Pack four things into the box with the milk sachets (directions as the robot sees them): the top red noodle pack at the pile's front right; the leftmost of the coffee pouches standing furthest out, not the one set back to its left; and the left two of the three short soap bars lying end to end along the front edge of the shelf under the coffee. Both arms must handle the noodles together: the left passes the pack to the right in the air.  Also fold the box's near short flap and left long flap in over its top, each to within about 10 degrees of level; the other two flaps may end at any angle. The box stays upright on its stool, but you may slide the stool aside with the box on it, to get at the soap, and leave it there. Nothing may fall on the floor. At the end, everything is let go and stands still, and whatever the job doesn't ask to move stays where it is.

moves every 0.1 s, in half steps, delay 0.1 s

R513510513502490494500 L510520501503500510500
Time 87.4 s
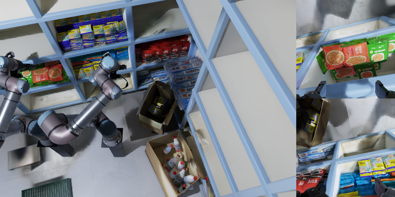C563 R440838485500587549400501500088 L283835485500586551400500500088

R526522526503480490500 L522540502505502518500
R552544552504462480491 L537566505511504531490
R574560574508446471491 L549586506515504541490
R594578595509432463485 L557602507518506549483
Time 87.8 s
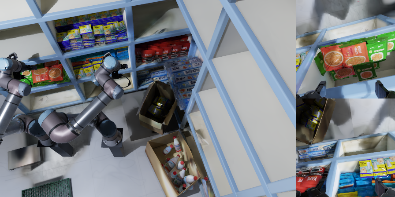C563 R443840488500587550400505492088 L285839485494585552400493500088

R609590607511422457485 L563610509520506553483
R618598615510414453486 L571622510523508558481
R622602618512410451487 L577630512525508562485
R622604622512408451486 L581642513526512572480
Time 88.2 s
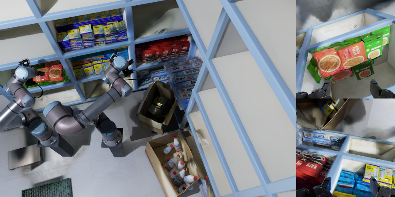C563 R455850500499585553410522462073 L293853486477578558404471501072

R624606622512408451486 L586650517525514580483
R625606624512408451486 L578648522521516587481
R625606624512408451486 L572644524517518589484
R625602624514410451485 L558632525511518589484
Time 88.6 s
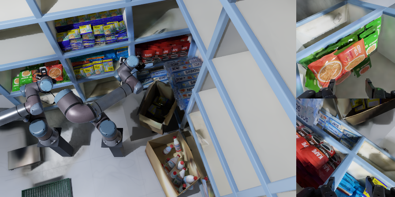C563 R470863515495583556437541434059 L302872488457562565418442501055

R623602624514410451486 L546622528505518588488
R613598627514414453485 L534612529499516586488
R605596632516418455487 L527606532495516585491
R585586637519428458486 L521600532493514583490
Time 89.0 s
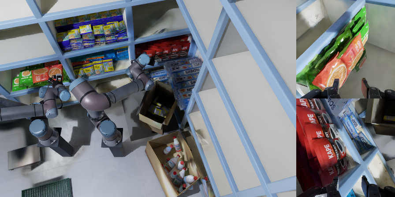C563 R485875530490581557475554420045 L308887491442541570445417504042

R568578643521436462487 L517596533491514581492
R548562626519450468490 L512582527492512569493
R533550610516460475491 L510568523493510559494
R520532577513474483500 L505546516495506541500
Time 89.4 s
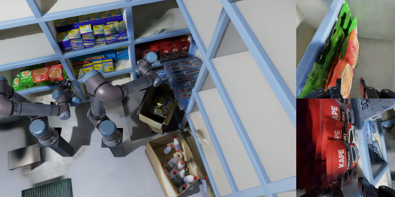C563 R494884546487578561506562422032 L311898495436523573476403509034

R510520549507484489500 L503528510496504524500
R504510528503492494500 L502516506499502514500
R501504514 L502508504498502506500
R501502508 L502504502
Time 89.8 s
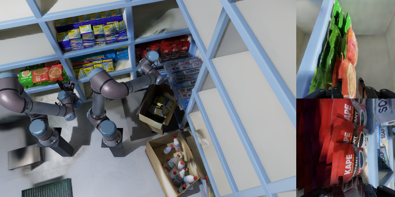C563 R496887553486577562516564425029 L311903497434516574489401512032

R500502504
hold
hold
hold
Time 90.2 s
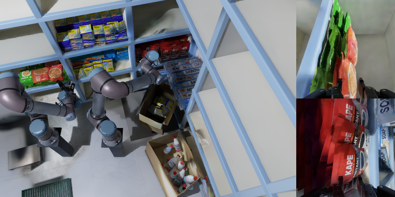C563 R496888554486577562517564425029 L311903497435516574490401512032

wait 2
R494500521 L489506513
R489502541 L478516526
R481504564 L465522539
R476506580500502502500 L458528546
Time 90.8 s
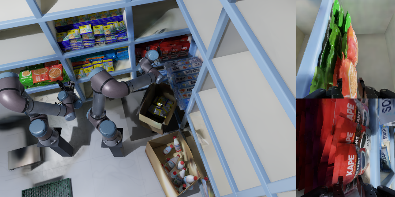C563 R495888556486577562517564425029 L310904498435516574490401512032

R477514582 L456526548
R476520580 L456522548
R483530558500502500494 L460518545
R489538539500502500494 L461514541
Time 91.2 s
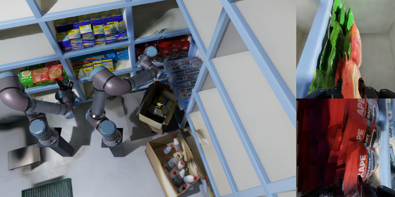C563 R493889564486577562517564425029 L306907503435516574490401512032

R494532521500502500494 L470508531
R497524510 L482504520
R500514500496500500489 L491502509502498500492
R500510494492498499490 L498502502502498500492
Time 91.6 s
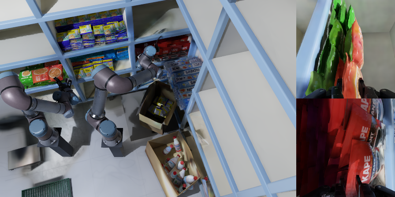C563 R492893569487577563516564425022 L302908508435516574490401512032

R503508486486496497478 L502504498500498500468
R504506480482494495478 L504502496500500500468
R504504480480494496487 L504502496500500500473
R504502478482494495488 L502502496500500500476
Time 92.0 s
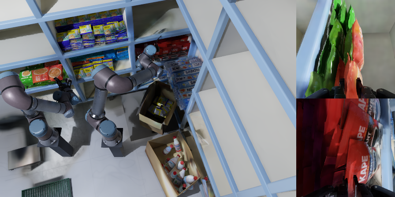C563 R492894568487580559518560422009 L302908508435516574490401512020

R503502484486494495495 L502502498500500500484
R503502488490496497500 L500502498500500500485
R501500492494498498500 L500500498500500500485
R500500494
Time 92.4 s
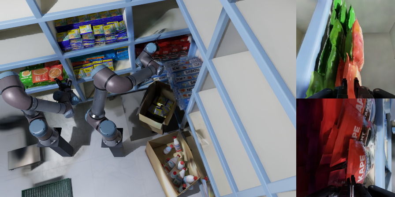C563 R492894566487584553520555419004 L302909507435516574490401512015

hold
hold
hold
hold
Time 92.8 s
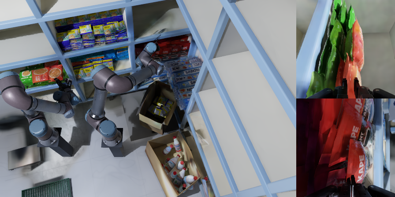C563 R492895565487584552521554418003 L302909507435515574490401512015

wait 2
R492492497 L511502489
R483486491498500500497 L522506476
R478484482492500499497 L532508453
R478482474488500497497 L539508435
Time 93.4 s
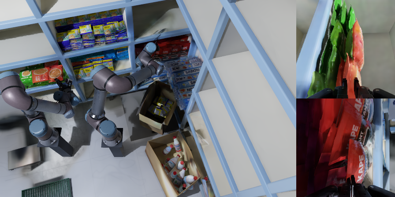C563 R491894565487585552521553418003 L303909506435516574490401512015

R481486465482500495498 L541506412500498498490
R483486459477500494498 L540504394
R491478441473500492499 L538494378497494488490
R496470422469500490500 L533484365494490478490
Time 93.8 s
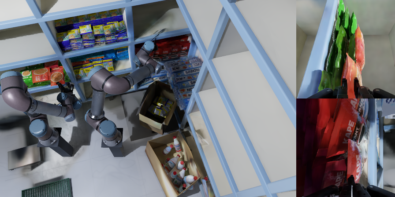C563 R489892561488588545521547414000 L308910496435516574489401512015

R502460405467500491500 L528478373494488474490
R505454393467500491500 L523476384492486471490
R509450387467500491500 L513482417494490478490
R510448383467500491500 L508488447495492484490
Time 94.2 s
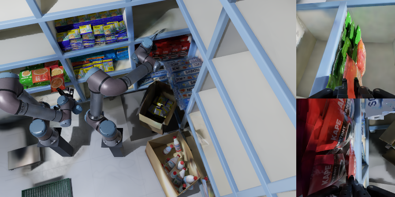C563 R488888550491594533523534409001 L312908481433524570479403513015

R513452391469500492500 L506494471497496492490
R512456401473500492500 L503498486
R510468429481500493500 L502498494
R508480455488500497500
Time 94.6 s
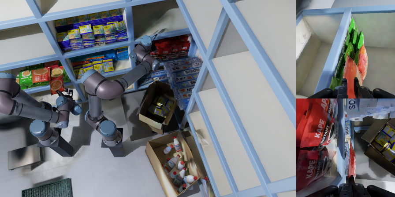C563 R489883537494598521524522405001 L312907476433529568474405514015

R506488475494500498500
R505494488
R503496494
R504496498
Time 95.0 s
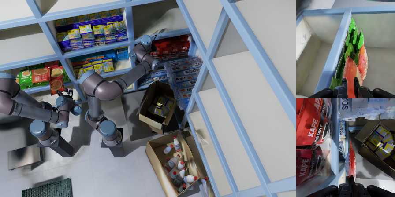C563 R489881533495598517525518405001 L312906476433529568474405514015

R504498500
hold
hold
hold
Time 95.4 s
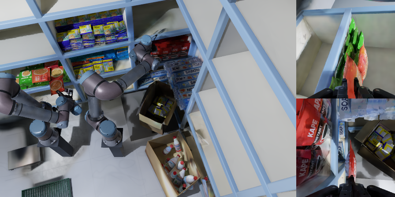C563 R490881533495598517525518405001 L312906476433529568474405514015

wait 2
R506510475498506500500 L516496495497504488490
R512518451496514500500 L529490490494506476490
R526532402494526500500 L555478481488514457490
R535542363492536501500 L576470474485518441490
R544552328490544501500 L602466474480526427490
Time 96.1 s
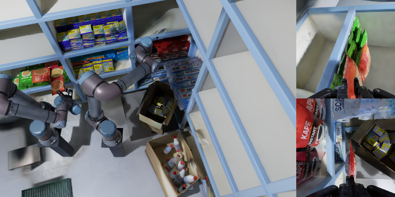C563 R492882527496599516520516403001 L316905475437536569466408517015

R550560305490550501500 L621466478478532422490
R551564293488552501500 L640470489475540420490
R553566287488554501500 L650474500476544422490
R553566285488556501500 L651480510478546430490
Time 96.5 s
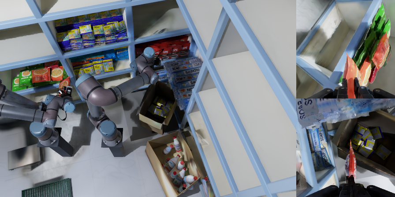C563 R498889505499599512500512401001 L329902473461559571442424531015

R553568283488556501500 L648484516481546437490
R553574285488556501500 L640488523483544445490
R553578287488554501500 L634490525486544449490
R543612318484546503500 L633492527486542451490
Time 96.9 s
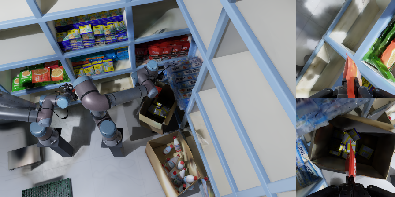C563 R505897479501600507477507403001 L348900474493572569431446549015

R534644347480538504500 L631494527488542453490
R519678392477526508500 L637492529488542451490
R508704429473516510500 L641492531488542451490
R502718454471508512500 L655488531488544447490
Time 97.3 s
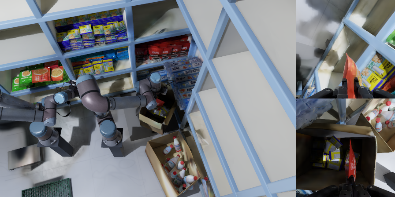C563 R510913460500600500461500408001 L364900478520575564432464563015

R498726470471504512500 L667484534487546443490
R494730478471502512500 L677478536487546441490
R493732483471500512500 L683476535487546439490
R495718488473500512500 L661478531490540447490
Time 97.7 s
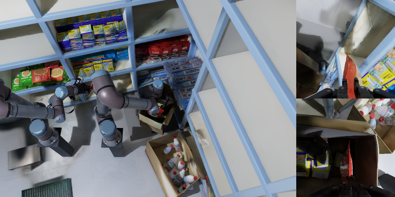C563 R511940456495599488459487410001 L384899481547571553438483577015

R498704494475500510500 L636482525492534454490
R505680508479500508500 L594486518495524468490
R512662521480500506500 L557492511496516480490
R526634550482500503500 L531496506499508488490
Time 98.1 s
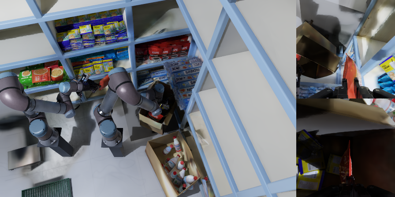C563 R511965455490597477459475412001 L401896485567561542448497586015

R538612577484500501500 L516498501500504494490
R546600595486500499500 L508498499
R549596604490500497500 L504498500
R547600603494500497500
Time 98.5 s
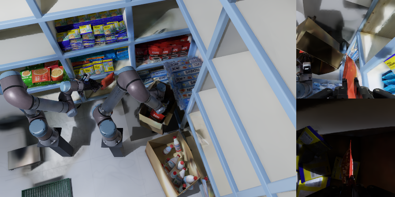C563 R516979463490595471459469414001 L404896485570559540450500587015

R542606597498500494500
R535600581502498496500
R525596564502498496500
R513574539502500498514
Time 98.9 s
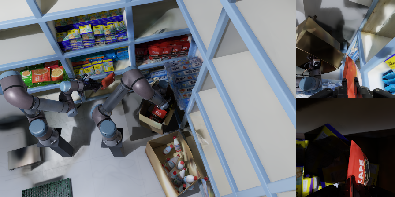C563 R522990476493595470459470414006 L404896485570559540451500587015

R506554522502500500512
R501534510502500500510
R497520506500500500509
R496510502
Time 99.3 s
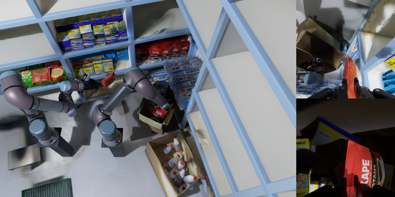C563 R524997479493595471458471414018 L404896485570559540451500587015

R496504502
R496502500
hold
hold
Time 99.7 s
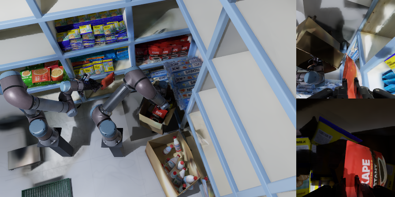C563 R523998480494595471459471414019 L404896485570559540451500587015

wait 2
R498474502510500497500
R497448506517498493500
R492398495525498492500
R485358483531498491500
R477324468532498495507
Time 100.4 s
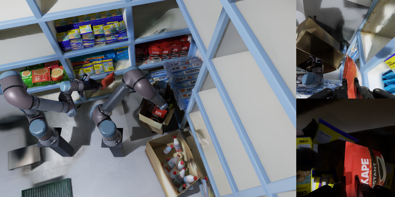C563 R522993480496597476459476412019 L404896485570559540451500587015

R470302456532500497507
R469284458528500498509
R469272462524500498509
R472258478520500498500
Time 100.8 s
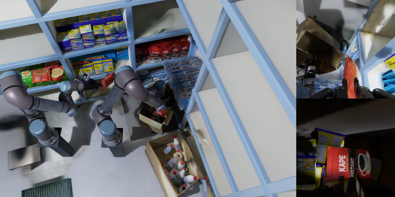C563 R519970475497599488459488410025 L404896485570559540451500587015

R477250490516498497500
R466246507512492497500
R457246520510484497500
R431254538510470497508
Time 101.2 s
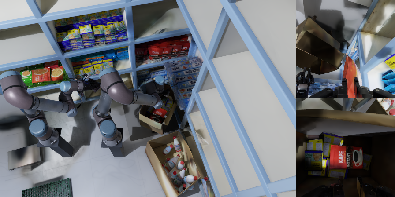C563 R516941474498600495460495409027 L404896485570559540451500587015

R406262552508456497508
R379280566506440498512
R358294576506428500512
R338310585504418500509
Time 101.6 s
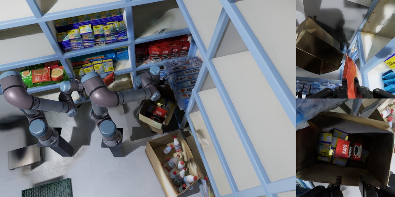C563 R506912479499600498475498403035 L404896485570559540451500587015

R327320590504412500509
R321328593502408500510
R317332595502404500509
R311340590502406500510
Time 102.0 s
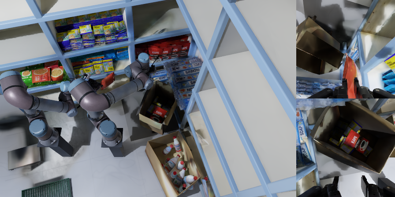C563 R486890490500600499511499401044 L404896485570559540451500587015

R306348582502408500509
R294370561502416500508
R285390542502424500508
R278424512502438500505
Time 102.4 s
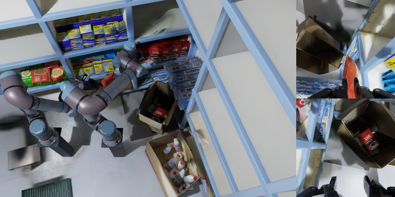C563 R466874500500600499544499410053 L404896485570559540451500587015

R274450488502450500505
R281474470502462500500
R288490457500470500500
R322500456500478500500
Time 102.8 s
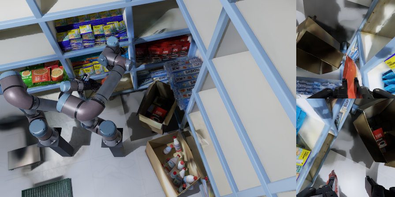C563 R436866501500600500566500425058 L404896485570559540451500587015

R352502460500484500500
R401502472500490500500
R440502483
R469500490
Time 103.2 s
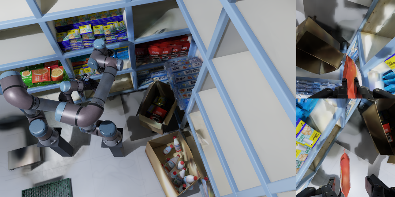C563 R417866496500600500572499430058 L404896485570559540451500587015

R486500495
R494498497
R496498498
hold
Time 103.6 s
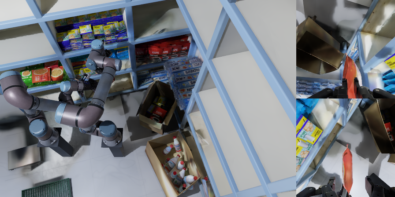C563 R414866495500600499572499431058 L404896485570559540451500587015

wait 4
R500524502
R500550502500498500500
R500584502500496500500
R500612504500494500500
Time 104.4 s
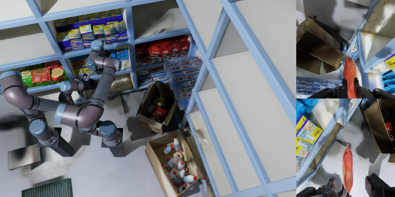C563 R414868495500600500572499431058 L404896485570559540451500587015

R500624502
R500628502
R500624500
R500620500
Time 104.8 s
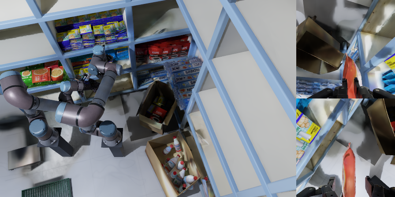C563 R414882496500600500574500433058 L404896485570559540451500587015

R500610500
R500600500
R500572500
R500548500
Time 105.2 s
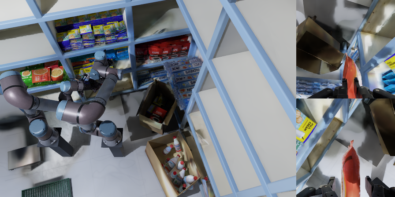C563 R414895496500600500574500433058 L404896485570559540451500587015

R500528500500500502460
R500514500500500502460
R500506500500500502460
hold
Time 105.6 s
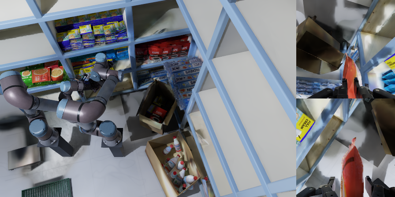C563 R414900496500600500574500433050 L404896485570559540451500587015

R500498500500500500460
R502496500500500498473
R500496500500500498476
R500496500500500498477
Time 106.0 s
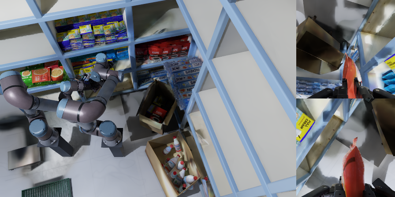C563 R414900496500600500574500433023 L404896485570559540451500587015

R500496500500500500478
hold
hold
hold
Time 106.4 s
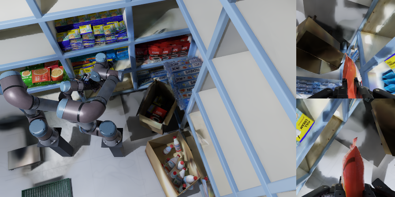C563 R414900496500600500574500433023 L404896485570559540451500587015

hold
L500502498500500500530
L500502498500500500530
L500502498500500500530
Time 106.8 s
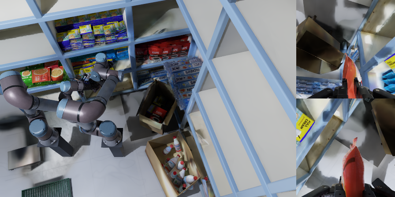C563 R414900496500600500574500433023 L404896485570559540451500587015

L500502500498500500530
R518500519 L500502500498500500526
R533500537 L500502500498500500511
R561502561
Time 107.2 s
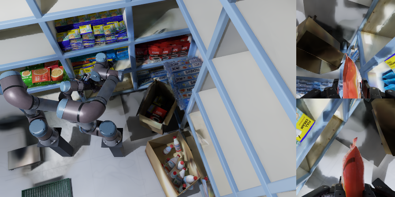C563 R415900496500600500574500433023 L404896485570559540451500587045

R585504581500504500490
R620508574502516500490
R647514560504528500490
R673520528506546500490 L501522510502504498500
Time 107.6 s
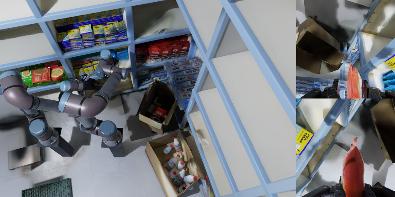C563 R424900504500600500573500431023 L404896485570559540451500587045

R691526498506560502490 L502544522504506496500
R703528475508570501490 L505586540505512494494
R709532459508576501490 L511620555507516489494
R711534451508578501490 L521652560509520487491
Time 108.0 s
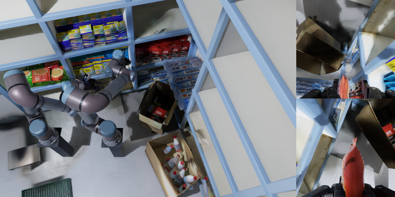C563 R446902506500600503555503417023 L404901488572558538453500588045

R712534447508580501490 L531672562513522487491
R712534445508580501490 L545690557515524485492
R712536445508580503490 L557700554517526485494
R712536445508582503490 L566710549519526484494
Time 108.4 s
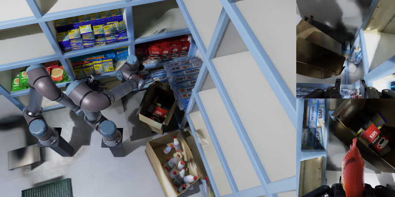C563 R472906500501600507525506403023 L408921495578552534461499592036

R712536445510582503490 L574716544519526484495
R712538447510580501490 L578720542519526486494
R712544447510580501490 L579724540519526486500
R695576452510572501490 L581724538521526486495
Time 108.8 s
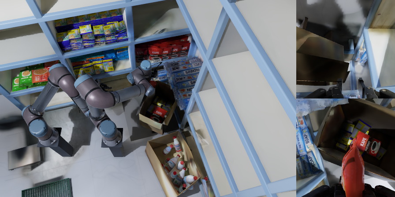C563 R497910494503599510491510401023 L418946501585544529471494595031

R677606457510564501490 L583724535521528486500
R632646471510548499490 L588722527529530488500
R595676484510534499490 L594720518537532487500
R558700493510520497490 L602712496553536490500
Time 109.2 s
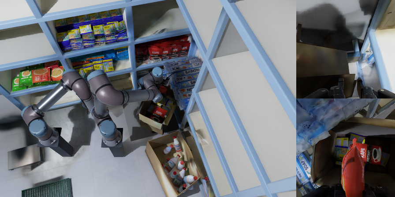C563 R519921489506599514465515407023 L428973506590537522481487597027

R534712499510510497490 L608706477568538492500
R518720503508506497490 L613684453582540495500
R510722505508502497490 L611662435590542497500
R506722505508502497490 L610640421598540500495
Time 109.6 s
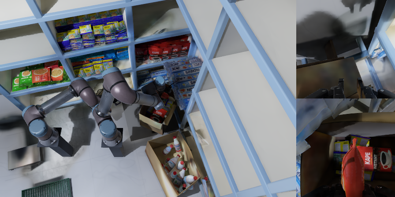C563 R525946489508598517460519410023 L442998505594529516496462593027

R507722507508500497490 L607624413602540500495
R507706507508500497490 L605614409604538502494
R505690510506500498490 L603610405604538502490
R507662513 L605602407602536502500
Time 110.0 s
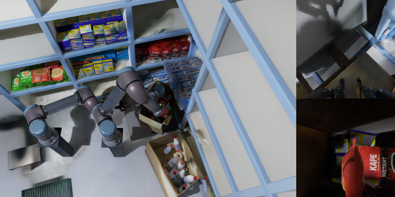C563 R526972490509597520460522411023 L455999495597523511510428569023

R510638519 L607596409600536500500
R510614519 L618572422594530498500
R508598521 L627550431588526499500
R505570518 L620526448572520498500
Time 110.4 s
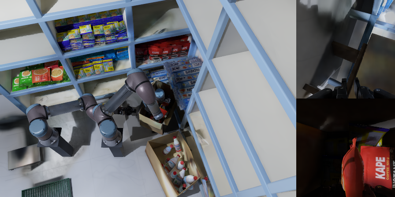C563 R528989492510597522460524412023 L468999485598520505517407531016

R503546512 L609510461558514497500
R500526506 L578502474540508497500
R498514502 L549500484524504498500
R498508500 L527500490514502499500
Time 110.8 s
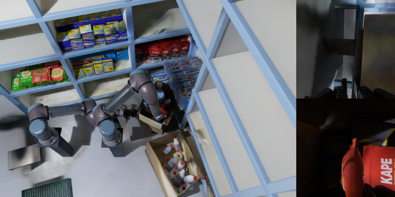C563 R528996494510597522460524412023 L481999480598518504518402505016

R498504500 L514500495506502500500
L506500498
hold
hold
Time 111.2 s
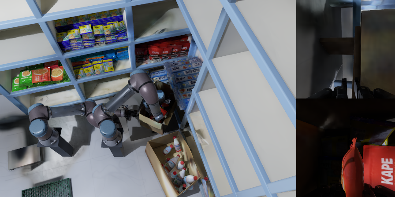C563 R528997494510597522460524412023 L484999479598517503517402501016

hold
hold
R500498500500500500528
R500498500500500500528
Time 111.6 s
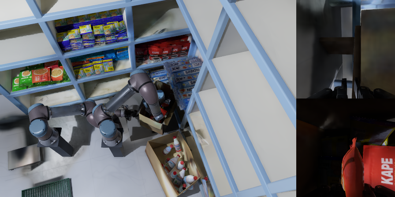C563 R528997494510597522460524412023 L484999479598517503517402501016

R500498500500500500528
R500498500500500500528
R493500483500500500520 L515500491500500500492
R487502463 L533498483500500500492
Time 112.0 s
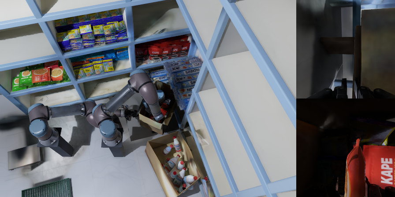C563 R528997494510597522460524412049 L484999479598517503517402501016

R479504443 L544498476500500500489
R474506428 L550500476
R472484426 L550500476500498500494
R474464430 L546500478
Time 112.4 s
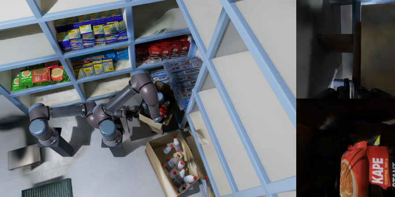C563 R526997488510597521460523411051 L488999476598517503517402501008

R480428449502500500488 L535500483
R487402467502500502488 L523500490
R483390485501498508481 L514498495500500500510
R480388498501496516481 L508496497500500500510
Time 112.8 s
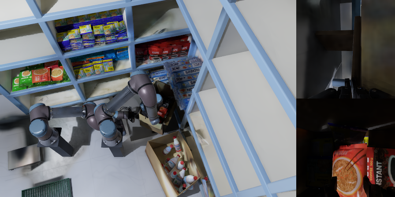C563 R523990481509597522460524412046 L493999474598517504517402501005

R470400504502494526487 L506494500500500500520
R465412509501494532488 L504490500500500500520
R461424511501492536489 L504488500500500500524
R459430513501492538490 L506482502500500498520
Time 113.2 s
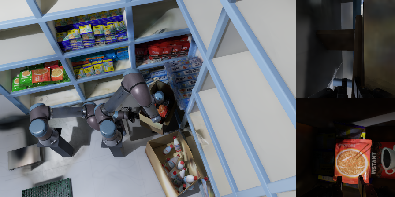C563 R520977481500598522460520411031 L493999474598518503518402501018

R459434515501492540489 L516482497502500498515
R457436516503492540490 L525484492502500498511
R461442515503492538492 L535486489502500498505
R463446513503494536492 L541488487
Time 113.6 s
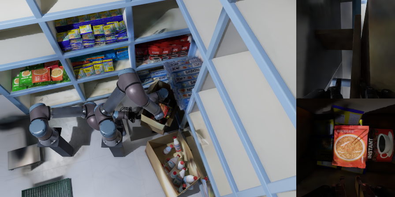C563 R514969483483596522460514409020 L494999473598518503518402501035

R475460510502496526500 L531494489500500500464
R485474507501498516500 L521494492500500500464
R492484505501498510500 L514492497500500500464
R498492502 L508492499
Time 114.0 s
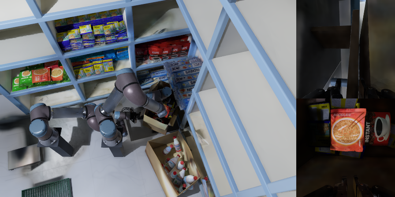C563 R511964484471593522460510409014 L497999472598518503518402500031

L504494500500500500473
L504498500500500500477
L504498500500500500477
L504498500500500500477
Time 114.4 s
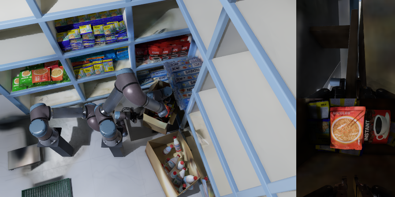C563 R510963485470593522461509408014 L498999472598517503517402500023

hold
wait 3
R493506517498502496500
R486512531497506492500
R475512534497506492500
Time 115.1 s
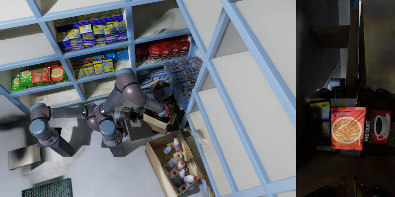C563 R511963485470593523461510409014 L498999472598517503517402500023

R467508533498504494500 L502496500
R462506523 L498494500
R461502517 L492490499
R461500509 L482490499
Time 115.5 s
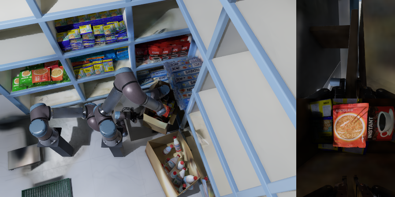C563 R508965489473594522459510409014 L498999472598518503518402500023

R460498505 L474488498
R450498500 L460488499
R440498499500502500500 L448488500500502498490
R428500498 L436490499500504498490
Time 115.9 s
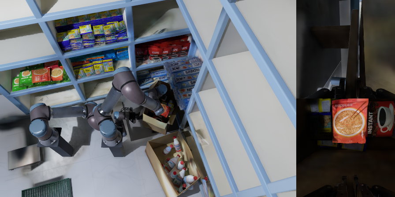C563 R503965490474594522459510409014 L494999471598518503518402501023

R419500497 L428490498500506498490
R413500495 L420490499500508498490
R407500496500502500500 L413492497502508498490
R409500491 L407492498502508498490
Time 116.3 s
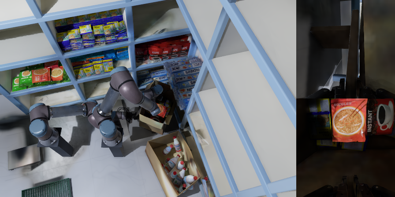C563 R494965489474594523458510410014 L486999471598518501518402501023

R413500489 L401494496502508498490
R415500489500502500500 L405496498502508498490
R417498491 L409496497500506498490
R437498493 L434496497
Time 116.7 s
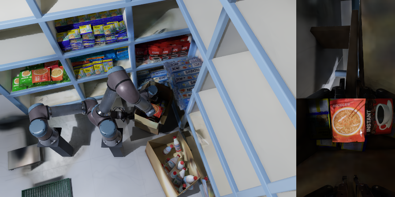C563 R484965488474594523457510410014 L474999470598518497518402500023

R455498496 L456496500
R474498498 L476496500
R486498499 L490496501
R492500501 L498496502
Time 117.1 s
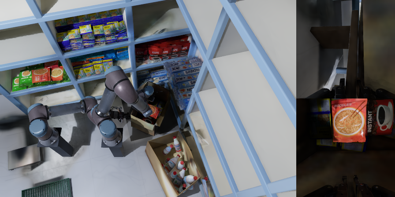C563 R478965487474594523457510410014 L467999470598517496517402500023

R496500500 L502496502
L506496502
L506496502
L506496502
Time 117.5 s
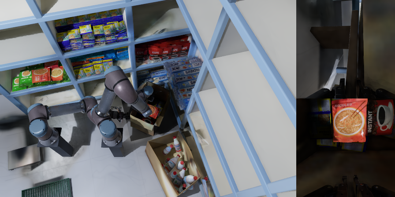C563 R477965488474594523457510410014 L466999470598517496517402500023

L506496502
L506498502
L504498502
hold
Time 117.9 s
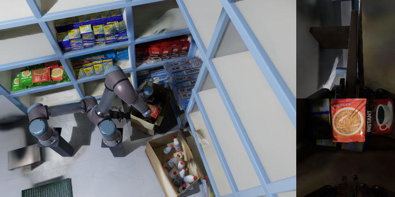C563 R477965488474594523457510410014 L467999470598517496517401500023

hold
hold
hold
R498500500 L500502498500500502514
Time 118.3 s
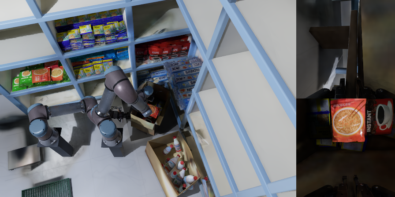C563 R477965488474594523457510410014 L467999470598517496517401500022

R496500500 L500504498500500502511
R494500502 L498506498500500502511
R492500503 L498508498500502500511
R486500503 L490508499500502500510
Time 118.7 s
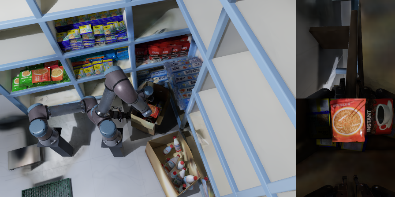C563 R477965488474594523457510410014 L467999470598517496517402500029

R480500502 L482506499
R474500502 L472508500
R468498503 L464508499
R464498503 L460508499
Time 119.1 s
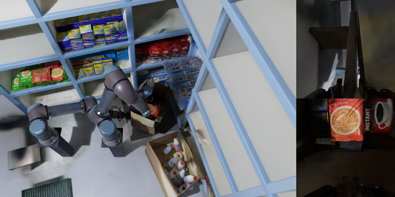C563 R475965488474594523457510410014 L466999470598517496517401499033

R462498503 L458506497
R480474500498502494500 L460514499
R496450494495502488500 L462524499
R523402486492502477509 L455526510500500500495
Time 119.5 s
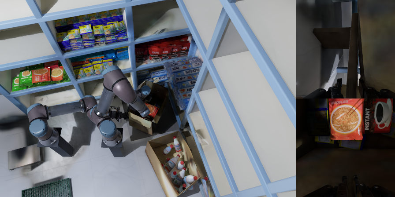C563 R471964488475594523457510410014 L462999471598517496517401499033

R542362478489502465509 L442528521500500502495
R567332460485504459519 L443520545500500502490
R582314445482506457519 L447514567500500502490
R599360406482514479528 L477508588500500502492
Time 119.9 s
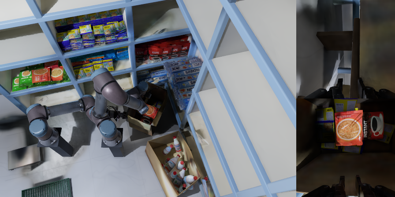C563 R476950485487597518457511410023 L457999474599517496517401499029

R610410371484522501527 L507504606500500502494
R609468337492532527524 L530502616500500502495
R605510315500538544523 L546502621
R590530302511544555509 L545502607
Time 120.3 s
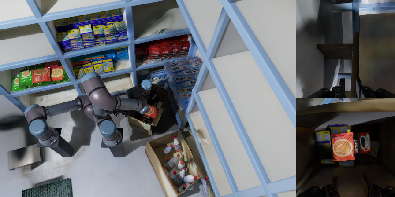C563 R489937471490599513450506414049 L457999486599517496517401499023

R578538295521548560506 L542502591
R561534294533554562500 L525504562
R550526297543558559500 L513506537
R538512306552564552500 L503510518
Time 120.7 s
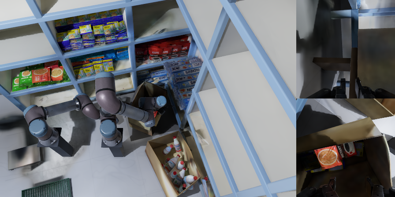C563 R499942447470593523434497425057 L463999498599517496517401498020

R531500313560568545500 L498510506
R526488325563570537500 L496512500
R523480336565570529500 L494512498
R517478366556560520500 L494508497
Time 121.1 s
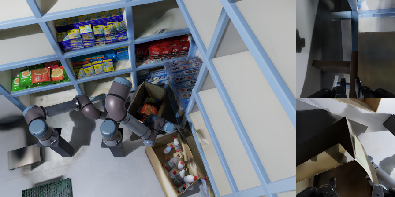C563 R503943424462576552417496445057 L464999500598517496517401499020

R513478391545550512500 L496506496
R510484427531534508500
R506490455518522503500
R504494478510512501500
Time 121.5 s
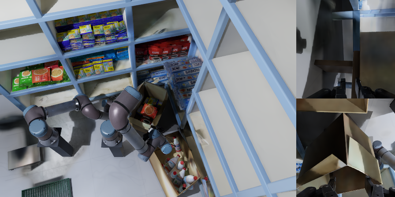C563 R505940410471561573407499464057 L463999499598518496518402499020

R501498490504506500500
R502498496
L502496502
L502496502
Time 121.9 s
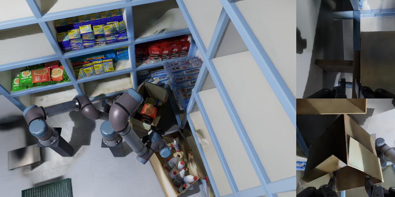C563 R505940408474559576405500468057 L463999499598518496518402499020

L502496502
L502496502
L502496502
L502498502
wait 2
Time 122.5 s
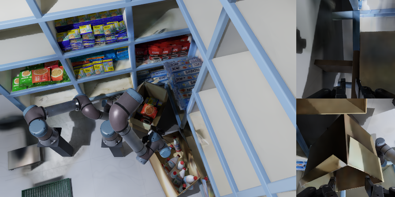C563 R505940408474559576405500468057 L463999499598517496517402499020

hold
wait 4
L514506497498500500491
L530506496498500500491
L546506494500500500486
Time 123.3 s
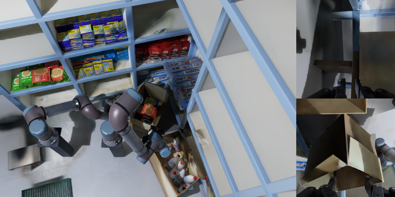C563 R505940408474559576405500468057 L464999499598517496517402499020

L555506491500500500486
L557504485500500500491
L555502481500500500494
L548500478
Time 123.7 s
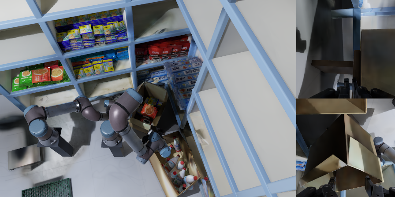C563 R505940408474559576405500468057 L470999498598517496517402499007

L546500478
L533500483
L523500488
L513496493500500500514
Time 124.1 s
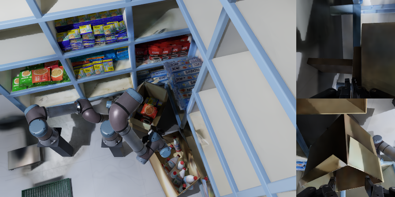C563 R505940408474559576405500468057 L475999496598517496517402499006

L508494495500500500510
L504492498500500500520
L504488498500500500520
L506482498500500498522
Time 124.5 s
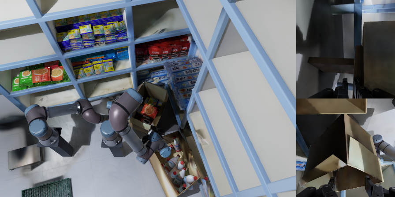C563 R505940408474559576405500468057 L476999495598518496518402500015

L506482500502500498519
L516482495502500498515
L525486490502500498510
L533486485502502498505
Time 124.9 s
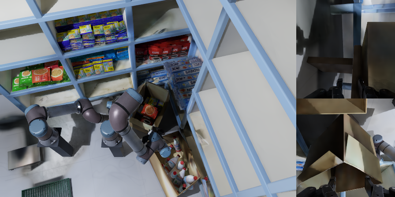C563 R505940408474559576405500468057 L476999495598518496518402500033

L539488481
L529494484500502500464
L519496486500500500464
L513496491500500500464
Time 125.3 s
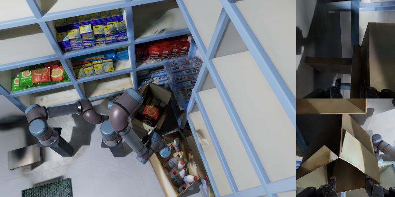C563 R505940408474559576405500468057 L480999493598517496517402499036

L508494495
L506494496500500500473
L498498496498500502484
L498500496498500502485
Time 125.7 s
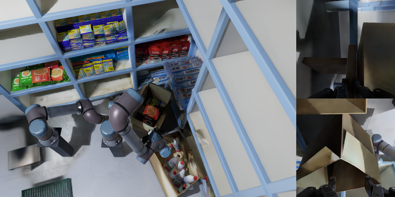C563 R505940408474559576405500468057 L481999493599517496517401499015

L498500496498502502486
L496498496498502502490
L498494498500502500495
L500488502
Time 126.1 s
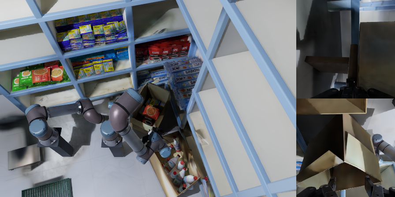C563 R505940408474559576405500468057 L480999492598518496518402500000

L502488502
L502490502
L502490502
L504490502
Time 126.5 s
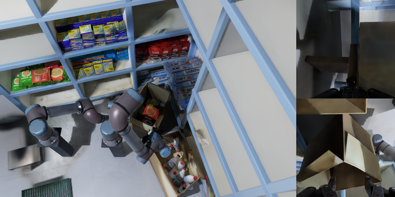C563 R505940408474559576405500468057 L480999492598518495518402500000

L504492502
L502496502
hold
hold
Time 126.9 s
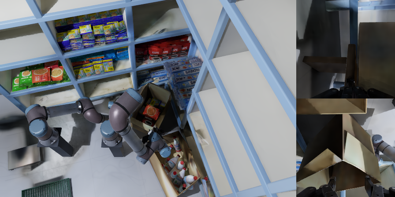C563 R505940408474559576405500468057 L480999493598517495517401499000

hold
hold
hold
L498504500
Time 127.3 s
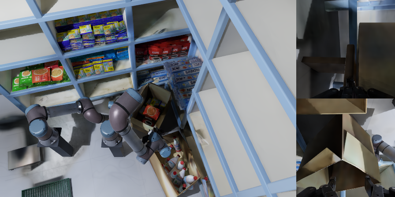C563 R505940408474559576405500468057 L480999493598517495517401499000

L498504498
L498504498
L494504498
L488502499
L490500499500500500524
L492496501500500500524
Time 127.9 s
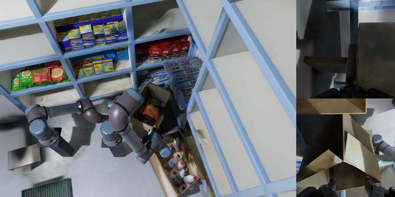C563 R505940408474559576405500468057 L479999493598518495518402499000

L498492502500500500540
L500492502500500500540
L502492502500500500535
L504492502500500498521
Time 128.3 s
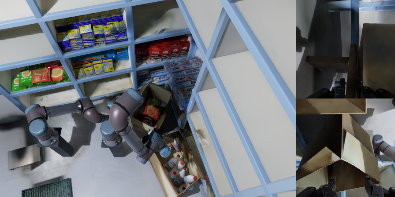C563 R505940408474559576405500468057 L478999493598518495518402500028

L504494502502500498511
L502496500
hold
L498504498
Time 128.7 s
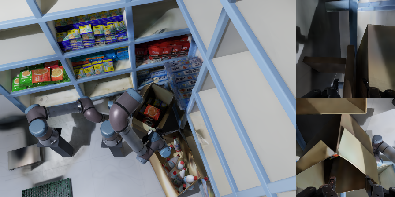C563 R505940408474559576405500468057 L479999493598517496517401499044

L498506498
L498506498
L500504498
hold
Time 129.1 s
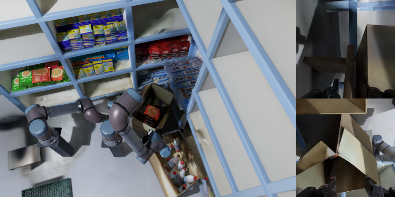C563 R505940408474559576405500468057 L479999493598517496517401499044

hold
hold
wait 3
L508500497498500500495
L517502493500498500495
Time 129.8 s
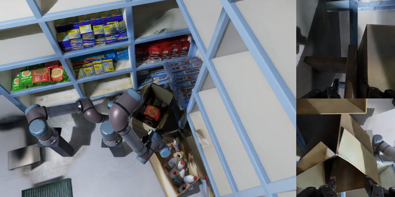C563 R505940408474559576405500468057 L479999493598517496517401499044

L525502488500496500495
L531504485500494500490
L531504483500492500500
L533502481500490500500
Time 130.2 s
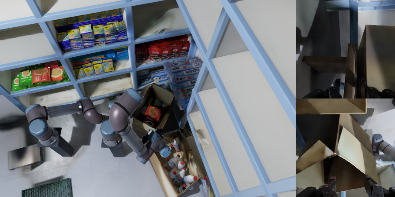C563 R505940408474559576405500468057 L482999491598517497517402499039

L525502486500492500500
L515500491500494500504
L507502493500496500466
L504502498500498500466
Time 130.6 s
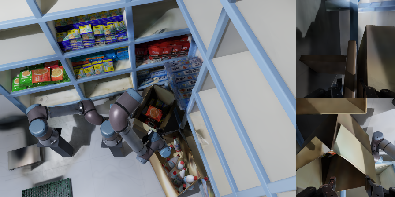C563 R505940408474559576405500468057 L485999490598518500518402500034

L502500498500498500466
L502500500500500500463
L500500500500500500470
L500498502500500500476
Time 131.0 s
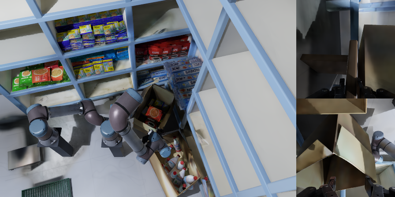C563 R505940408474559576405500468057 L485999489598518501518402500024

L500498502500500500476
L500498502500500500476
R505522494500502500500
R511542485500504500500
R520576476500506500500
R528600470500510500500
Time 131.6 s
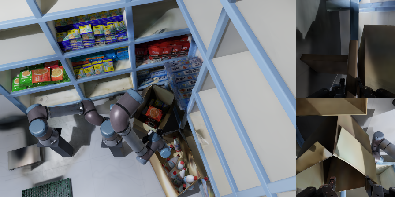C563 R506942407474559576405500468057 L485999489598518501518402500024

R524618474500508500500
R518630480500508500500
R509634491
R504636498
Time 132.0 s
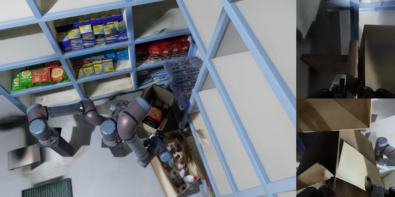C563 R509955404477559577404500471057 L485999489598518501518402500024

R498622504
R497608506
R496576504
R498548504
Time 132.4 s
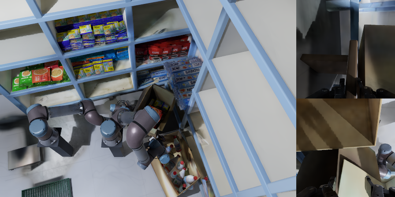C563 R509970404478559577404500472057 L485999489598518501518402500024

R498526502
R500514502
R500506500
hold
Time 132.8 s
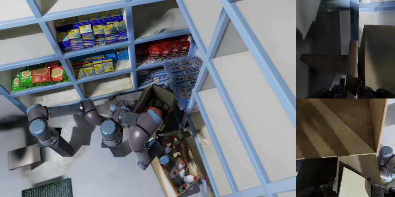C563 R509974404478559577404500473057 L485999489598518501518402500024

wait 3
R497512506
R495524512
R491536519
R488544523
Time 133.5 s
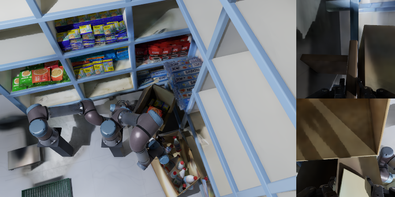C563 R509976405478559577404500473057 L485999489598518501518402500024

R486546525
R486546527
R484536527
R484526527
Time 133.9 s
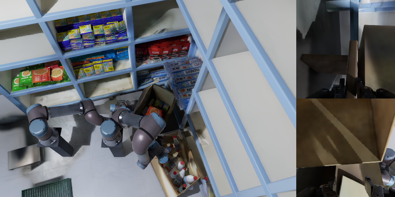C563 R507981407478559577404500473057 L485999489598518501518402500024

R480514526
R476506524
R474498502504496502500
R471490484508492503500
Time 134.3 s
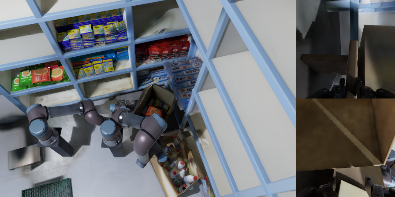C563 R505984410478560577404500473057 L485999490598518501518402500023

R469480462514484505500 L502500496
R469474444517480507500
R471468440519478507500
R473466442519478509500
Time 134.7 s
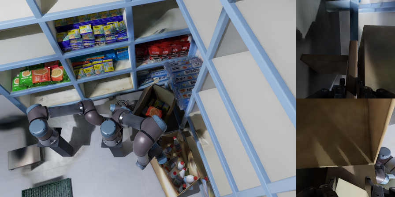C563 R502982407473555579405500468057 L485999490598518501518402500023

R477480470514484505500
R482496495510490503500
R485510515506494502500
R486518529
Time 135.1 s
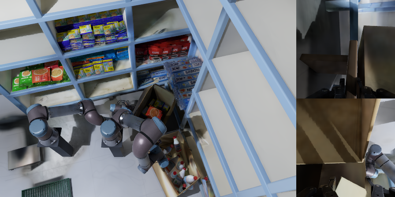C563 R499980402466550580408500461057 L485999489598518501518402500023

R485496511506498503500
R481472493508498505500 L498504500
R480430472513498507500 L498504500
R478394454517500507500 L498504500
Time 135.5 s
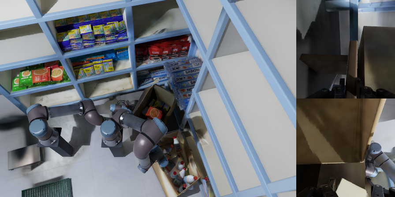C563 R498980404465547581408500460057 L485999489598518501518402500023

R486364457512500505500 L498504500
R491344465508500503500 L498504500
R496334480498500498500 L498504500
R502328494490500495500 L498504500
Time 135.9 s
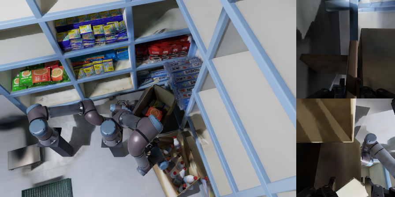C563 R496965399464542583408500460057 L485999489598518501518402500023

R510332519481500491500 L498504500
R515338539475500490500
R528362574469500486500
R538386601465500485500
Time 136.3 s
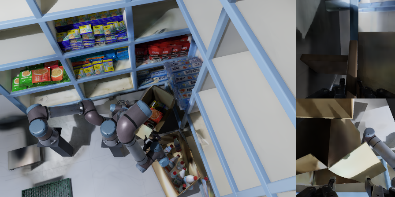C563 R497945400465548580408500460057 L485999489598518501518402500023

R544426627460500481500
R550458644458500481500
R548498649456500479500
R546528649458500481500
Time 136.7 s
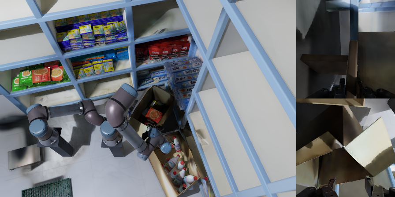C563 R503935414469563571408499460057 L485999489598518501518402500023

R537556635462502483500
R530576620467504485500
R520586597473506486500
R512590575479506490500
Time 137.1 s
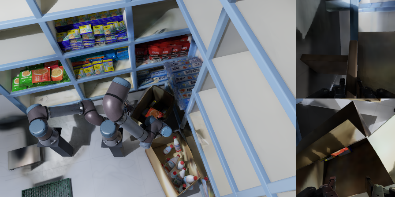C563 R508941430474576559408499461057 L485999489598518501518402500023

R506584554485504493500
R501576536490504495500
R500554522494502497500
R497536512
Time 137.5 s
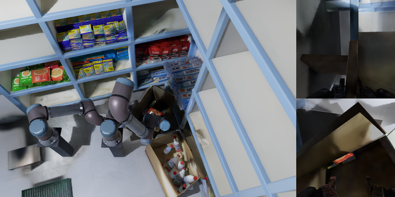C563 R509951437478581554407500463057 L485999489598518501518402500023

R497520506
R496510502
R498504500
hold
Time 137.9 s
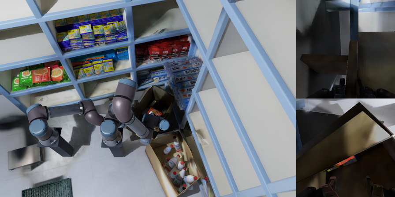C563 R509954438479582554407500464057 L485999489598518501518402500023

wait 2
R500474496
R501446492
R514402481492510497500
R530366469481520493500
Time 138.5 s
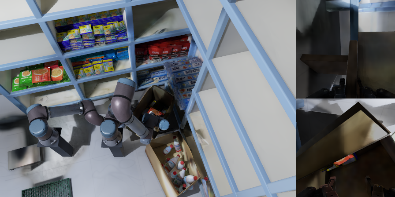C563 R509952438479582553407500463057 L485999489598518501518402500023

R533366467477524494500
R533374467477526492500
R524410476483520493500
R515442485490512495500
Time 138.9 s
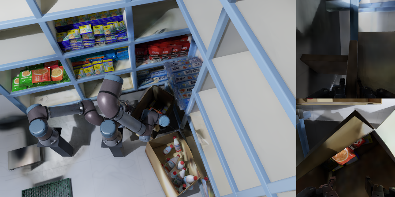C563 R512937434485587548404499472057 L485999489598518501518402500023

R509466491494508498500
R506482496
R504490498
R504494500
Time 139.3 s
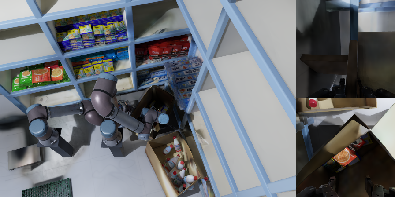C563 R513932433488588545403500476057 L485999489598518501518402500023

R502496500
hold
hold
hold
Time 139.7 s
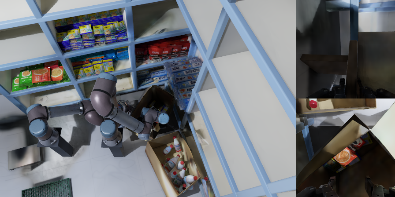C563 R514931433488588545403499476057 L485999489598518501518402500023

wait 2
R496510478506498502500
R494520454512498501500
R487536415522496504500
R482550381529496508500
R478558357535496509500
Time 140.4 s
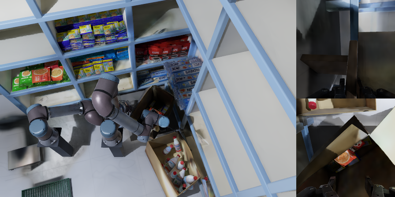C563 R513933428487586549403500475057 L485999489598518501518402500023

R475564342539496511500
R475568336543496511500
R473572336543496513500
R474592358543496513500
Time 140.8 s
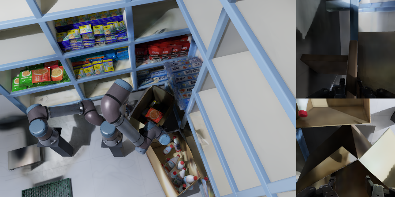C563 R511941410482577561404500473057 L485999489598518501518402500023

R476610382541496511500
R479628415539496511500
R481642439537494511500
R479648462535494509500
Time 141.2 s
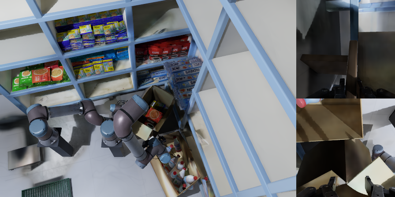C563 R508953394478565573404500471057 L485999489598518501518402500023

R478652474533494509500
R458622497527496508500
R439590517521498506500
R423556536514498505500
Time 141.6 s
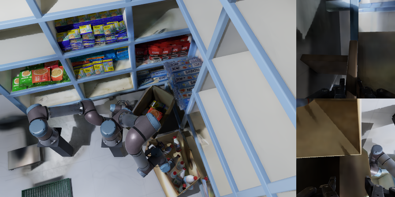C563 R505970391473553580405500469057 L485999489598518501518402500023

R412530547510500503500
R406514556508500503500
R404506558506500503500
R415478541508500503500
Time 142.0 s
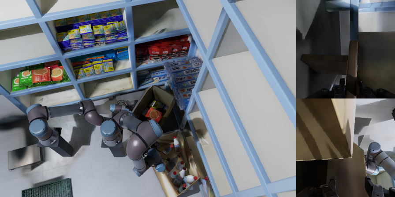C563 R496975396472549583405500468057 L485999489598518501518402500023

R428452522512500505500
R446420504514500505500
R463394495514500505500
R476374496508500503500
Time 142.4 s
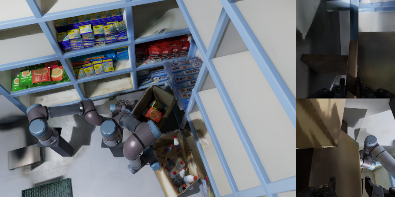C563 R487970399471545585405500468057 L485999489598518501518402500023

R484362501502500502500
R491354511494500498500
R493348519488500495500
R505354540479500492500
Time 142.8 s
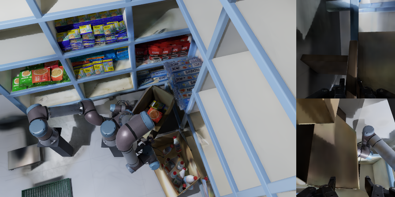C563 R485954399471543586405500468057 L485999490598518501518402500024

R513362559473500490500
R527388586467500489500
R539412607463500487500
R546446625461502487500
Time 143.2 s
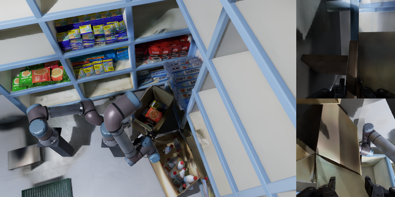C563 R486939404472551581405500468057 L485999489598518501518402500024

R553474636459502485500
R553508638459502485500
R553534636459502485500
R546560625463504487500
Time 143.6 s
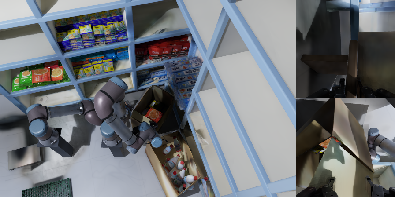C563 R493934420476568570405499468057 L485999489598518501518402500024

R541578613467506489500
R532588592475506490500
R522592574479506494500
R512584551486504495500
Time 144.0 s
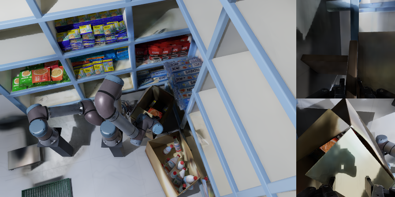C563 R498942434481578559405500470057 L485999489598518501518402500024

R505576536490504497500
R502556522494502498500
R499536512
R498520506
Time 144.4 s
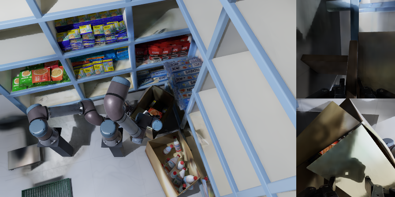C563 R500951439484582556404500471057 L485999489598518501518402500024

R498510502
R498506500
R498504500
hold
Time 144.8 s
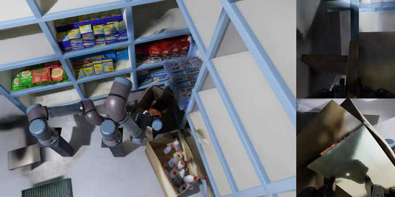C563 R500953439484582555404500471057 L485999489598518501518402500024

hold
hold
hold
R502472496
R503446492
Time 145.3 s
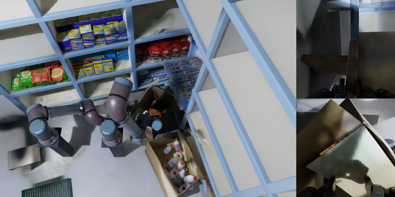C563 R499953439483582555404500472057 L485999489598518501518402500024

R520402480490508497500
R538370469481516493500
R543370466477520494500
R544378468477520494500
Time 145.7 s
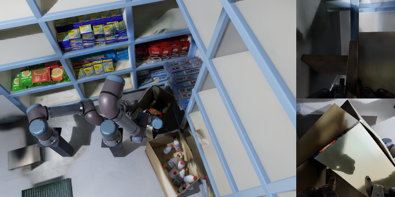C563 R501944437485584553403499474057 L485999489598518501518402500024

R530412477484516495500
R521444486488510497500
R511468491494506497500
R506484496
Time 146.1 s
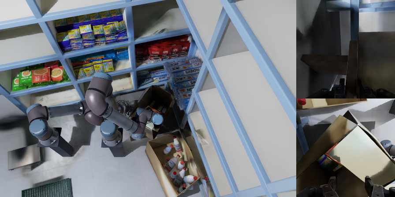C563 R505933434490588547402499481057 L485999489598518501518402500024

R504490498
R502494500
R502496500
hold
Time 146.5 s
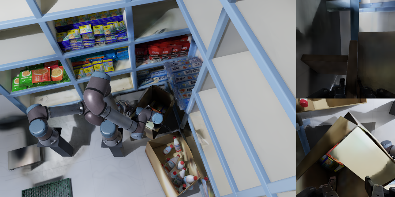C563 R506931434492588546402500482057 L485999489598518501518402500024

hold
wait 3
R499500518502488496500 L494494500
R499500536501478492500 L488490501
R500498572505456484491 L468488501500498498490
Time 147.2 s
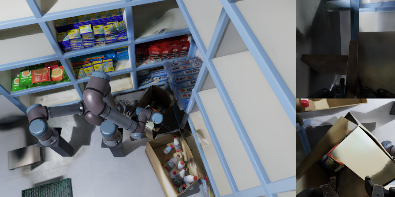C563 R506931434492588546402501481057 L485999489598518501518402500024

R500494602506438475491 L448488504500494498490
R500492628510422469484 L424488506500490498490
R500492648511412463484 L408488509500488498490
R499494661511406461485 L397488510500486498490
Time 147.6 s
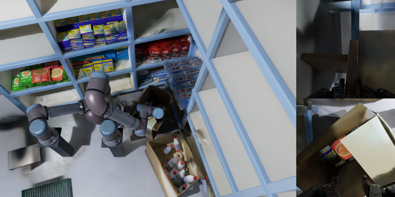C563 R506930445489588546409510459048 L479999488598518502518402501024

R500496669513404459486 L391488511500486498490
R500500677513404457487 L387490511502484498490
R503506682514404455488 L383490512502484498490
R505512690516406453488 L380492510502482498490
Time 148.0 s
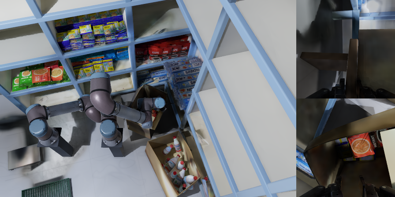C563 R506930465486588545435526428034 L466999489598518507518402502023

R506520696518408450489 L376494510502482498490
R508526696518412450489 L374494510500482498490
R508530696518416452490 L372496510500482500490
R506528668517430459494 L384496509500482500490
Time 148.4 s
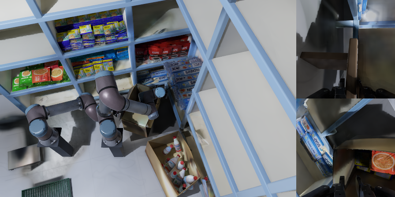C563 R508931488486588546474541413023 L452999489597518514518402503023

R505524640513442467494 L395496511502484500490
R502516594510462477500 L424496508502488498490
R501510558507476485500 L450494508502492498490
R499506532503488492500 L473494508
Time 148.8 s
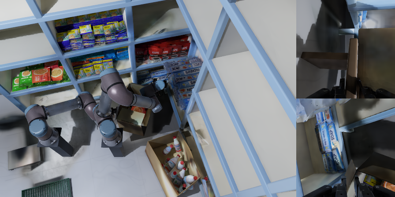C563 R508934505487587548503548413017 L439999489596518519518402504023

R499504516502494496500 L487494507
R499502508 L493496507
L497496506
L497496506
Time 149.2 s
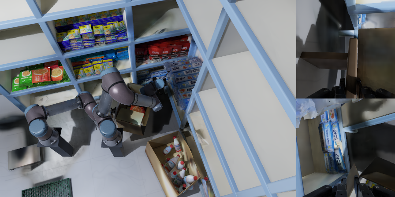C563 R508935508488587548508549413017 L437999490596518520517402504023

L498496506
L500498504
hold
hold
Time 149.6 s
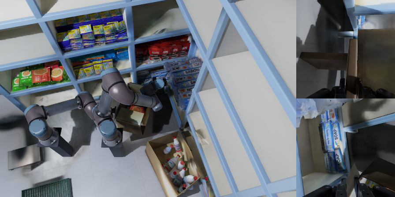C563 R508935508488587548508549413017 L436999490596517521517402504022

hold
hold
hold
hold
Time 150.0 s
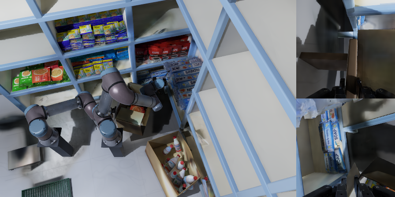C563 R508935508488587548508549413017 L437999491596517521517401504022

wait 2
L494498498
L488494499
L466494501500496500490
L444494501500492500490
R499520512502498498500 L420494505500486500490
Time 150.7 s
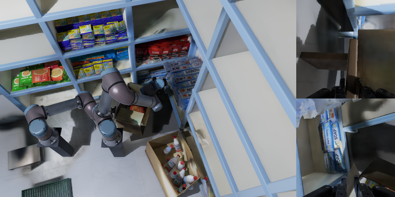C563 R508935508488587548508549413017 L435999490596518522517402504022

R496540524 L404494508500482500490
R492582551505496494500 L392494509500480500490
R486618573507494491500 L386496509500478500490
R486648593511492491500 L380498508500476498490
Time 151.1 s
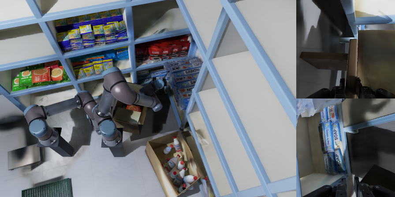C563 R508939511489587549509550414017 L425999491594518528517402505022

R485670608515490493500 L376502508500476498490
R485684616520488496500 L370506507500474500490
R488692619524488502500 L366508507500474500490
R490698621529486506500 L376508506500476500490
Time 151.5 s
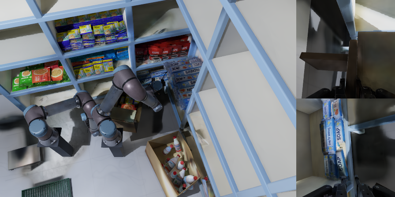C563 R507958523489584554514555417017 L411999492591518537516402507022

R492700621531486510500 L388508505500478500490
R496698621533484513500 L418506503500484500514
R498696619533484515500 L444504501500488500514
R506680618533480513500 L466504499500494500514
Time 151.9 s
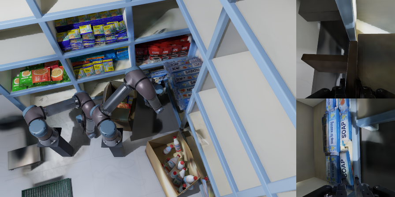C563 R507982538483576563516565426017 L398999493588518545516402508022

R516666617533478511500 L480502498500496500514
R532638618531472510500 L475502492502498500513
R544612617531470506500 L467504485
R546584601524470504500 L456510481500500502500
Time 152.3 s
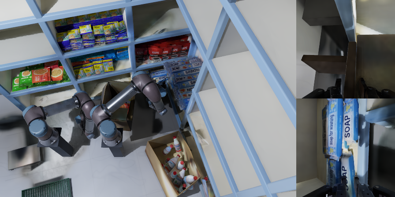C563 R510999552474566571519575437017 L395999493587517547515401508036

R545562587522474502500 L448516480498500504500
R531540560514480501500 L449526484497500506492
R519526539510488501500 L451536488495500510492
R508516521506492500500 L463530493495500508492
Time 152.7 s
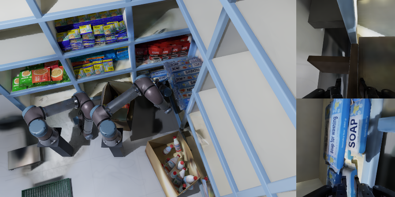C563 R515999563465559573524581446017 L390999491586518547516402509036

R501510510 L473524494497500506490
R498506506 L484516495
R496504502 L490510497
R496504502 L494506497
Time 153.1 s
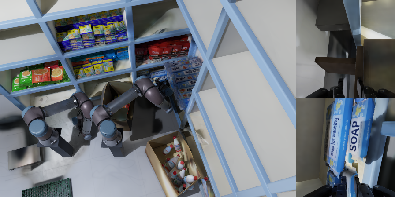C563 R516999565464557573526582449017 L387999491586521547519402510027

R496502500 L496506496
L496504496
L498502498
L498502498
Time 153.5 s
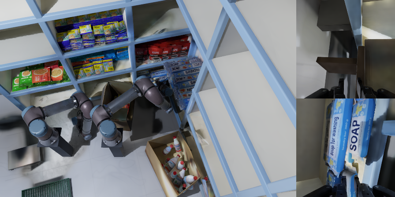C563 R516999565463557573526582449017 L386999491586522547519402510026

hold
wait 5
R503512512498510500500
R502528520498518500500
R501544532498528500500
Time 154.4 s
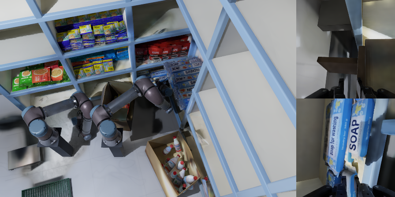C563 R516999565464557574525582448017 L386999490586522547519402510026

R495562537496534500500
R495560539498532500500
R493556539498526500500
R491546535498518500500
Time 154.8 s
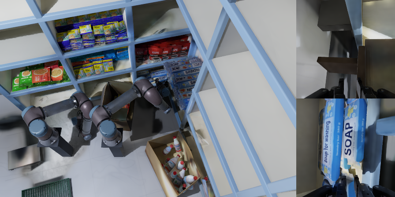C563 R516999569474559577519581445017 L386999490586522547519402510026

R489540533500510500500
R488530531
R488522529
R488516529
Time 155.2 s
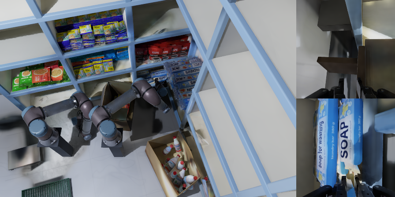C563 R515999574478559578516581443017 L386999490586522547519402510026

R488510529
R490508521
R491506515
R493506507498500500484
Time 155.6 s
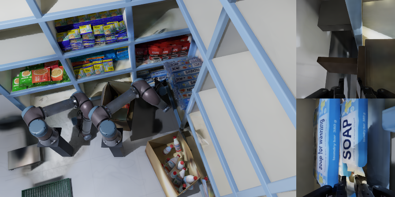C563 R514999577479559578516581444017 L386999490586522547519402510026

R494504502498500500484
R494502500498500500484
R496500500
R498498500500500500495
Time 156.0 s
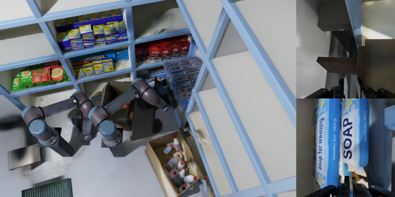C563 R514999578479559578516581443006 L386999490586522547519402510026

R498498500500500500495
R498498500500500500495
hold
R494490497
R489482491
R491468487
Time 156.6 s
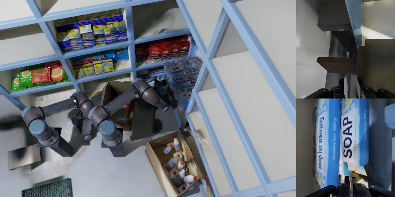C563 R513999577479559578515581443006 L386999490586522547519402510026

R497454486
R508442475
R519432466
R530426451
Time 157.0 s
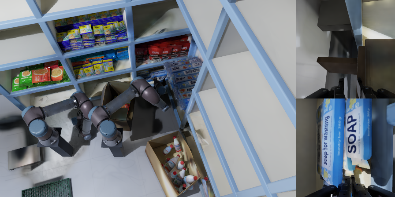C563 R512999575479560577515580443004 L386999490586522547519402510026

R535424439
R534420419504500502500
R532418405506502502498
R527416391508502501498
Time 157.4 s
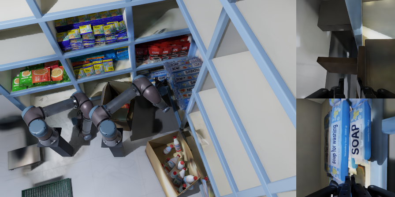C563 R516999569479559578515581443003 L386999490586522547519402510026

R525416384510502501498
R519424394508502501498
R516434406508502501498
R513452435506502502498
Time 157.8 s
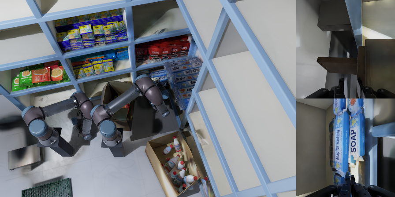C563 R518999556479556580514583445003 L386999490586522547519402510026

R509468459
R506482477
R505490488
R503494494
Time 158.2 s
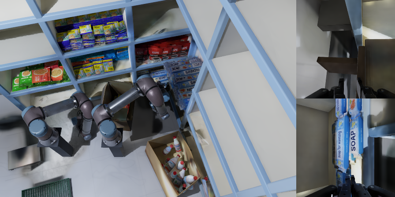C563 R519996549479555581513584447003 L386999490586522547519402510026

R504496496
R504496498
R504498500
hold
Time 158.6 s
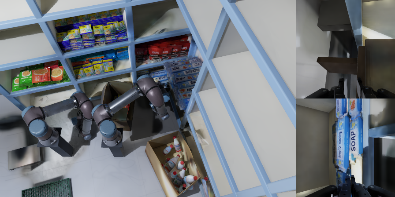C563 R519995549479554581513584447003 L386999490586522547519402510026

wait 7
R493488487497506508498
R490472473493514517498
R481444445489526533498
R478418424484536547498
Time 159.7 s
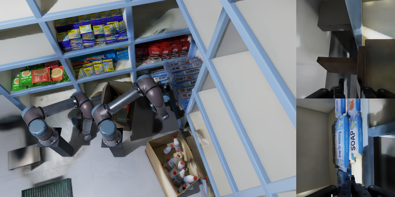C563 R519994548479555581510584446003 L386999490586522547519402510026

R472400406481546558498
R467388394479550564498
R459380387475556566498
R452374383473558564498
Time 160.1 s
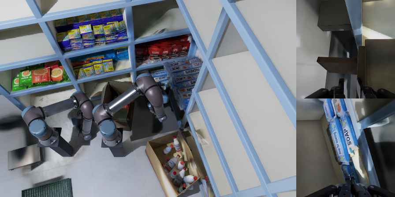C563 R516983537481556580482578441003 L386999490586522547519402510026

R440368384467562561498
R432364383463564557498
R420362386456566550498
R410360387452566546498
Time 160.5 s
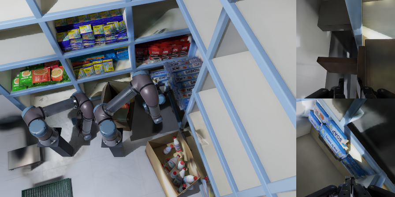C563 R509967524485562577448561440003 L386999490586522547519402510026

R401360392447564538498
R391360395443564535498
R383366397440562529498
R377370400436560525498
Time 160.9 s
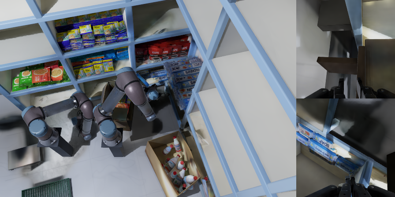C563 R498950511492576564423537447003 L386999490586522547519402510026

R369380400433560519498
R366386403431558516498
R360396405431556512498
R356404407429554510498
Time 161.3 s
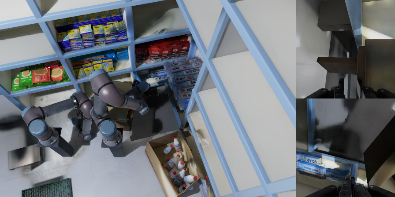C563 R483935500497591542409515461003 L386999490586522547519402510026

R350414412428550506498
R349422414428548502498
R345430416426544500498
R343436419426542498498
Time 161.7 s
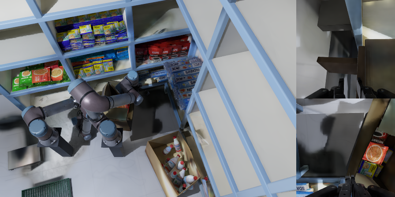C563 R465925489499599513402502479003 L386999490586522547519402510026

R339446421423542496498
R339456423423540496498
R360508435433534495498
R383560447444528497498
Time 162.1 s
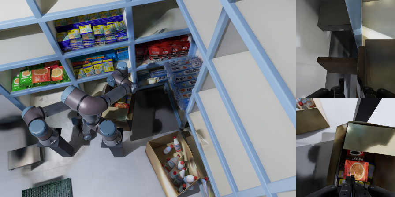C563 R446919480498598482400498497003 L386999490586522547519402510026

R421614466462520497498
R452652482476512498498
R475676492488506497498
R488690497494504498498
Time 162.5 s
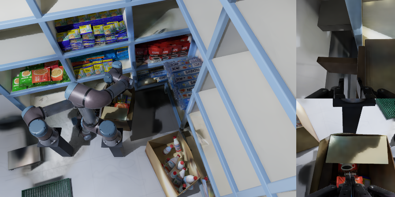C563 R435930475497593464400499507003 L386999490586522547519402510026

R494694498
R496696500
R498696500
R498696500
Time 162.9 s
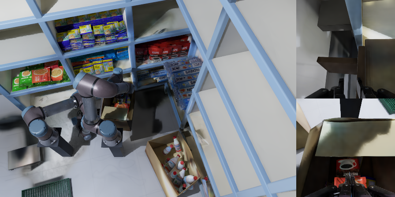C563 R434953476497593462400500508003 L386999490586522547519402510026

R498678494
R497660488
R496628480
R496604474
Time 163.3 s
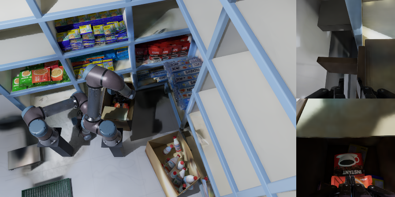C563 R434975476497593462400500508003 L386999490586522547519402510026

R498570478
R499544482
R501524488
R502512494
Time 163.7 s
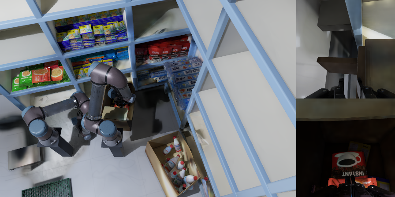C563 R433984473497593462400500508003 L386999490586522547519402510026

R502506496
hold
hold
hold
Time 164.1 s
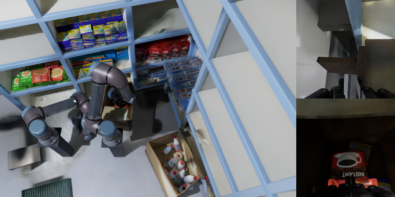C563 R433986473497593462400500508003 L386999490586522547519402510026

hold
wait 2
R500498500500500500518
R498498500500500500518
R498498500500500500518
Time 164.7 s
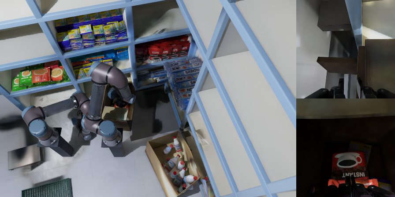C563 R433986472497593462400500508003 L386999490586522547519402510026

R500498500500500500518
R498474500
R498450498
R498402498
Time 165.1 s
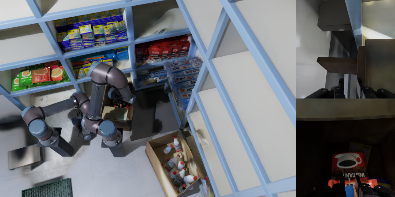C563 R433985472497592462400500508021 L386999490586522547519402510026

R498362498
R498318502
R500284504
R513266511504494500500
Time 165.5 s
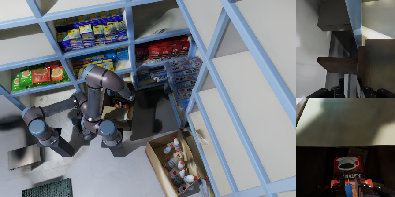C563 R433973472497592462400500508021 L386999490586522547519402510026

R526256520506490502500
R572298550520470502500
R615342577531454506500
R653406602543438507500
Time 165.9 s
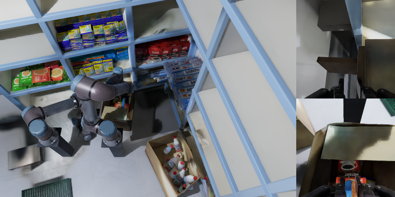C563 R437942476498594465400499503021 L386999490586522547519402510026

R678454620549426508500
R693494631555420508500
R700520636557416507500
R696548641556418503500
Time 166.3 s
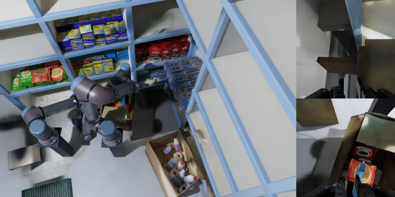C563 R457935489502599484403497474021 L386999490586522547519402510026

R692566643558418499500
R678592646558424495500
R668610645559428491500
R650632644557434487500
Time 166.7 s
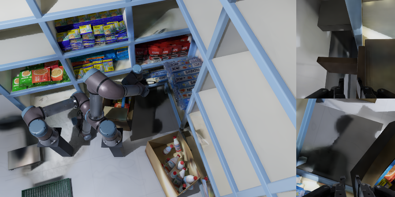C563 R477940504502600506415504447021 L386999490586522547519402510026

R638648643557440485500
R626660640557444481500
R618668639557448481500
R612672637557448481500
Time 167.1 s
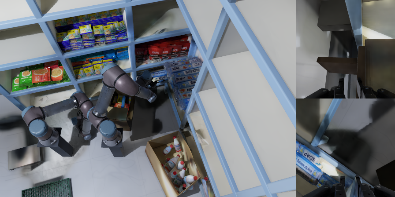C563 R497959524501594533435526428021 L386999490586522547519402510026

R607674636557450481500
R597672633552454478500
R589670629550458476500
R568664623544468468500
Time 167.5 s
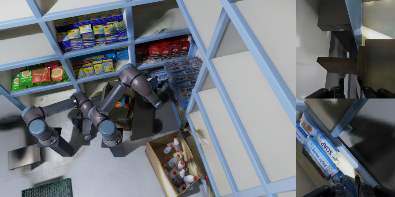C563 R510979542499584554454548425021 L386999490586522547519402510026

R550656618539476465500
R525648612533488457500
R505640608526498452500
R492620593522504454500
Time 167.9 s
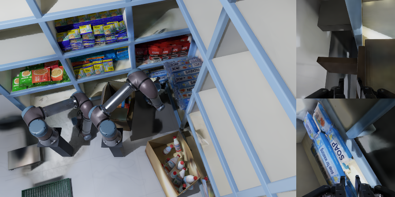C563 R518998556504573568470566431021 L386999490586522547519402510026

R486602579517508459500
R486570553512506471500
R489546533509504481500
R493526517505502490500
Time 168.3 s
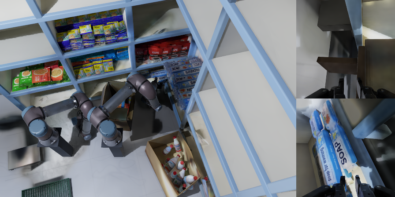C563 R517999566518566573481575437021 L386999490586522547519402510026

R495514508
R496508504
R498506502
R498504500
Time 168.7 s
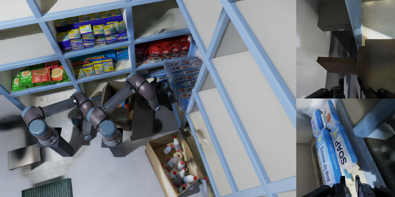C563 R516999568521564574483577438021 L386999490586522547519402510026

hold
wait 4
R497510510502510500500
R496522522504518500500
R495534537508528497500
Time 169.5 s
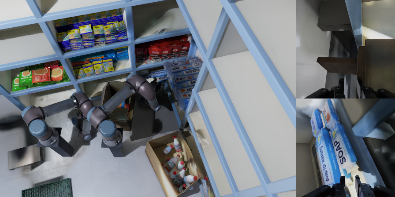C563 R516999568521564574482577438021 L386999490586522547519402510026

R492544545510534497500
R497544542508528497500
R501544536506522498500
R508540527504514498500
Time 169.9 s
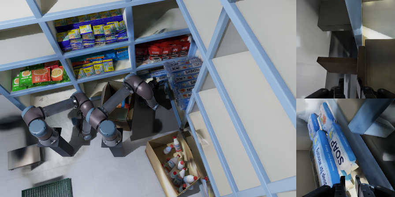C563 R515999573531562573476579443021 L386999490586522547519402510026

R512536521502508498500
R517528517
R523518514
R527510512
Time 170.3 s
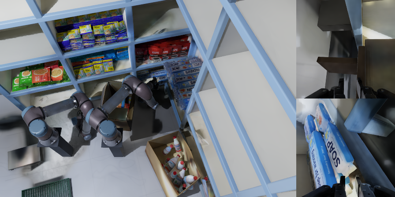C563 R517999576534561572474580445021 L386999490586522547519402510026

R529506510
R525504506
R516502505
R510500503500500500480
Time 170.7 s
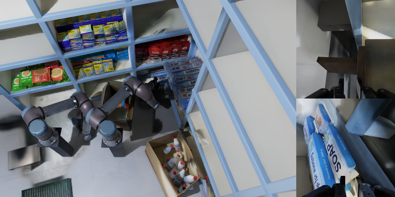C563 R519999577535560572474580445021 L386999490586522547519402510026

R506496502500500500480
R506494502500500500480
R504492502
R502482498500500500494
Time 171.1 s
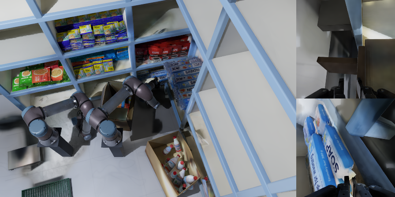C563 R520999577535561572474580445006 L386999490586522547519402510026

R500476496500500500495
R500476496500500500495
R500480496
R500486498
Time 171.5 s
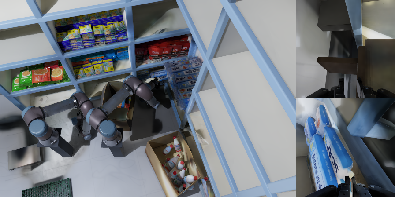C563 R520999577534561571474579445005 L386999490586522547519402510026

R500490500
R502492502
R502492502
R502492502
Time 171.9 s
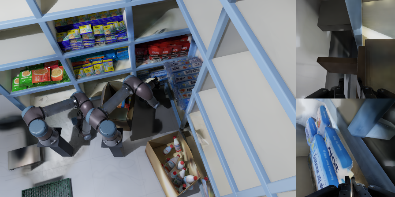C563 R520999576534561571474579445004 L386999490586522547519402510026

R502494502
R502496502
hold
hold
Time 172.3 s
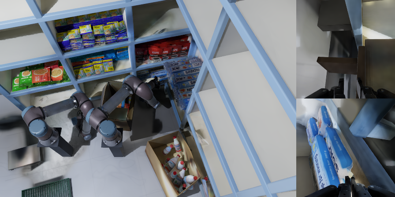C563 R520999577535561572474579445004 L386999490586522547519402510026

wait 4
R489500493
R479498486
R468492477
R462484471
R467468467
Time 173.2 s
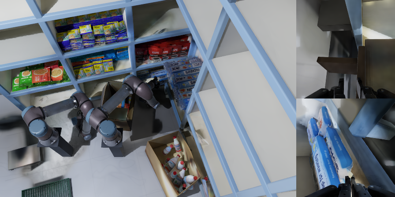C563 R519999575535561572474580445003 L386999490586522547519402510026

R475452464
R487432461498492502497
R494420456498486502498
R506406451496474502498
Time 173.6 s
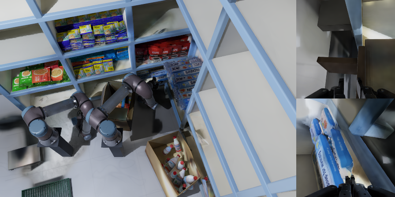C563 R515999571534561572474579445003 L386999490586522547519402510026

R512398447494464502498
R514404451492464503498
R514414455492464503498
R509438467494474502498
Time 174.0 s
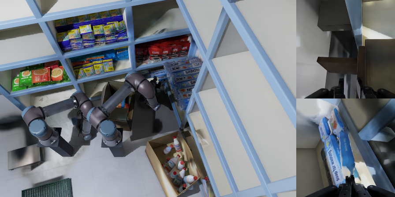C563 R517999566524563574481578440002 L386999490586522547519402510026

R504460478496484502499
R501478488498490502499
R499490492
R500496496
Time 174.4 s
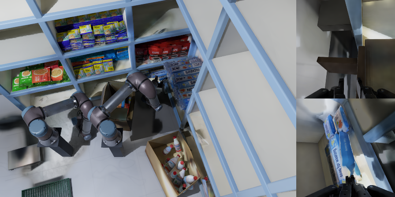C563 R518996563517564575486577437002 L386999490586522547519402510026

hold
hold
hold
hold
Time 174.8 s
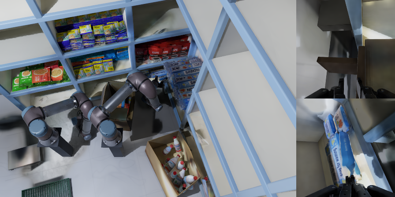C563 R518996562516564575486576437002 L386999490586522547519402510026

hold
R494476497496504504499
R487452491493508509499
R476406482487514517499
R464366475482520526499
R455334468477524532499
R449314462475528538499
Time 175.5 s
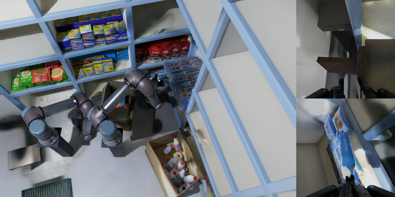C563 R516986560515569571478572435002 L386999490586522547519402510026

R442306451471532540499
R437302443471536540499
R428308428469544541499
R423312416467550541499
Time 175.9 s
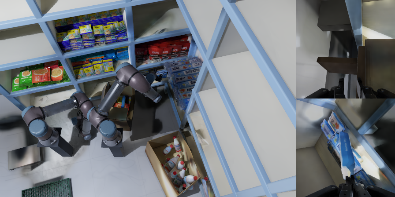C563 R510963555512579561458559431002 L386999490586522547519402510026

R414324401465556539499
R409332389463562537499
R402346376463568535499
R399356364461574533499
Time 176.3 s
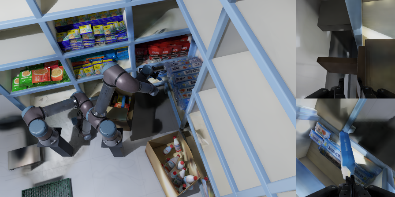C563 R500941544510588546434541436002 L386999490586522547519402510026

R392366358461578533499
R388374355460580531499
R376384358464580529499
R366394362466580527499
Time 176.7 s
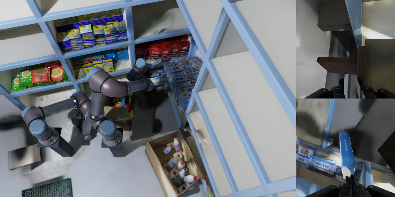C563 R488924528508596528412520456002 L386999490586522547519402510026

R351410376472576524499
R338426387478574522499
R324446408485570517499
R315464423491566513499
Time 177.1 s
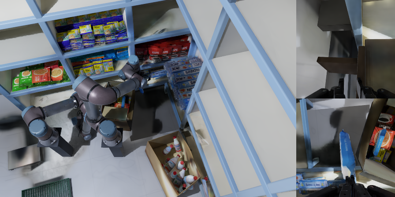C563 R471913513504599514401506485002 L386999490586522547519402510026

R308482439497560510499
R303494452500556506499
R306518460504552504499
R309538465504550502499
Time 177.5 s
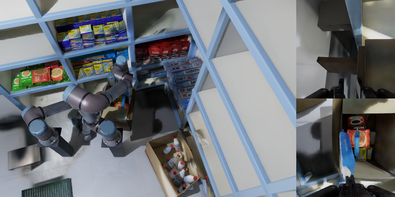C563 R448909505503599511401502512002 L386999490586522547519402510026

R347584472506540502499
R382626478504530502499
R426662482502518500499
R457686485500510500499
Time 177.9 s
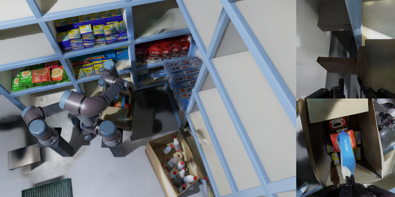C563 R428918502504599513404500529002 L386999490586522547519402510026

R476694482
R486696477496502500499
R491692469494502502499
R493686462492500503499
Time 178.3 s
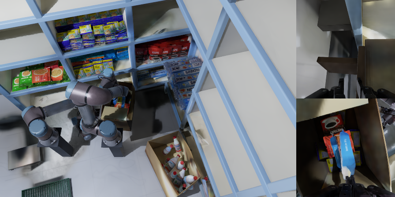C563 R424941500504599512405500532002 L386999490586522547519402510026

R495680458490500503499
R497676458490500503499
R499660486496500502499
R501642514502500500499
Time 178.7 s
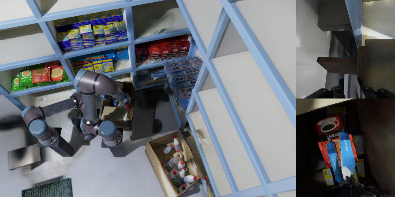C563 R424962496503600509405500532002 L386999490586522547519402510026

R503626538508500497499
R504614554514500495499
R502608554518500495498
R502608548519500492498
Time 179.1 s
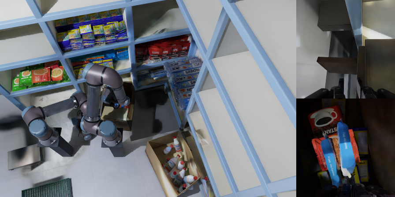C563 R424978499504599511405500532002 L386999490586522547519402510026

R503598542519500492498
R503592534519500492498
R500568520514500495498
R499546512510500497498
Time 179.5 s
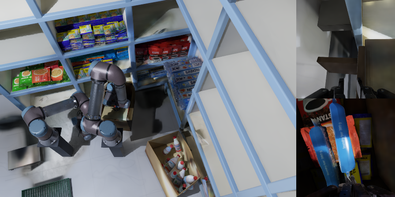C563 R425990505507598520405500532002 L386999490586522547519402510026

R498526506
R498514502
R498508500
R498506500
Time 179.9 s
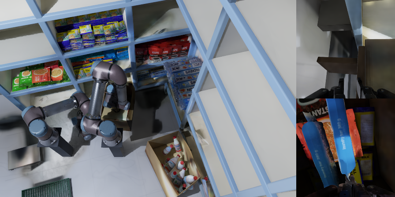C563 R425994506508597523405500532002 L386999490586522547519402510026

hold
hold
hold
hold
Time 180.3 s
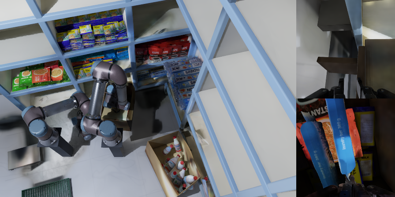C563 R425994506508597523405500532002 L386999490586522547519402510026

hold
hold
R500498498498500500521
R500498498498500500521
R502498500500500500521
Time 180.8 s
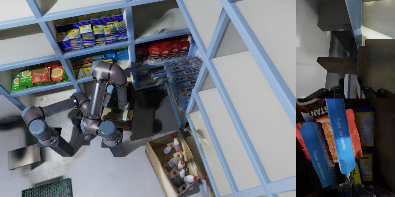C563 R424995506508597522405500532002 L386999490586522547519402510026

R502496502500500500521
R504474500500500500506
R504450498
R505418494 L507492511500500500508
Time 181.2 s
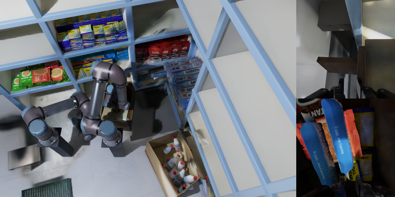C563 R424994506507597522405500532023 L386999490586522547519402510026

R505390492 L514484525502500498508
R507350487 L519478537502500496514
R507320485 L526472544503500494514
R507294483 L530472546503500492513
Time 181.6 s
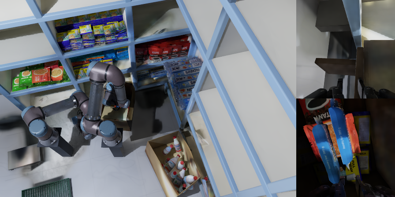C563 R425981505508597522405500532023 L387999493586521547519402510032

R505278482 L534474545503500492510
R512268479500498500500 L541480539503500494505
R520264478 L547486532
R553274480498488500500 L550492526
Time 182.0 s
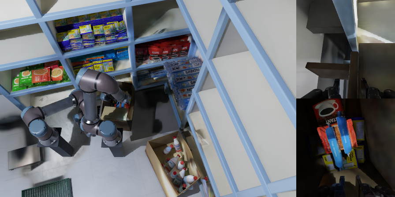C563 R426955504507597522405500532023 L391999498586518547516402509042

R581284483496480500500 L552494522
R623320486492470501500 L539496515
R656350489490462501500 L527498510
R684388493488454501500 L517498507500500500460
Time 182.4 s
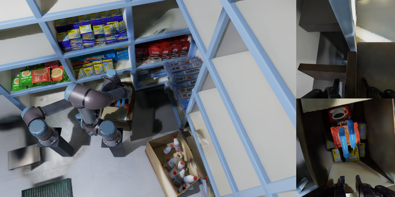C563 R435929502506598521403501525023 L396999500587517547515401508042

R702416496486450501500 L508498505500500500460
R713436499486448501500 L506500503500500500460
R719448500486446501500 L504500504
R715456501486448501500 L502500502500500500467
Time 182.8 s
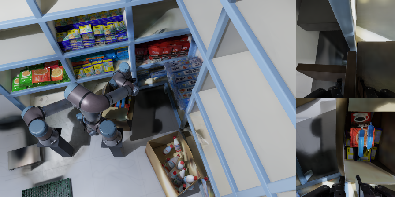C563 R459917502502599516400501505023 L398999501587517547515402508028

R711462501486448501500 L502498502500500500477
R679468499488456501500 L500498500500500500477
R646476498490464501500 L500498500500500500477
R600484498492476501500
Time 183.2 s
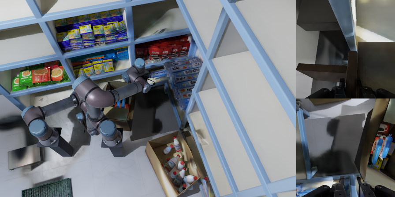C563 R483912502499599511401501483023 L398999501587517547515402508023

R562492499496486500500
R534498499498492500500
R518502501
R510502499
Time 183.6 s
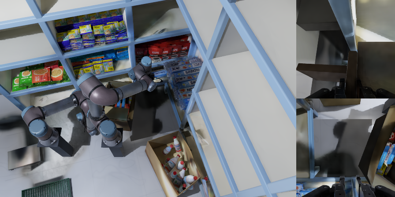C563 R492910502498600508403500476023 L398999501587517547515402508023

R506504500
R504502500
hold
hold
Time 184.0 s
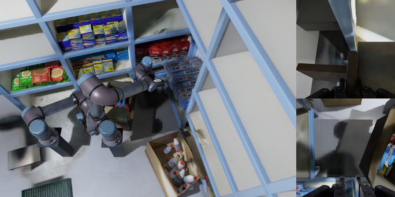C563 R493910502498600508403500475023 L398999501587517547515402508023

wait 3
L500500498
L498500494
L497498486
L494498480
L494500474
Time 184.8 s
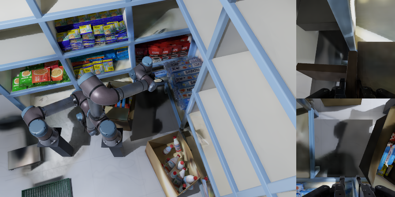C563 R493910502498600508403500475023 L398999500587517547515401508023

L492504471
L492508471
L492510471
L494510476498500502515
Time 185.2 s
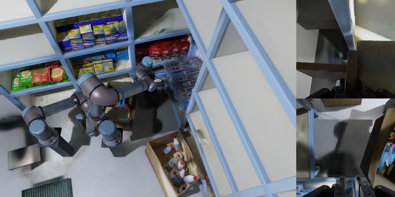C563 R493910502498600508403500475023 L397999498586516548515401508023

L497510482498502502515
L497508488498502502515
L497508490498502502515
L483508483498502502515
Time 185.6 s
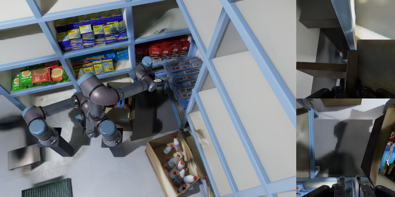C563 R493910502498600508403500475023 L396999496586517547515401508030

L468506479
L458496477492496495500
L454488480485492489500
L461474489476486480491
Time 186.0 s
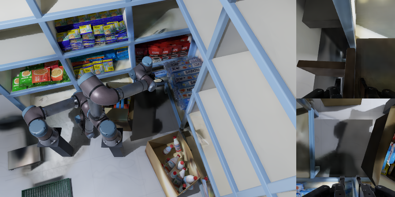C563 R493910502498600508403500475023 L393999494587517547514401509038

L468466499470480474491
L474460506463478467487
L479458512457478461487
L482458520452480456488
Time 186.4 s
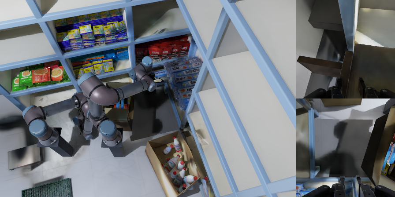C563 R493910502498600508403500475023 L389999493584513552503402521031

L480462526448484450492
L480466530446486448491
L479468534445486444493
L481470536445486444492
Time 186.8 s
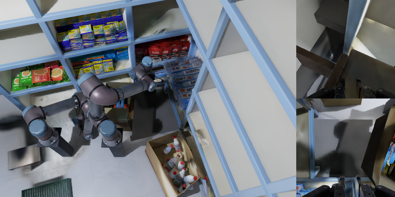C563 R493910502498600508403500475023 L386999496582508556481410540022

L481470536443486442494
L479470538443486442492
L479470538443488442493
L479470538443488442492
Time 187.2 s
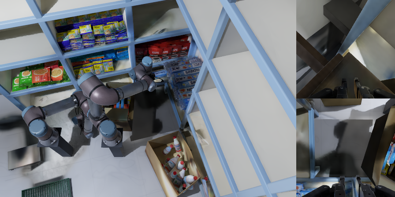C563 R493910502498600508403500475023 L384999500580502560459429557015

L479472538443488442493
L479472538443486442492
L479472538443486442494
L481470538445486442492
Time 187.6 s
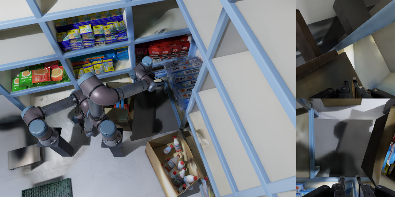C563 R493910502498600508403500475023 L381999505577497564441456568009

L481468536445486444493
L504446530454490452494
L526424524461492461495
L543418515474494474500
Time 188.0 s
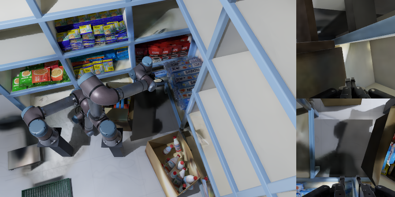C563 R493910502498600508403500475023 L379999509572495569431487571002

L551418508483496485500
L541440505491498493500
L528462502
L516480501
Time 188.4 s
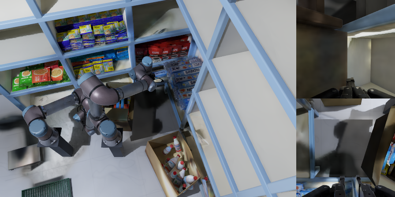C563 R493910502498600508403500475023 L384993511570494571429499570000

L510492499
L506498500
L504502500
hold
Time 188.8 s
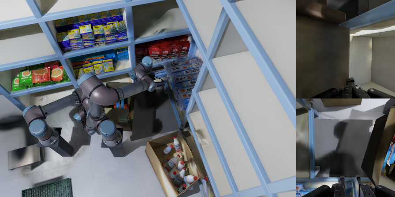C563 R493910502498600508403500475023 L386991511570495571428500570000

hold
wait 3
L516486499
L532472497
L526450496
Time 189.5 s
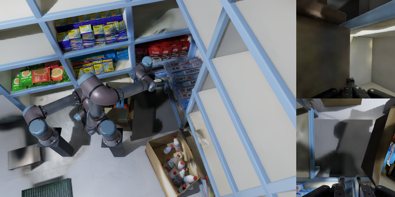C563 R493910502498600508403500475023 L387991511570495571429500570000

L514432499
L476418500498500502500
L444410501
L422392500494502504500
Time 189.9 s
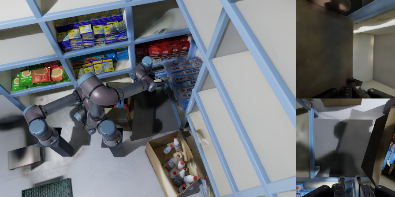C563 R493910502498600508403500475023 L388985511570496571429500570000

L410378501493504507500
L420358501491510509500
L434342499489514511500
L456332500484524519500
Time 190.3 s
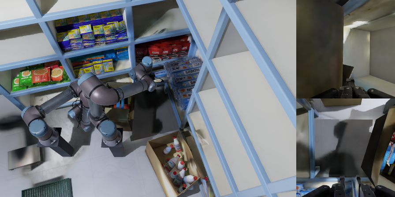C563 R493910502498600508403500475023 L378971511571499570430500571000

L474328498480534526500
L500340496473536534500
L518352495467534543500
L546368492464528547500
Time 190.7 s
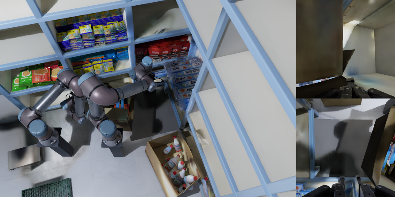C563 R493910502498600508403500475023 L376951512579513561439499579000

L569380490464524551500
L600394490470520547500
L623406488475520542500
L644430488477518540500
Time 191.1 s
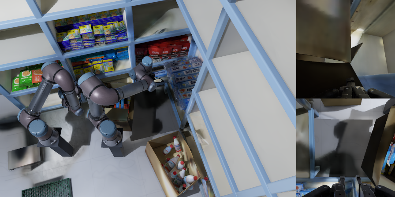C563 R493910502498600508403500475023 L384936512579537548448500585000

L658452489479518538500
L664484491481516540500
L666510492481516540500
L652546494483514538500
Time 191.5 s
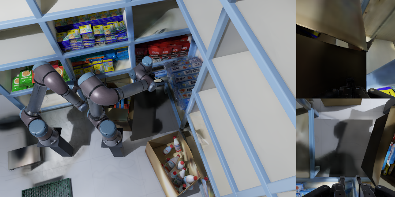C563 R493910502498600508403500475023 L402931511575554538454500589000

L640574495485514535500
L610590495486512531500
L586600495488510529500
L558596495490506523500
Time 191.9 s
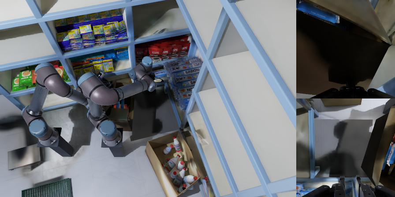C563 R493910502498600508403500475023 L419938510568567530460500591000

L538588497491504519500
L522564498495502514500
L510542499497502508500
L504524500
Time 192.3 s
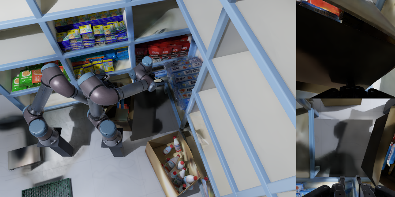C563 R493910502498600508403500475023 L425948510563573526461500592000

L502512500
L500506498
hold
hold
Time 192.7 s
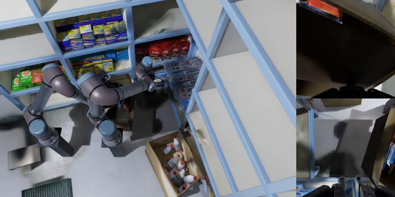C563 R493910502498600508403500475023 L425950510562574525462500592000

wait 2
L496482498
L492462497
L477424492500500500514
L463392485502502498509
L448374478502504496524
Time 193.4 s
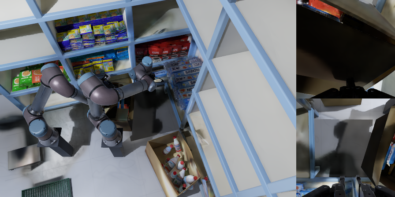C563 R493910502498600508403500475023 L424947509562575525462500593000

L437366471503504494524
L441384471503504494522
L448402474503504494518
L462434483502504496512
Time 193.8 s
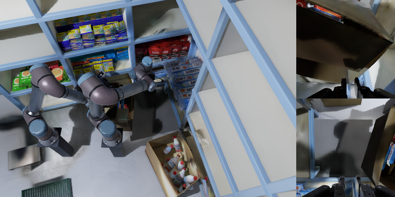C563 R493910502498600508403500475023 L417932506564573525464500593021

L477458490502502498506
L488476495
L494486498
L496492500
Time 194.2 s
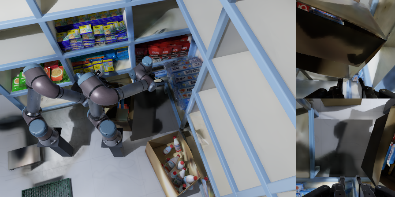C563 R493910502498600508403500475023 L414926504565572524465500594030

L498494500
L498496502
hold
hold
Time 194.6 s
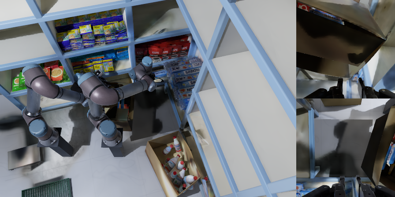C563 R493910502498600508403500475023 L414925504565572524465500594030

hold
hold
hold
hold
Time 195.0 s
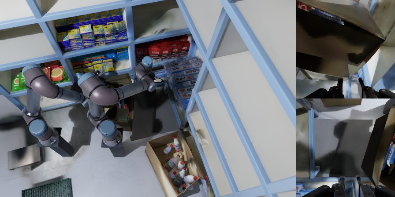C563 R493910502498600508403500475023 L414925504565572525465500594030

hold
hold
hold
hold
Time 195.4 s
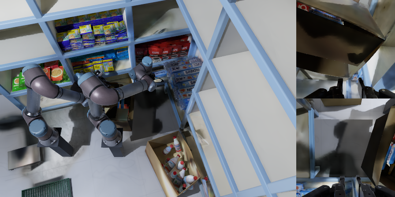C563 R493910502498600508403500475023 L414925504565572525465500594030

hold
hold
hold
hold
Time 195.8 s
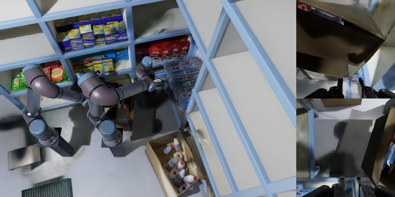C563 R493910502498600508403500475023 L414925504565572525465500594030

done
